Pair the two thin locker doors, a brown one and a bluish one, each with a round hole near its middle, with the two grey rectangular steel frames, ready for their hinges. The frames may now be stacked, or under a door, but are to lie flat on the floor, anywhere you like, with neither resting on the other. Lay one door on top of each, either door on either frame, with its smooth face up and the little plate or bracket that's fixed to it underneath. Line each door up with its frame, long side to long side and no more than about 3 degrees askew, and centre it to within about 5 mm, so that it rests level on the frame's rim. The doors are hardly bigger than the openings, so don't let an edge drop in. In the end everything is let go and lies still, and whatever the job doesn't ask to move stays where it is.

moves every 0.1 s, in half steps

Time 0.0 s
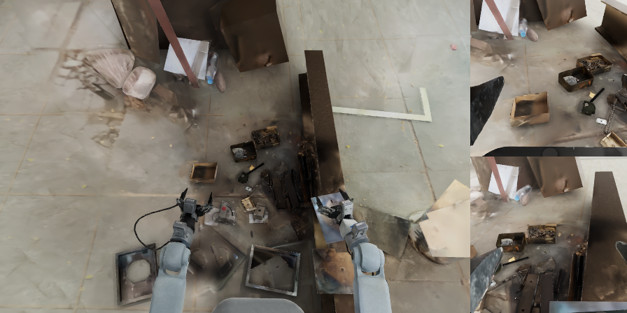C561 R591780369476528593597501525102e601764208 L462779370519528594598498481101e436773210

L524504486510512509488
L550510471517524515488
L560528459515528518492e431472477
L560526461516526520500e433472485
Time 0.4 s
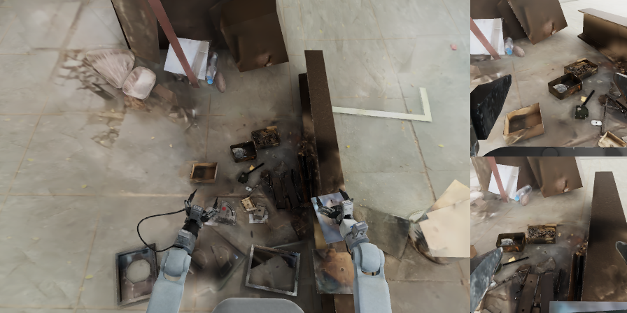C561 R591780369476528593597501525102e601764208 L471779365531518593593511466090e428769207

L560526461518526519500
L560524461517528517500
L558526460516528520500
L558522462518528519500
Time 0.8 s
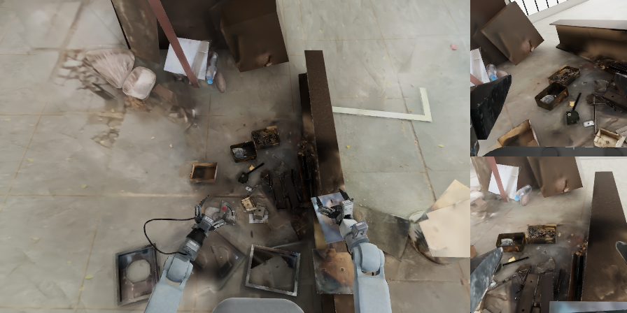C561 R591780369476528593597501525102e601764208 L483782358547510588582530452090e419766207

L560522461518528519500
L557524464518528519500
L559520464519528519500
L557520464519526519500
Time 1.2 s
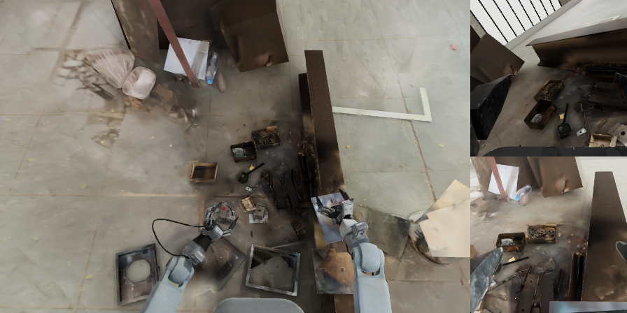C561 R591780369476528593597501525102e601764208 L495785350563506578566549443090e414764210

L559520464517526517500
L557518464518528519500
L557518464519528519500
L557516466519528519500
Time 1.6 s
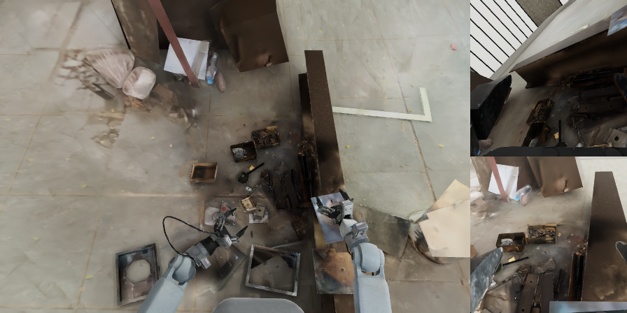C561 R591780369476528593597501525102e601764208 L507788342576505564546565440090e411764215

L559518466518528519500
L557516466519526519500
L557516464519526517500
L557516464519528517500
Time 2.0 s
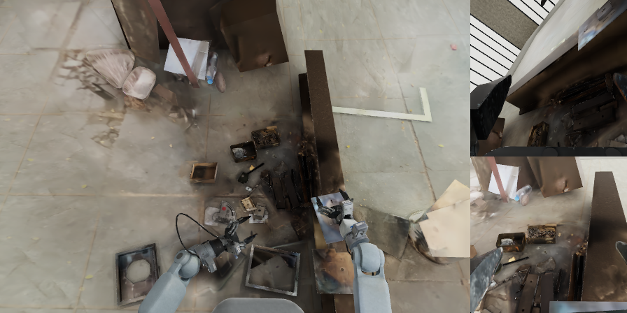C561 R591780369476528593597501525102e601764208 L519791335587508549525578443090e411765221

L557514466519528519500
L557516466519526519500e485496553
L557514464519528519500e483494558
L557516464519528519500
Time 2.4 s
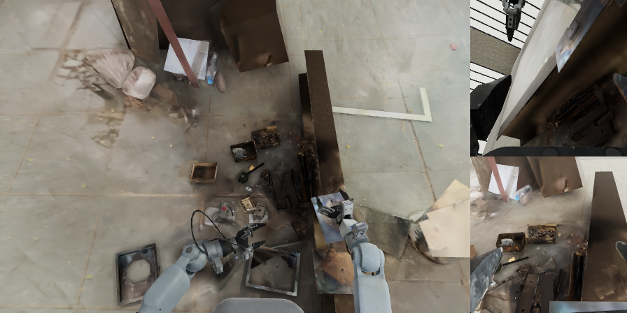C561 R591780369476528593597501525102e601764208 L531794328593515533503588453090e409765231

L559514466519528519500
L561514463519528517500e498498561
L559510464519528517500e495492568
L557516464519528519500
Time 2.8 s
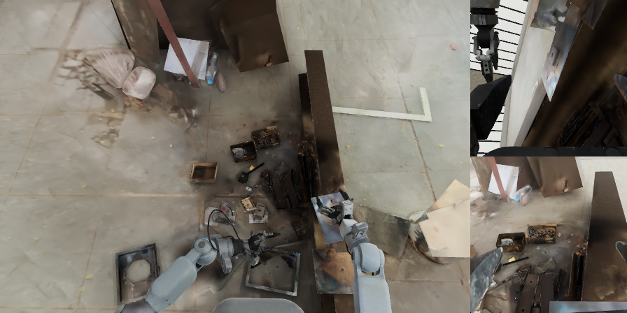C561 R591780369476528593597501525102e601764208 L542797320596524517482593467090e410765243

L557514464519528519500
L561512463519528519500e514494569
L535506480512516510500e498486557
L530506483512514510500
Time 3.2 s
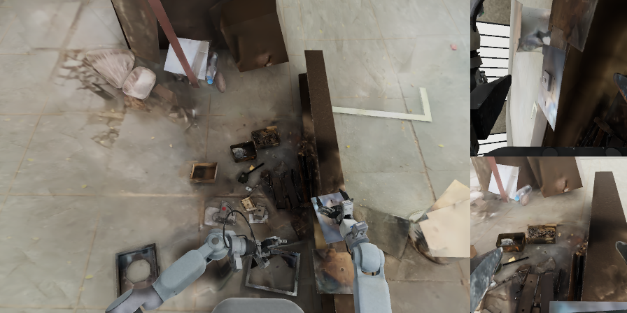C561 R591780369476528593597501525102e601764208 L552799314594533505468593482090e412764254

L531514478513516514500
L539506477512518510500e513490553
L522504486507510505500e498482547
L513508492507508505500
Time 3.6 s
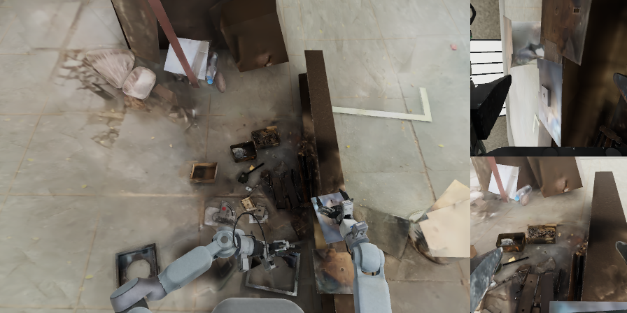C561 R591780369476528593597501525102e601764208 L557801311592539499461592492090e414762262

L514510487507508507500
L518504489505508507500
L516502489505508505500e502484538
L515500491505508503500e497478543
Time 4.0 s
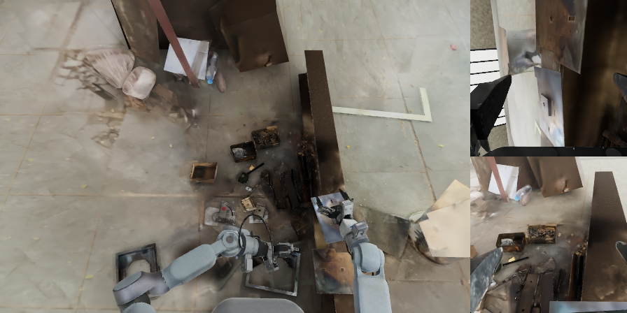C561 R591780369476528593597501525102e601764208 L561801309590542495458591498090e415761267

L511506492505506505500
L511508494505506505500
L511504494505506503500
L506502497e500488522
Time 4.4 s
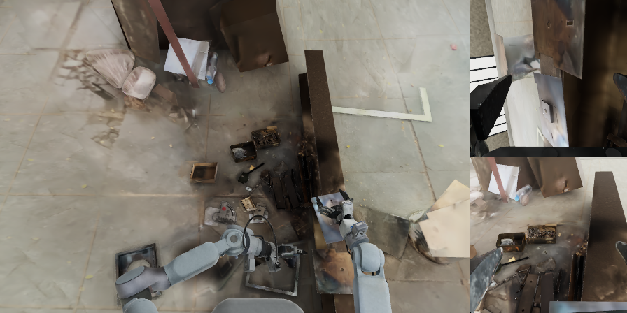C561 R591780369476528593597501525102e601764208 L563802307589545493455590502090e416759271

L502504498e495488517
L498504500
hold
hold
hold
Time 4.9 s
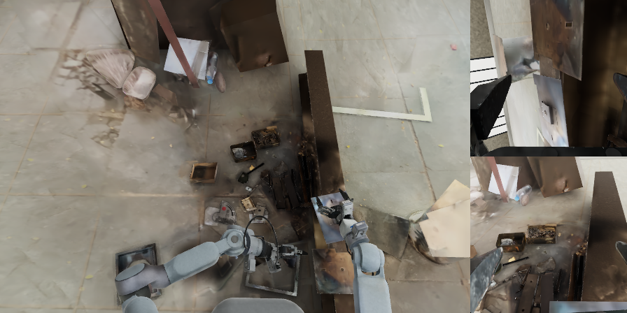C561 R591780369476528593597501525102e601764208 L563802307589545493455589503090e416758273

L509524503498500486460
L519544505497500470460
L516572501495500468460
L516574499495500468465e542516507
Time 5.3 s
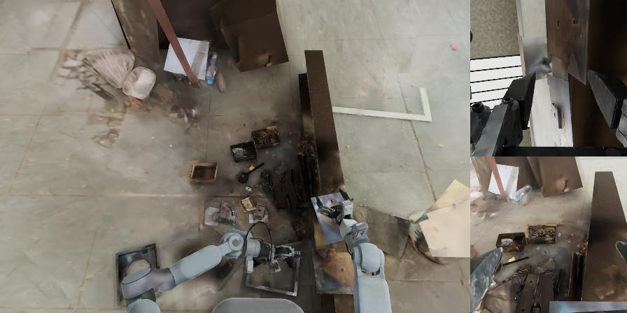C561 R591780369476528593597501525102e601764208 L567808308597524492476597502043e421762271

L525572502495500470477e561514522
L533574502498502474489
L547552502498500486500
L551536501
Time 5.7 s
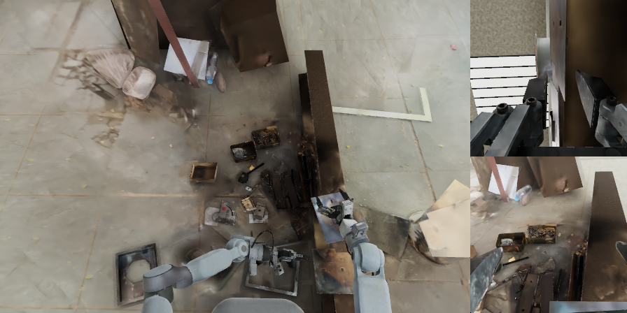C561 R591780369476528593597501525102e601764208 L575819308599508491492600500026e435765274

L556512496
L558508492e550498522
L534506496500500500474e530494519
L510506496502502502474
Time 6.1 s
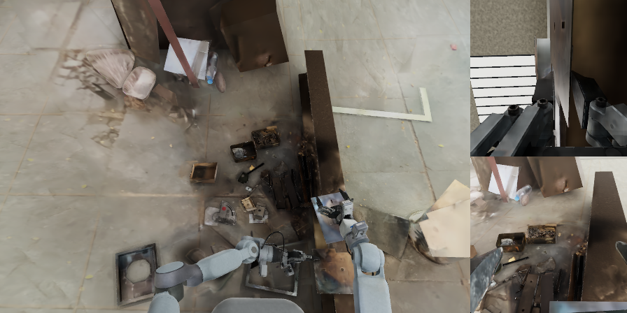C561 R591780369476528593597501525102e601764208 L584820307599507492492600500009e442766276

L500506500500500502484
hold
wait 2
L486476500
L474450500
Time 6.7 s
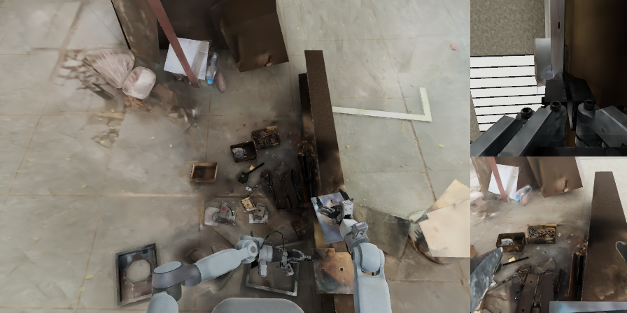C561 R591780369476528593597501525102e601764208 L582818307599509492491600500003e439765276

L466430502
L482440499501500496498
L469452497499494494498
L448464495499490496498e433484485
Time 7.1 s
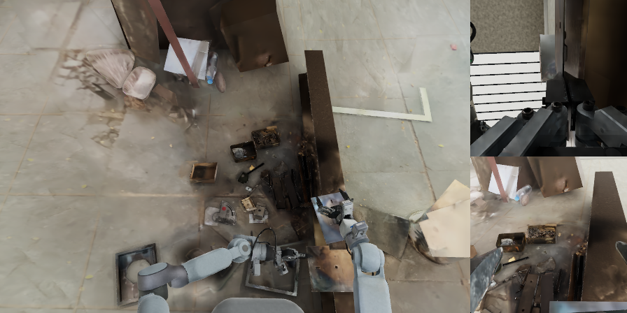C561 R591780369476528593597501525102e601764208 L574811308599511495489599500002e428763274

L430474496500488498498e421478479
L458474491499494496498
L461474488499492494498
L448478493499488496498
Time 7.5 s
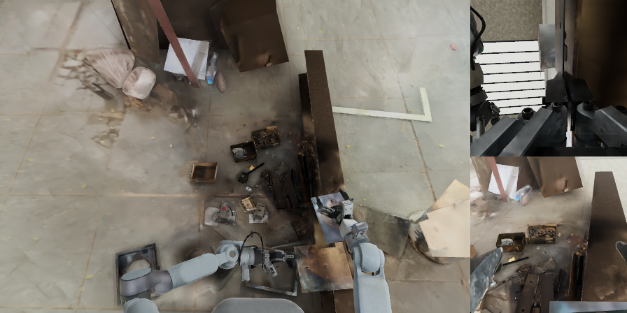C561 R591780369476528593597501525102e601764208 L562810308599512503488599500002e416760270

L430486496498486498498
L457482495499492496498
L459480495499492496498
L444478495499488496498
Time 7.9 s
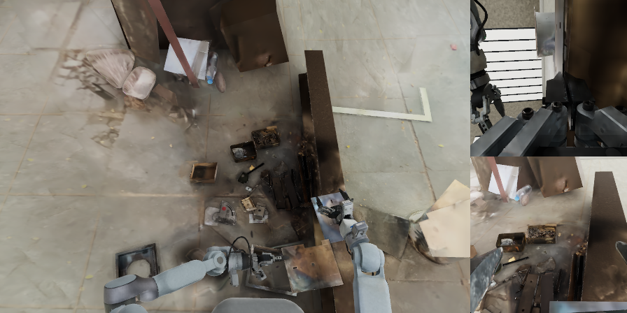C561 R591780369476528593597501525102e601764208 L550810307599513511487599498002e406756264

L430484496499486496498
L456482493499492496498
L459480495499492496498
L445480499499488496498
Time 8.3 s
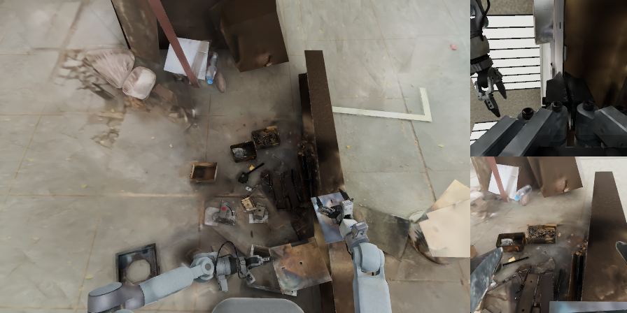C561 R591780369476528593597501525102e601764208 L537810307597514518486599497002e397751258

L431488498500486498498
L455486496499492496498
L457482495499492496498
L445482497501488496498
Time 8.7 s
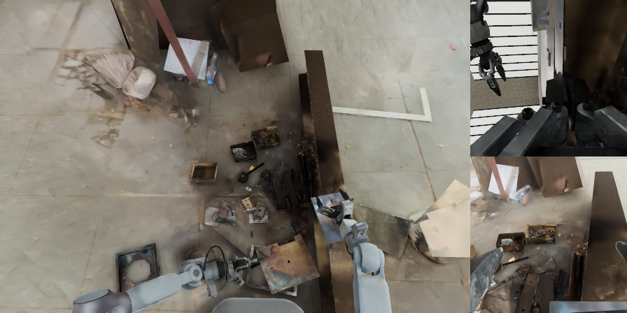C561 R591780369476528593597501525102e601764208 L525810306595515526486599496002e389746252

L430488496500486498498
L455488496499490496498
L457484495501490496498
L444486495501488496498
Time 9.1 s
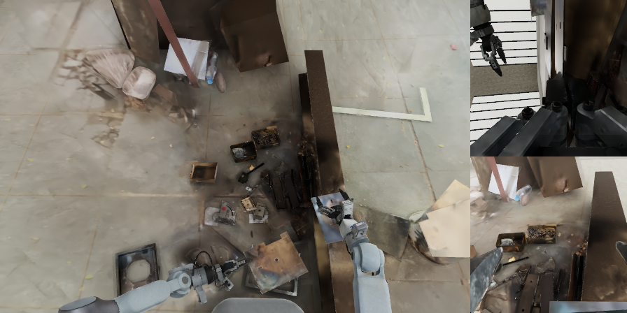C561 R591780369476528593597501525102e601764208 L513810305593515534486599494002e383740247

L430494496500486498498
L455492498500490498498
R510506488495502509468 L457490495500490498498e483480472
R521512478493506517468 L446488495501486496498e482474469
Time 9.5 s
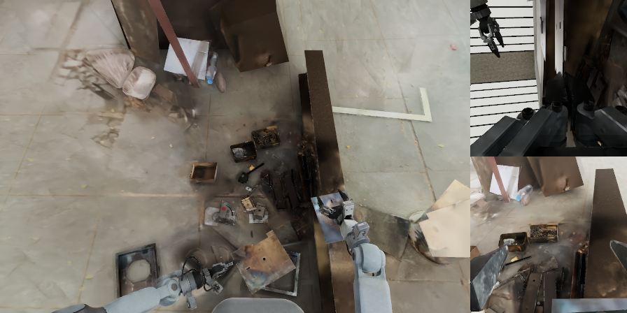C561 R592781367476528593597506524085e600764207 L500811305589516542485599493002e379734242

R528516473491508520477 L432496493500484498498
R519512479494504513494 L454496494500488498498
R521510480494506513500 L453496496500488498498
R524514476491506520500 L444494495501486496498
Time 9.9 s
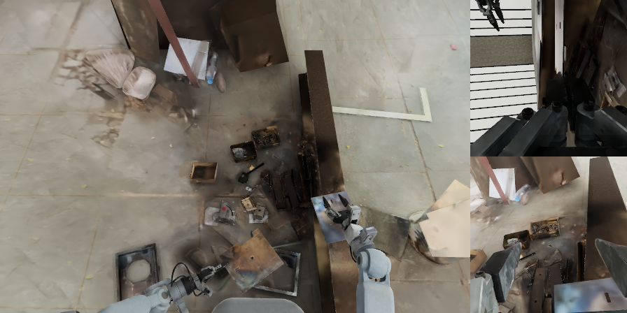C561 R596783363475530592596519520071e598764204 L488812303585517551486599491002e376729238

R527516471491506520500 L430502494500484500498
R525512480494506513500 L452502494500488500498
R521514480492506514500 L452500494502488498498
R522516476491506518500e511486480 L442500494501484496498
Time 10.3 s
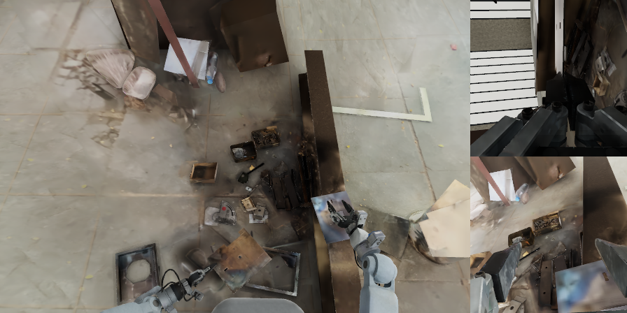C561 R600785358475532591594531515071e597764201 L476814302579517559486598489002e374725235

R528516473491508520500e516482477 L429510490500482500498
R523516478494506513500 L452504492500488500498
R521514478494504513500 L454504492500488498498
R524516474491506518500 L442504494502482498498
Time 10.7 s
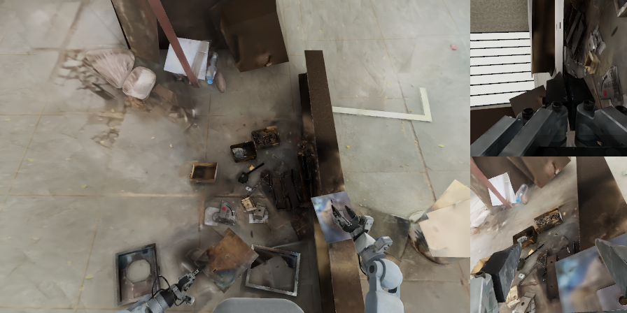C561 R604788354475533591590543509071e598761198 L464817300572518567487598487002e373722233

R529518471489508520500e519480479 L431512487500480500498
R523512480494506513500e529474481 L452506490500488500498
R523516478494504511500 L454506492500488500498
R518520475491504518500 L442508494502482498498
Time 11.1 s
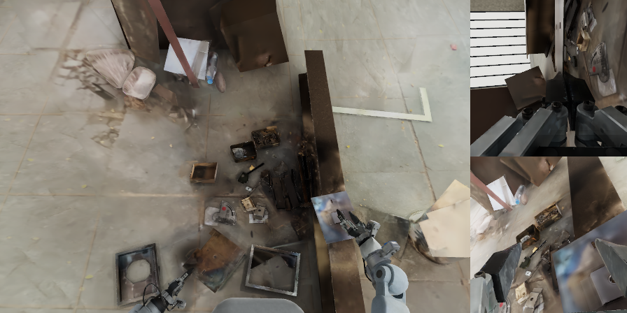C561 R608790349474535590584554503071e601758195 L452820298563520575488598484002e372721231

R527520471489506520500e523474482 L433514487502480500498e502504475
R523512480494506513500e535466482 L454510490502486500498
R523518478492504512500 L454510492500486498498
R518520473491504518500 L444512491502482498498
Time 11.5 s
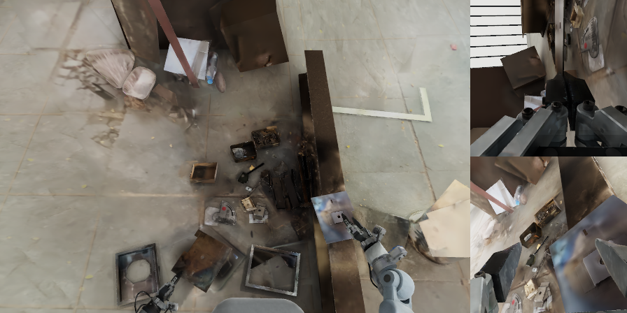C561 R612793345473536589577564497071e606753192 L440824296553521582489598482002e373722227

R527518471491508520500e525468481 L435518487502480500498
R523512480492506514500e538460483 L456512489500484500498
R518520477490504512500 L456510489500484500498
R518518473491504518500 L445512489502480498498
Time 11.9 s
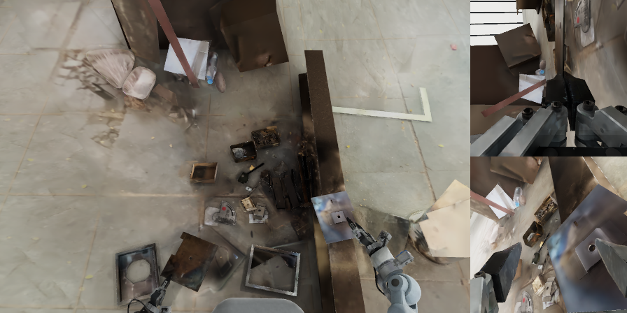C561 R616795340472538588568573491071e610748189 L429828293542522588491598480002e374724224

R527520469491506520500e530464487 L436520484502478498498
R525514480494506513500e541454489 L456514489502486500498
R520520476490504512500 L456514489502486500498
R517522471489504518500 L443514489502480498498e514516463
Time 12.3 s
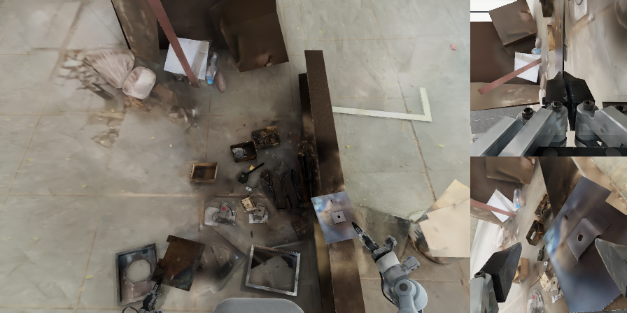C561 R620798335470539587557580484071e615742187 L418832291530522593494597478002e376727221

R527518471491506518500e529462493 L436520484502478500498e517518458
R523512480494506513500e540452495 L451514488502484500498
R518518475492504514500 L450512490502484500498
R517522471489504518500 L439514490502480500498
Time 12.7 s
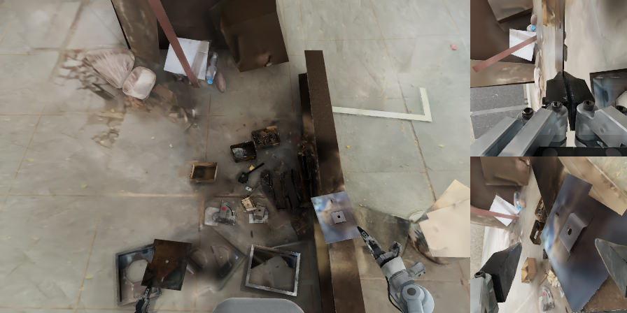C561 R624800331469539586546586478071e620736187 L406837287518523596497597477002e379730215

R527520471489506518500e529460501 L435520485500478500498
R523510482494506513500e538450506 L456512489502484500498e517514467
R518520475492504512500 L454512492504484499498e520516464
R519524468489504518500 L437518488502478500498
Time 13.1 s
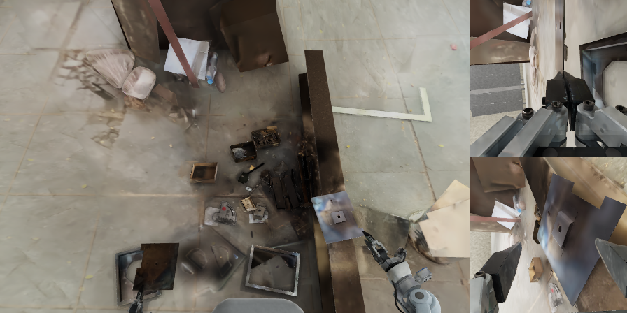C561 R629802326467540586535589472071e624729187 L396842284505524597500597476002e382734209

R525520469491506520500e528460509 L431518486500478502498
R523512480494506513500e537452514 L452510490502484500498
R514520477491502510500 L464512494502488500498e520518476
R510518478492502512500 L467514496502490500498e524520474
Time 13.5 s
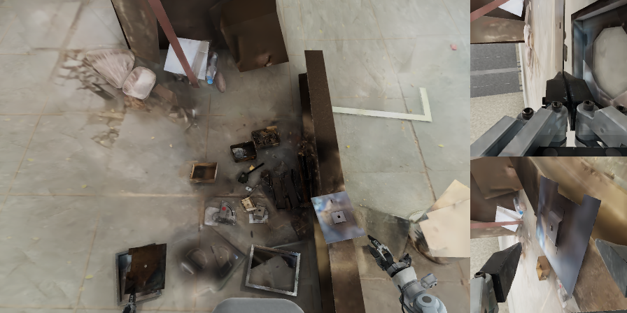C561 R633804322466540585524591467071e629723189 L387846282494525597502597475002e386737206

R513512484493504509500e525464516 L465512496502488502498
R512510488495502507500e532454523 L471508497502490502498
R506512485495500505500 L480506499504494499498
R506514485495502505500 L484502501504496499498
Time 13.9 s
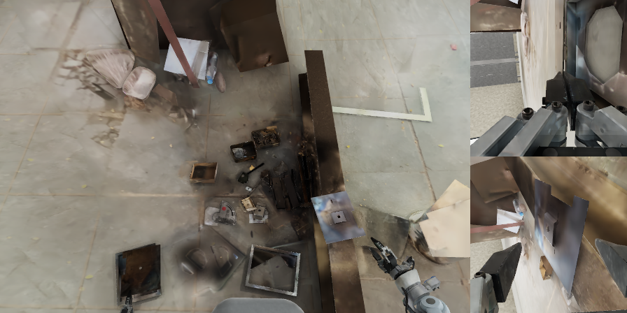C561 R635806320465540585519591464071e633718192 L382850280489525596503597475002e389740204

R504508489e522466523 L484500503502496502498
R505506491497500505500e529458529 L484500503504494499498
R502512487495500505500 L487500504504494499498e515510483
R504512487497502505500 L486500502e515508481
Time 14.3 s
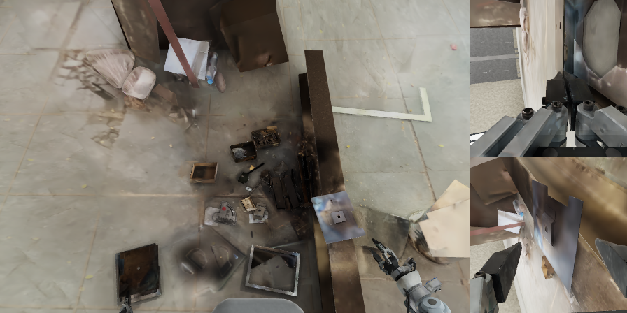C561 R636806319465541584515591462071e636713196 L380851280487525596504597475002e391742203

R503506491e516474522 L486496500
R501504496e518474523 L490494502
R497508494 L498494502
R499506494 L501494504
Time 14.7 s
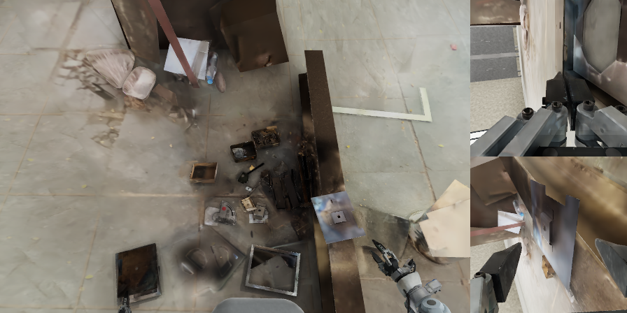C561 R636807319465540584514591462071e638710198 L378852280486525596504597475002e392743202

L501494504
L501494504
L500494502
L500494502
hold
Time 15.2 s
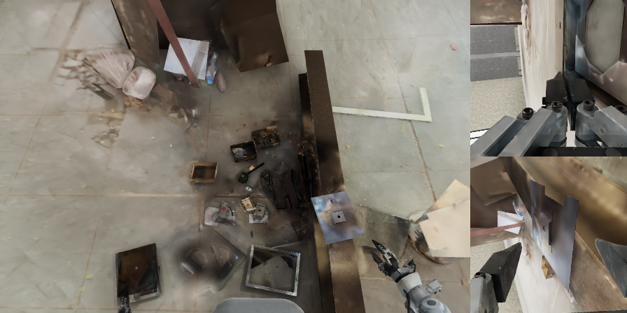C561 R636807318465541584514591462071e638710198 L378851280486524596504597476002e392743202

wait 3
L489508494
L480518487500498500498
L484520489
L495518495
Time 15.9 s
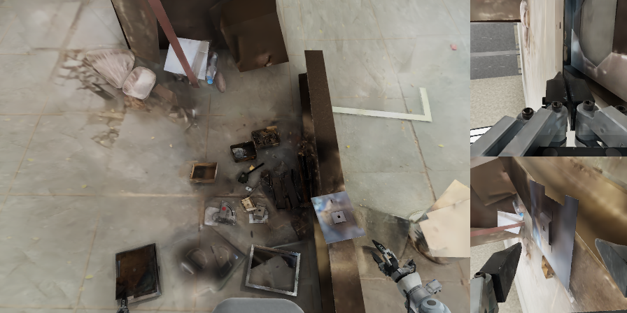C561 R636807318465541584514591462071e638710198 L376853279485524596504597477002e394745202

L500514500
L500512500
L500508500e515510491
L500506500e514510489
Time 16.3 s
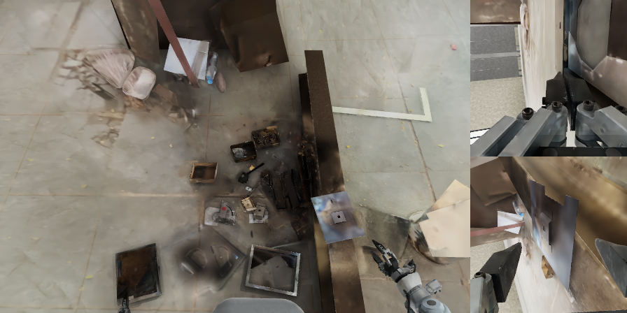C561 R636807318465541584514591462071e638710198 L376855279486523596504597477002e396747202

L495504495500498500514
L497504492500500500513
L501516492489500498523
L501528492481500495516
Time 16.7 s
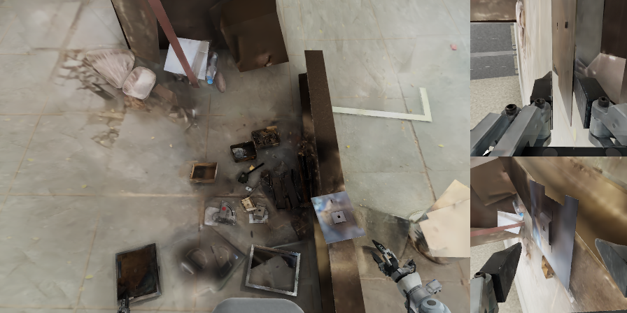C561 R636807318465541584514591462071e638710198 L376857278485528595505596473022e396747201

L501524496481500495509
L501516496487500498500
L503514495491500497500
L503518493487500496500
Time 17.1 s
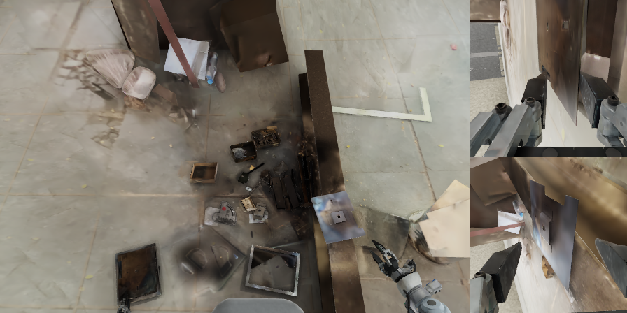C561 R636807318465541584514591462071e638710198 L376860278486536592508593465027e393743201

L501518494485500496500
L501514496489500498500
L505510493492500499500e497490492
L504508489492500499500
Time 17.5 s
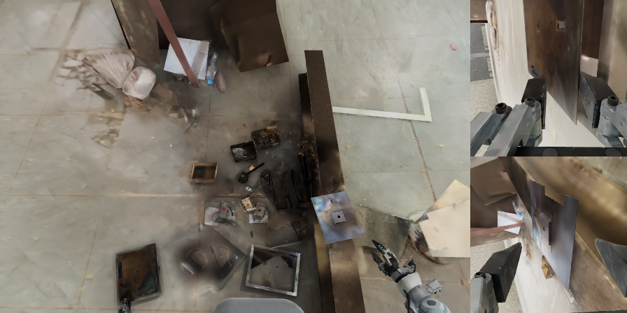C561 R636807318465541584514591462071e638710198 L376862277486542590509591459027e391741200

L500504490
L499504494
L499504496
L497504496
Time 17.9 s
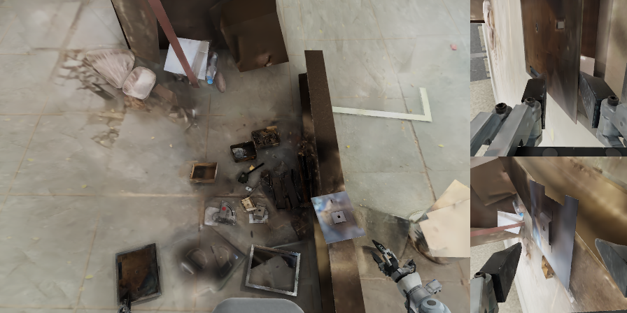C561 R636807318465541584514591462071e638710198 L376862276487543589509590457027e390740200

L498502498
L500502498
hold
hold
L503502504489500496500
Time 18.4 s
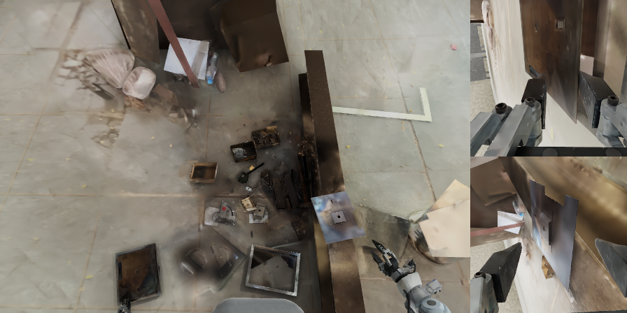C561 R636807318465541584514591462071e639709198 L376863276487546588510589455027e389738200

L504504510477500494500
Re514480520 L504494513477502494500
Re517476526 L508492513479502494500
R497504496 L516490477483500495500
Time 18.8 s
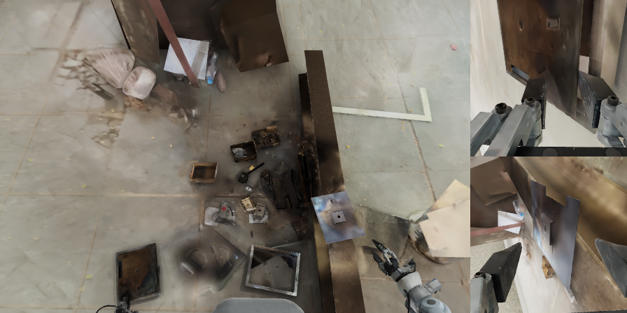C561 R636807319465541584515591462071e640707201 L376863276488560579512580441027e382728203

L523484447487500494500
L526490427487500494500
R498522511515500507460e504534538 L517464457495510495500
R497544519529498513460e482604538 L511440484503518491500
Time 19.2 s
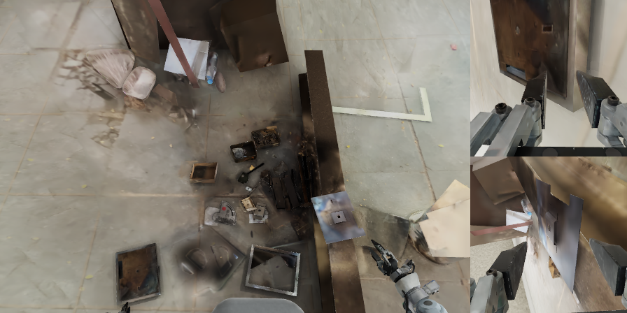C561 R635809319463533587511595469051e639713204 L379857266494565576513576436027e377718204

R498568523531498515461 L512434500505522491540
R500562536533502517480 L520440501503522491540
R497538555522504508491 L534448506503520491531
R497520565511504502500 L539452512505520491512
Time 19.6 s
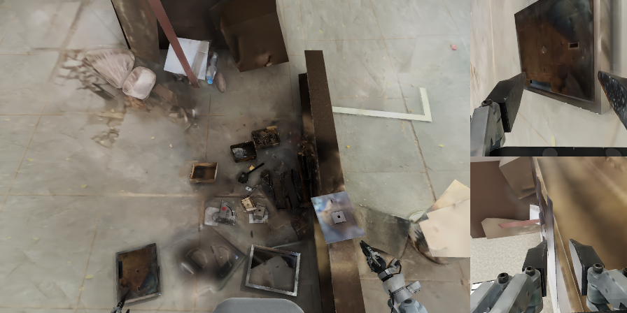C561 R632820326460514591503599486022e629740211 L383845268509563577508577437068e371708212

R489502565e498520547 L550458518505520491500
R484504560e503508542 L550466520503520491500
R489504532500500498479 L554468521505518491500
R502496512500502500479 L552470520505516491500
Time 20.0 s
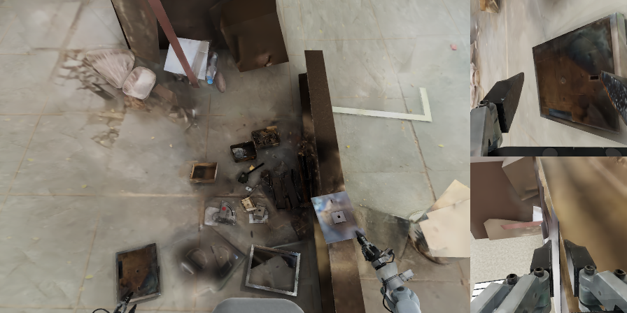C561 R629821336460512591502599488009e629743218 L393838272523559577503579439069e369703218

R504498497500500500488 L554472519503518491500
R505504495 L552470521503518493500
R496474490e529456491 L544474519503514493500
R487446486e545426476 L539478516503512493500
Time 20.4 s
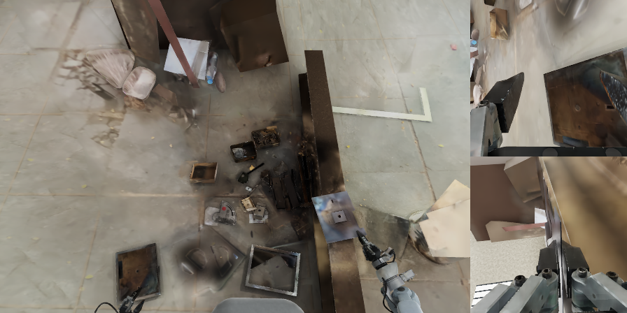C561 R629817336462512592502599488003e631739216 L402833276534557575500580440069e368700222

R477430482 L533482515503510495500
R478452488 L522486512503508495500
R465454488507492495500 L524486512503508495500
R453448486512488490500 L529482515503510495500
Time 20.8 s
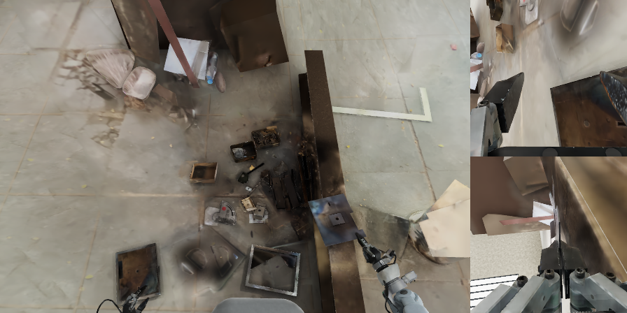C561 R623810331458514590507599488002e637727213 L408830278541554573499581441069e368699224

R442444480513486492498 L534478519503512495500
R461460488510492496498 L523486514501508496500
R457472487509490492498 L522486512501506496500
R446474483514484487498 L531484513501510496500
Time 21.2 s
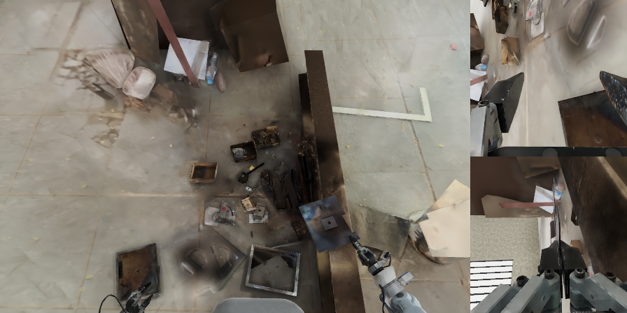C561 R613805327451512586515599494002e639722211 L413827280547552571497582442069e367697227

R433470479516480487498 L535480516503512495500
R461478488511490494498 L520486513504508497500
R459480485509490494498 L522486510501508496500
R444480479512484488498 L531484513501510496500
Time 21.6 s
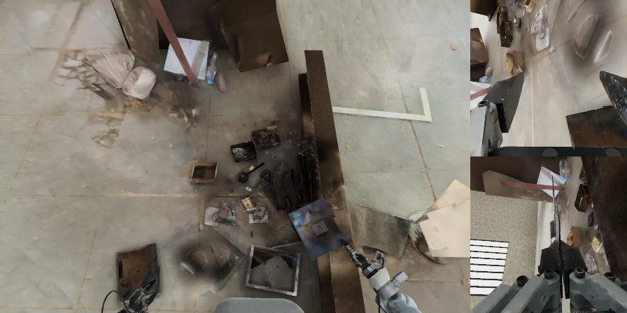C561 R603803323444511582523597502002e640720211 L418824283553550569495582444069e367696229

R429476474514480487498 L534480519503512495500
R457478487509490494498 L522486512501506496500
R457480485509490494498 L520486513502506498500
R444480479512484488498 L531484513503510495500
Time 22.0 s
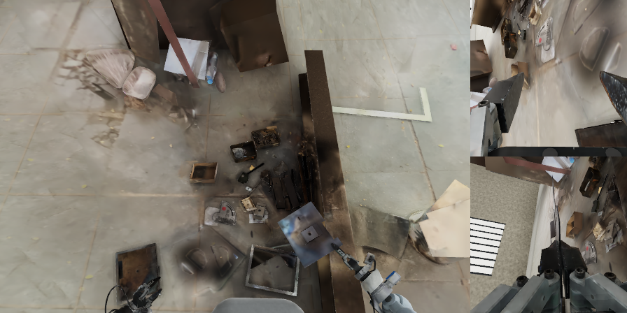C561 R592802318437511577531595511002e640718211 L423821285558548566494583445069e367695231

R431478473514480487498 L535480516503512495500
R457480485509488494498 L520488513502506498500
R457482485509488494498 L522486510501508496500
R444480479512484488498 L530484511501510496500
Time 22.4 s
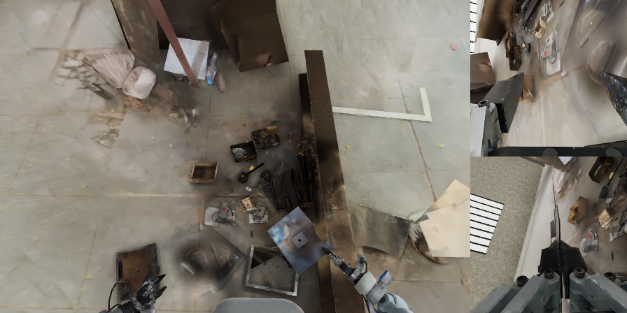C561 R582800314430512570537591521002e641715212 L428818287563545563493584446069e367695232

R428478472514482487498 L534478519503512495500
R453480484509488494498e502492498 L522484512503508495500
R455480483507488495498 L520488513504508497500
R444480481512486488498 L528484511501510496500
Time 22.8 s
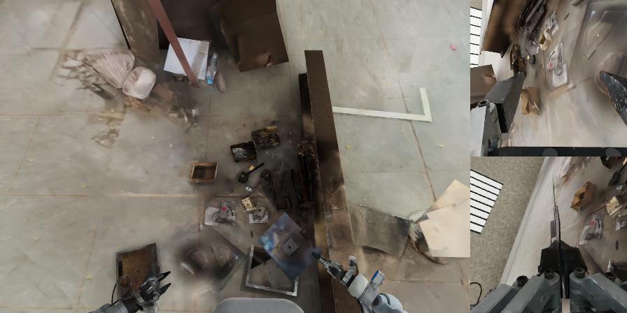C561 R571799309425515564542586530002e642713213 L433815290568543559491585448069e367694233

R429474474514480487498 L532478519503510493500
R453478484509488494498 L520486513502508498500
R455480483509488494498 L520488513502506498500
R441482476512484490498 L531484513503510495500
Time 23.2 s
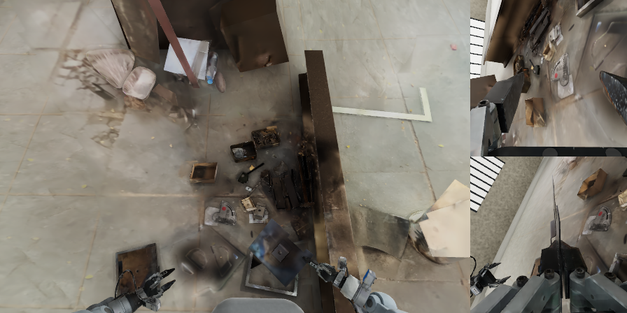C561 R561798305420518557546579540002e643711214 L438812292573540555490586450069e367694233

R428476470512480490498 L535478516503512495500
R453478484507488495498 L520486513502506498500
R453478486509488494498 L522486510503508495500
R441482478512484490498e500496500 L528484511503510495500
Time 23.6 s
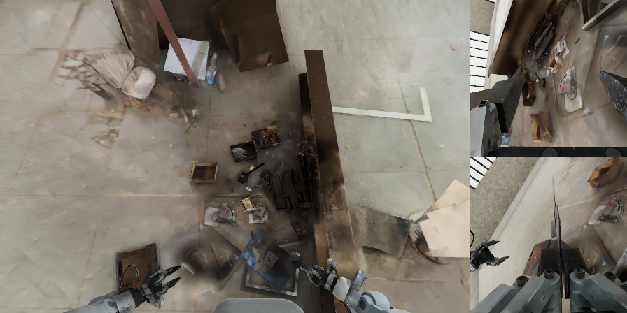C561 R550797300416522550548573549002e644709215 L444809294578537551490587452069e367695232

R428474470512480490498 L530480521503510495500
R453476484509488494498 L520484513501508496500
R453476484509488494498 L520486513503506495500
R441482478512484490498 L528484511504510497500
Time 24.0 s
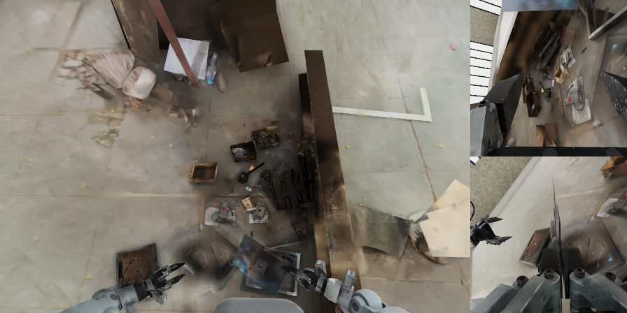C561 R540795295414527543549565558002e644709216 L448806296582534546489588454069e367697231

R426474470512480490498 L532480519503512495500
R450476482508488497498 L523484514501506496500
R477480496544482484498 L527482518503508495500
R494490501584472467498 L542476517503516495500
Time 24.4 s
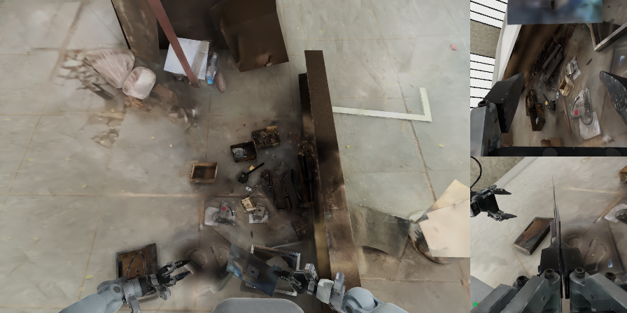C561 R533794292412529537547540579002e644709216 L455802299586532540488589455069e368700229

R496486503595470463498 L549466528507516493500
R497486505595470463499 L550464530507516493500
R494486503554484483498e492512479 L530478519503510495500
R494486503546486486499e489518471 L526480520505508495500
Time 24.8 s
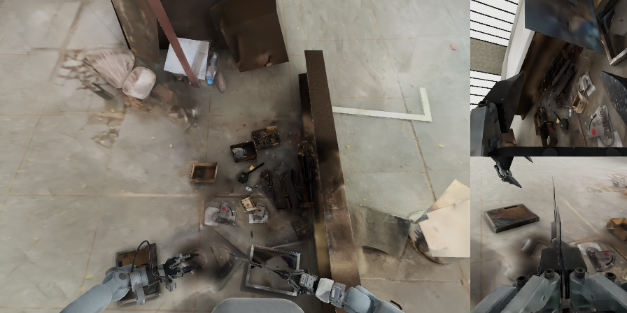C561 R533794292412529538534482592002e643711214 L463797303591527532488591459069e369707227

R496490499561480477499 L531484513503510495500
R499488504557482480498 L529482517503510495500e504522513
R499488504531490491498 L516490511502506498500e499504520
R498490502525494492498 L512492508502506498500
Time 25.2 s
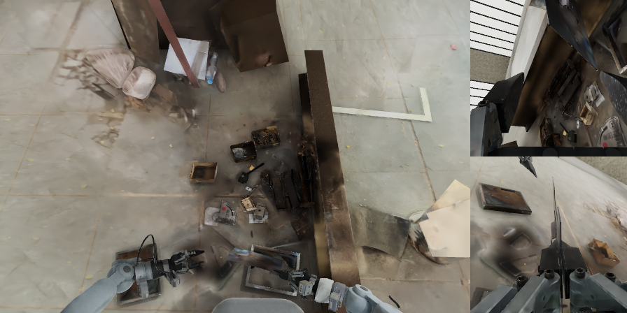C561 R533794292412528538519448583002e641714209 L468794305593524527488592462069e369711229

R498492500533490488498 L513492506502506498500
R496488499529490491498 L514492510
R496488503525492494498 L513494506500504498500e501502516
R496490503523492494498 L515492504502506498500e499502518
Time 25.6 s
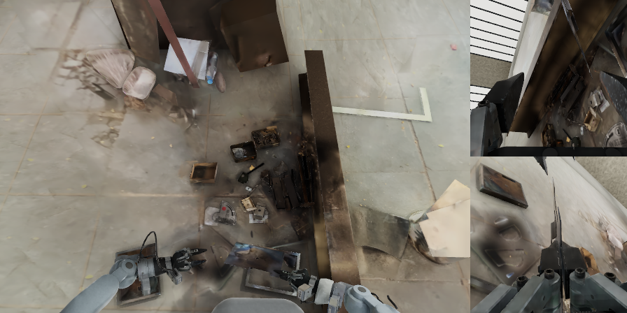C561 R532793292412528538509431572002e640715206 L470792307594522525488592463069e370713230

R496490503523494492498e503494506 L511492506502506500500
R498492502523494492498e508488513 L511494506502504498500
R495492497515492495498 L509496505
R495494497546484482498 Le498494514
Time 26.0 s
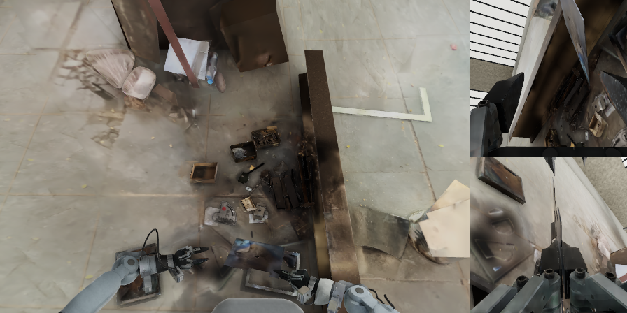C561 R532793292412528538499418558002e640715207 L472791307595521523488592464069e370714232

R498492500583474465498 Le497488519
R499490504555484480498e499500496
R499488504518496497498e508490513
R498496500
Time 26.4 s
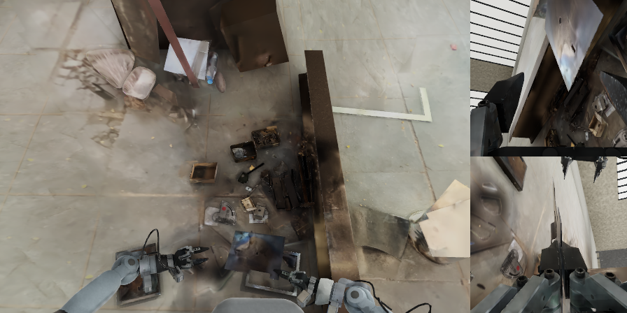C561 R533793292412527538484406530002e639716205 L472791308595521523488592464069e370712234

R498496498
R498496500
R498496500
R498494500
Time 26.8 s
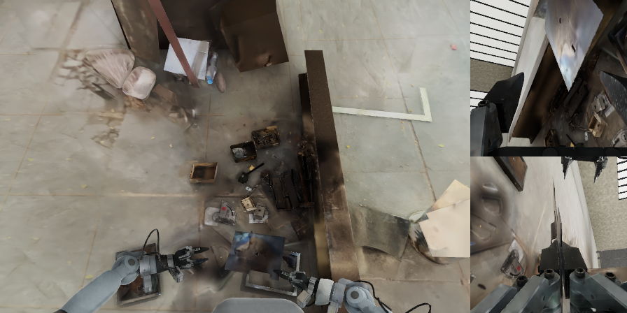C561 R533793292412527538484406530002e639716205 L472791307595521522488592464069e370712234

R498494500
R498496500
hold
hold
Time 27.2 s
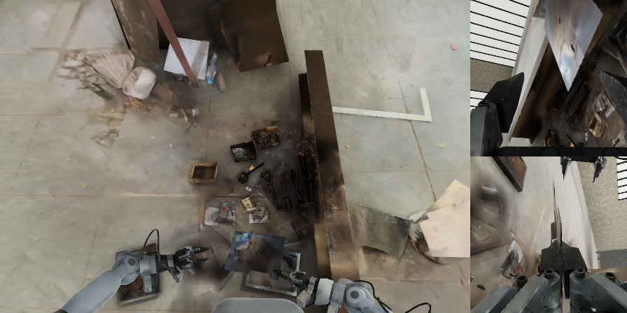C561 R532792292412527538484406530002e639716205 L472791307595521522488592464069e370714233

L518522499502494489460
L536546498506488477460
Re509488519 L533548490503490479467
Re512484522 L532548497501488482486e531568503
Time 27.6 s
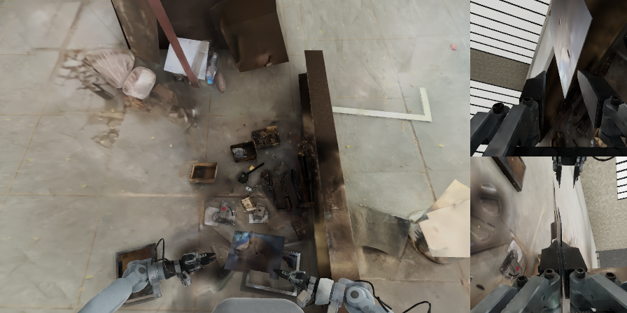C561 R532792292412527538484406530002e640715207 L478798307595507530503594467028e375727231

L539548505505486479500e540578509
L541546493503492481500
L542526507501494492500
Re509488519 L550512522502496498500
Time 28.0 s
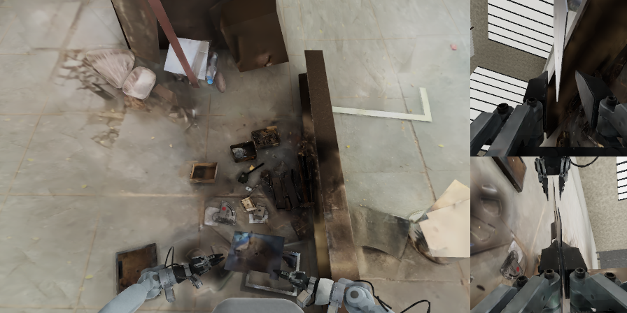C561 R532792292411527538484406530002e641714208 L487805308593497535515594469026e382739232

Re510486523 L563498522e519526529
L563496522e514520534
L538496510500502500474
L516496501500502498474
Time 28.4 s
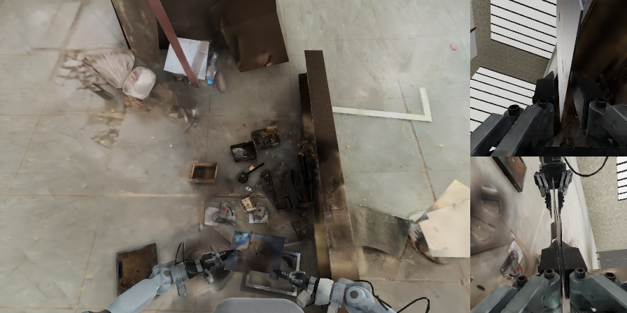C561 R532792292411527538485406530002e641713210 L496804312593496536516594470009e385743236

L502502498500500500485
hold
hold
hold
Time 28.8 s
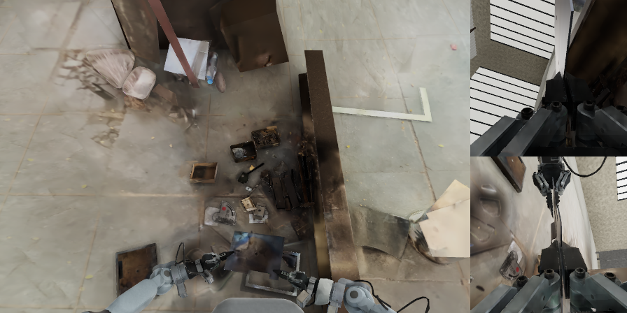C561 R532792292411527538485406530002e642713210 L496804312593496536516594470002e385743236

R502502502500500498526
R502502502500500498526
R502502500500498498521
R502504500500500498506 L500496502
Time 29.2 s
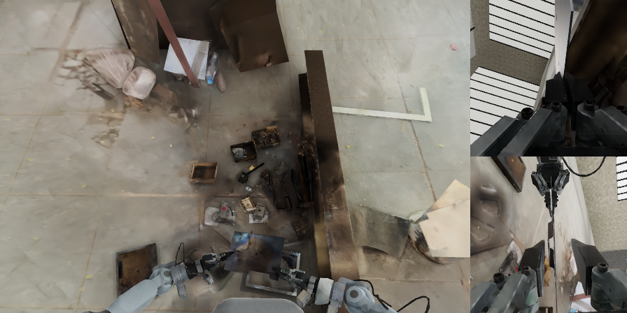C561 R532792293411527538484406530027e642712211 L496805311593496536515594470002e385743236

L500496502
L500496502
L500496502
R526492487 L500496502
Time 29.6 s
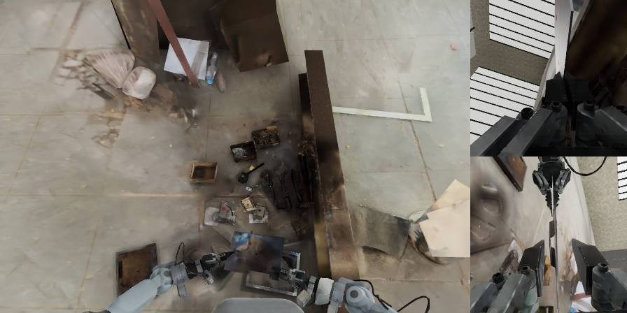C561 R533791292412527538484406530027e643709213 L496805311593496536515594470002e385743236

R553484477 L500496502
R556488472
R554488471498498498513 L518524497505502507498e505506517
R553484469498498498513 L533550492513502514498e516518522
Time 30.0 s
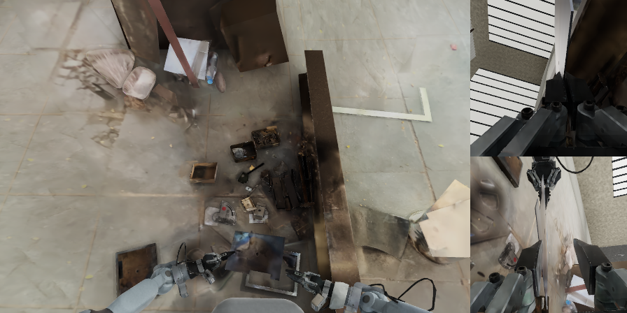C561 R545786289412525540486405528034e647688232 L498807312594498535512596473002e386744238

R550490459495494497509e481408649 L538564487513502516498
R556488458495498497500 L536566488513500516498
R560478469 L535568492515500518498
R558474474 L537566492513500516498
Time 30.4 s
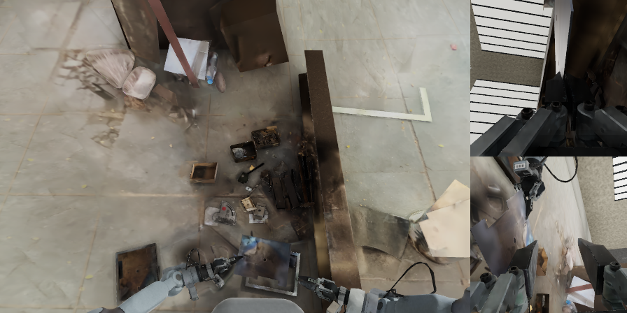C561 R555781283411526538485405529039e642673254 L506820310594505535501599484002e391751239

R556474474 L537566492513500516498
R557474476 L537568490513500518498
R557474476 L535568490513500518498
R557474476e490466500 L535566490513502518498
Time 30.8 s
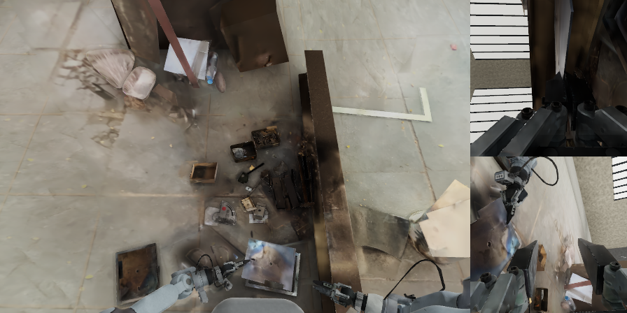C561 R566775278411526538484406529039e639665259 L514833308593512535489599494002e398757240

R556474474e494468487 L535566492513502518498
R553474479 L531562493513500516498
R536484488 L521542494508500511498
R515496493 L511538494503500508498
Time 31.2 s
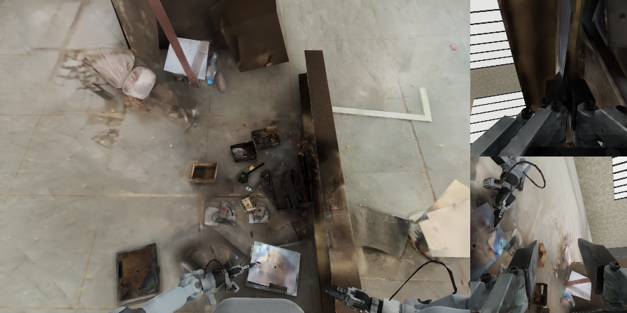C561 R574770275412527538484406529039e637660258 L520842307592518536480598501002e404761241

R504500497e508496466 L508538499505500505498
Re511496460 L508536497
R503498504 L506530497503500504498
L504526499
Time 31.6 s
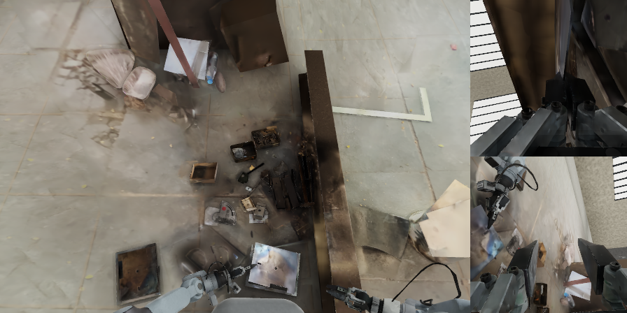C561 R574770275412527538484406529039e638659254 L521848306591519536478597504002e408764242

L504520497503500504498
Re507500472 L506518497
Re508500466 L504518497
L506518497503500504498
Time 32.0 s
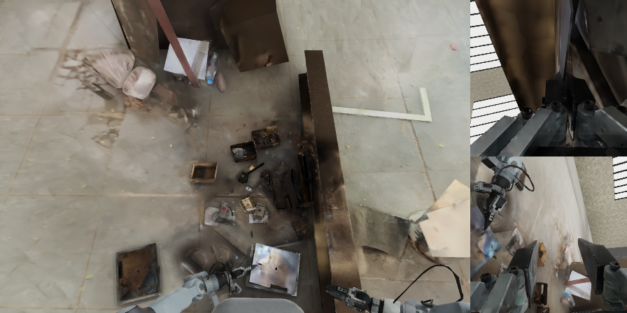C561 R574770275412527538484406529039e639659251 L522851306591520537477597505002e410765242

L504516497
L502510498
L502506498
L500504500
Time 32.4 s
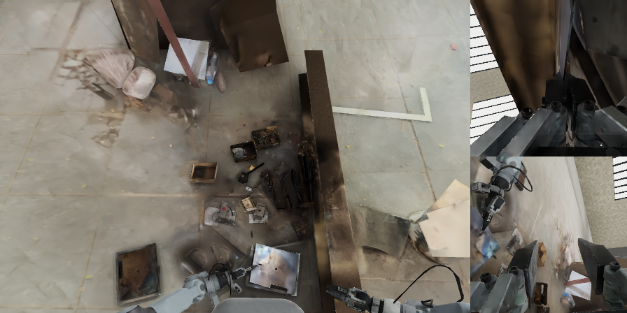C561 R574770275412527538484406529039e639659250 L522853306591521537476597505002e411766242

hold
hold
L502502498
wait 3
L500506500
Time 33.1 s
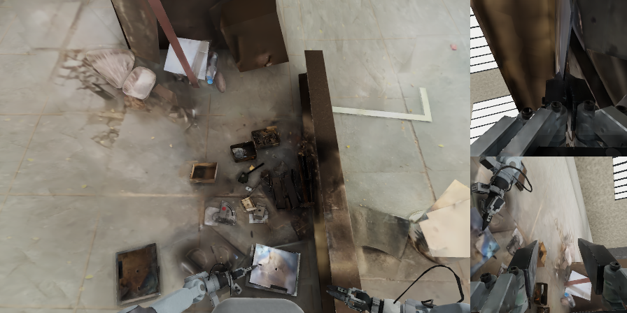C561 R574770275412527538484406529039e639659250 L522853306591521537476597505002e411766242

L498510500
L498512500
L498512500
L500508500
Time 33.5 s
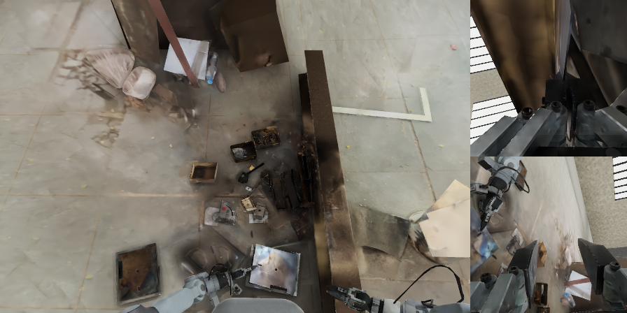C561 R574770275412527538484406529039e639659250 L522855306591521537476597505002e413767243

L500506500
L496502499502500500514
L494502499502500500513
L493510497502500514523
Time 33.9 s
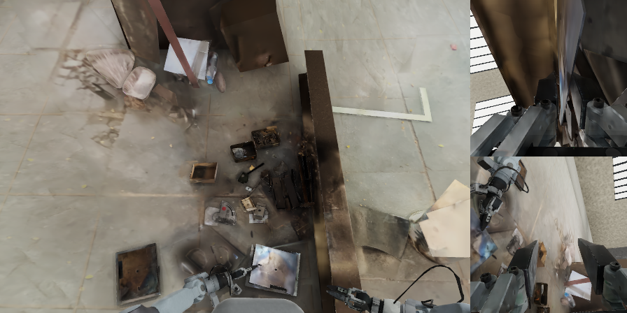C561 R574770275412527538484406529039e639659250 L522856306590521537474596507015e413767243

L493518497504500526515
L497516494504500526509
L499522494504500526500
L499522494504500526500
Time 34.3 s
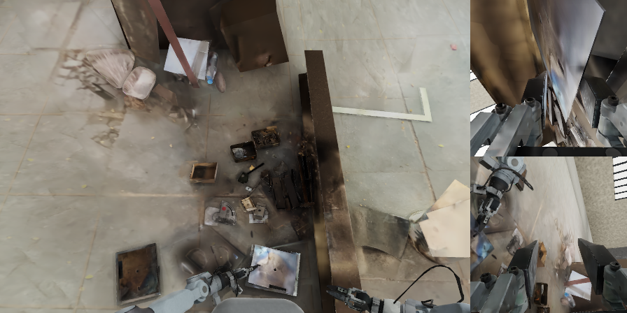C561 R574770275412527538484406529039e639659250 L521860306585537539456589510027e409764242

L499520494504500526500
L499516494505500528500
L499512494505500528500
L472498501504500524500
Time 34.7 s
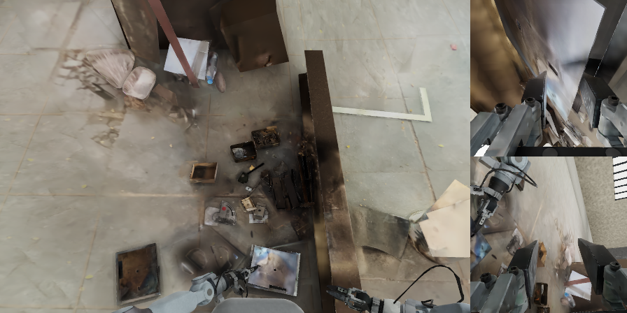C561 R574770275412527538484406529039e639659250 L520863306576551540440579513027e406763242

L442488508503500520500
L421488513503500520500
L453492510502500512500
L471454495
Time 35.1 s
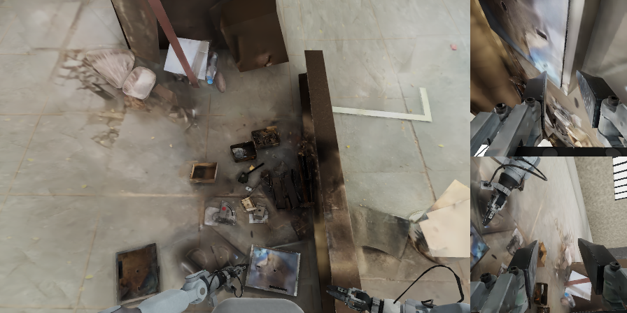C561 R574770275412527538484406529039e639659250 L510859308571557542433572515027e397756242

L470414481
L464392478
L472388476
L485434482
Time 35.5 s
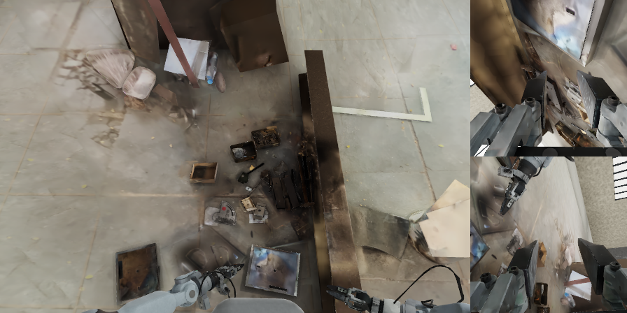C561 R574770275412527538484406529039e639659250 L504839305571557542433572515027e386745239

L496480490
L495506493
L491510495
L493506497
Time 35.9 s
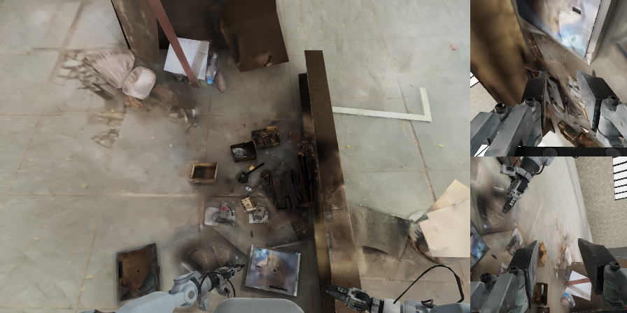C561 R574770275412527538484406529039e639659250 L504838304571557542433572515027e385743239

L496504499
L498504498
hold
hold
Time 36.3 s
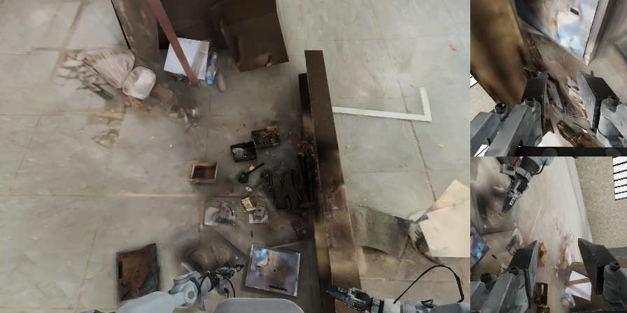C561 R574770275412527538484406529039e639659250 L503838304570558542432572515027e385743239

hold
hold
hold
hold
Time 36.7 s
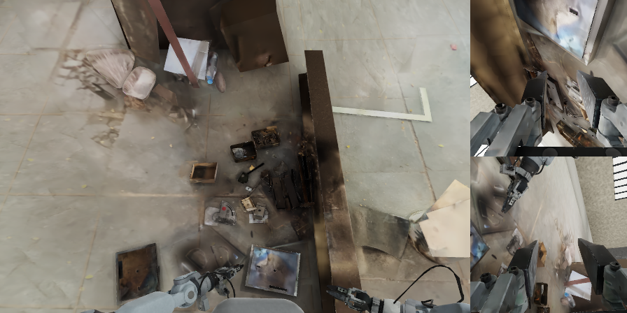C561 R574770275412527538484406529039e639659250 L503839304570558542432572514027e385743239

hold
hold
hold
hold
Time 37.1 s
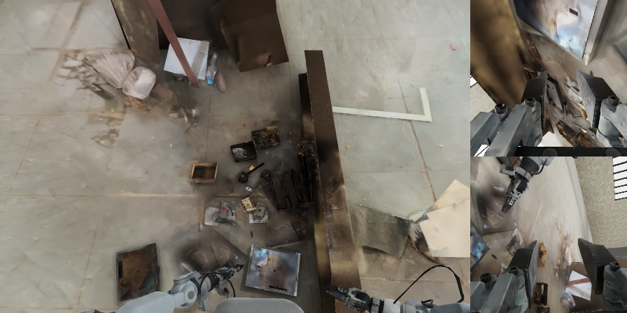C561 R574770275412527538484406529039e639659250 L503839304570558542432572514027e385743239

done
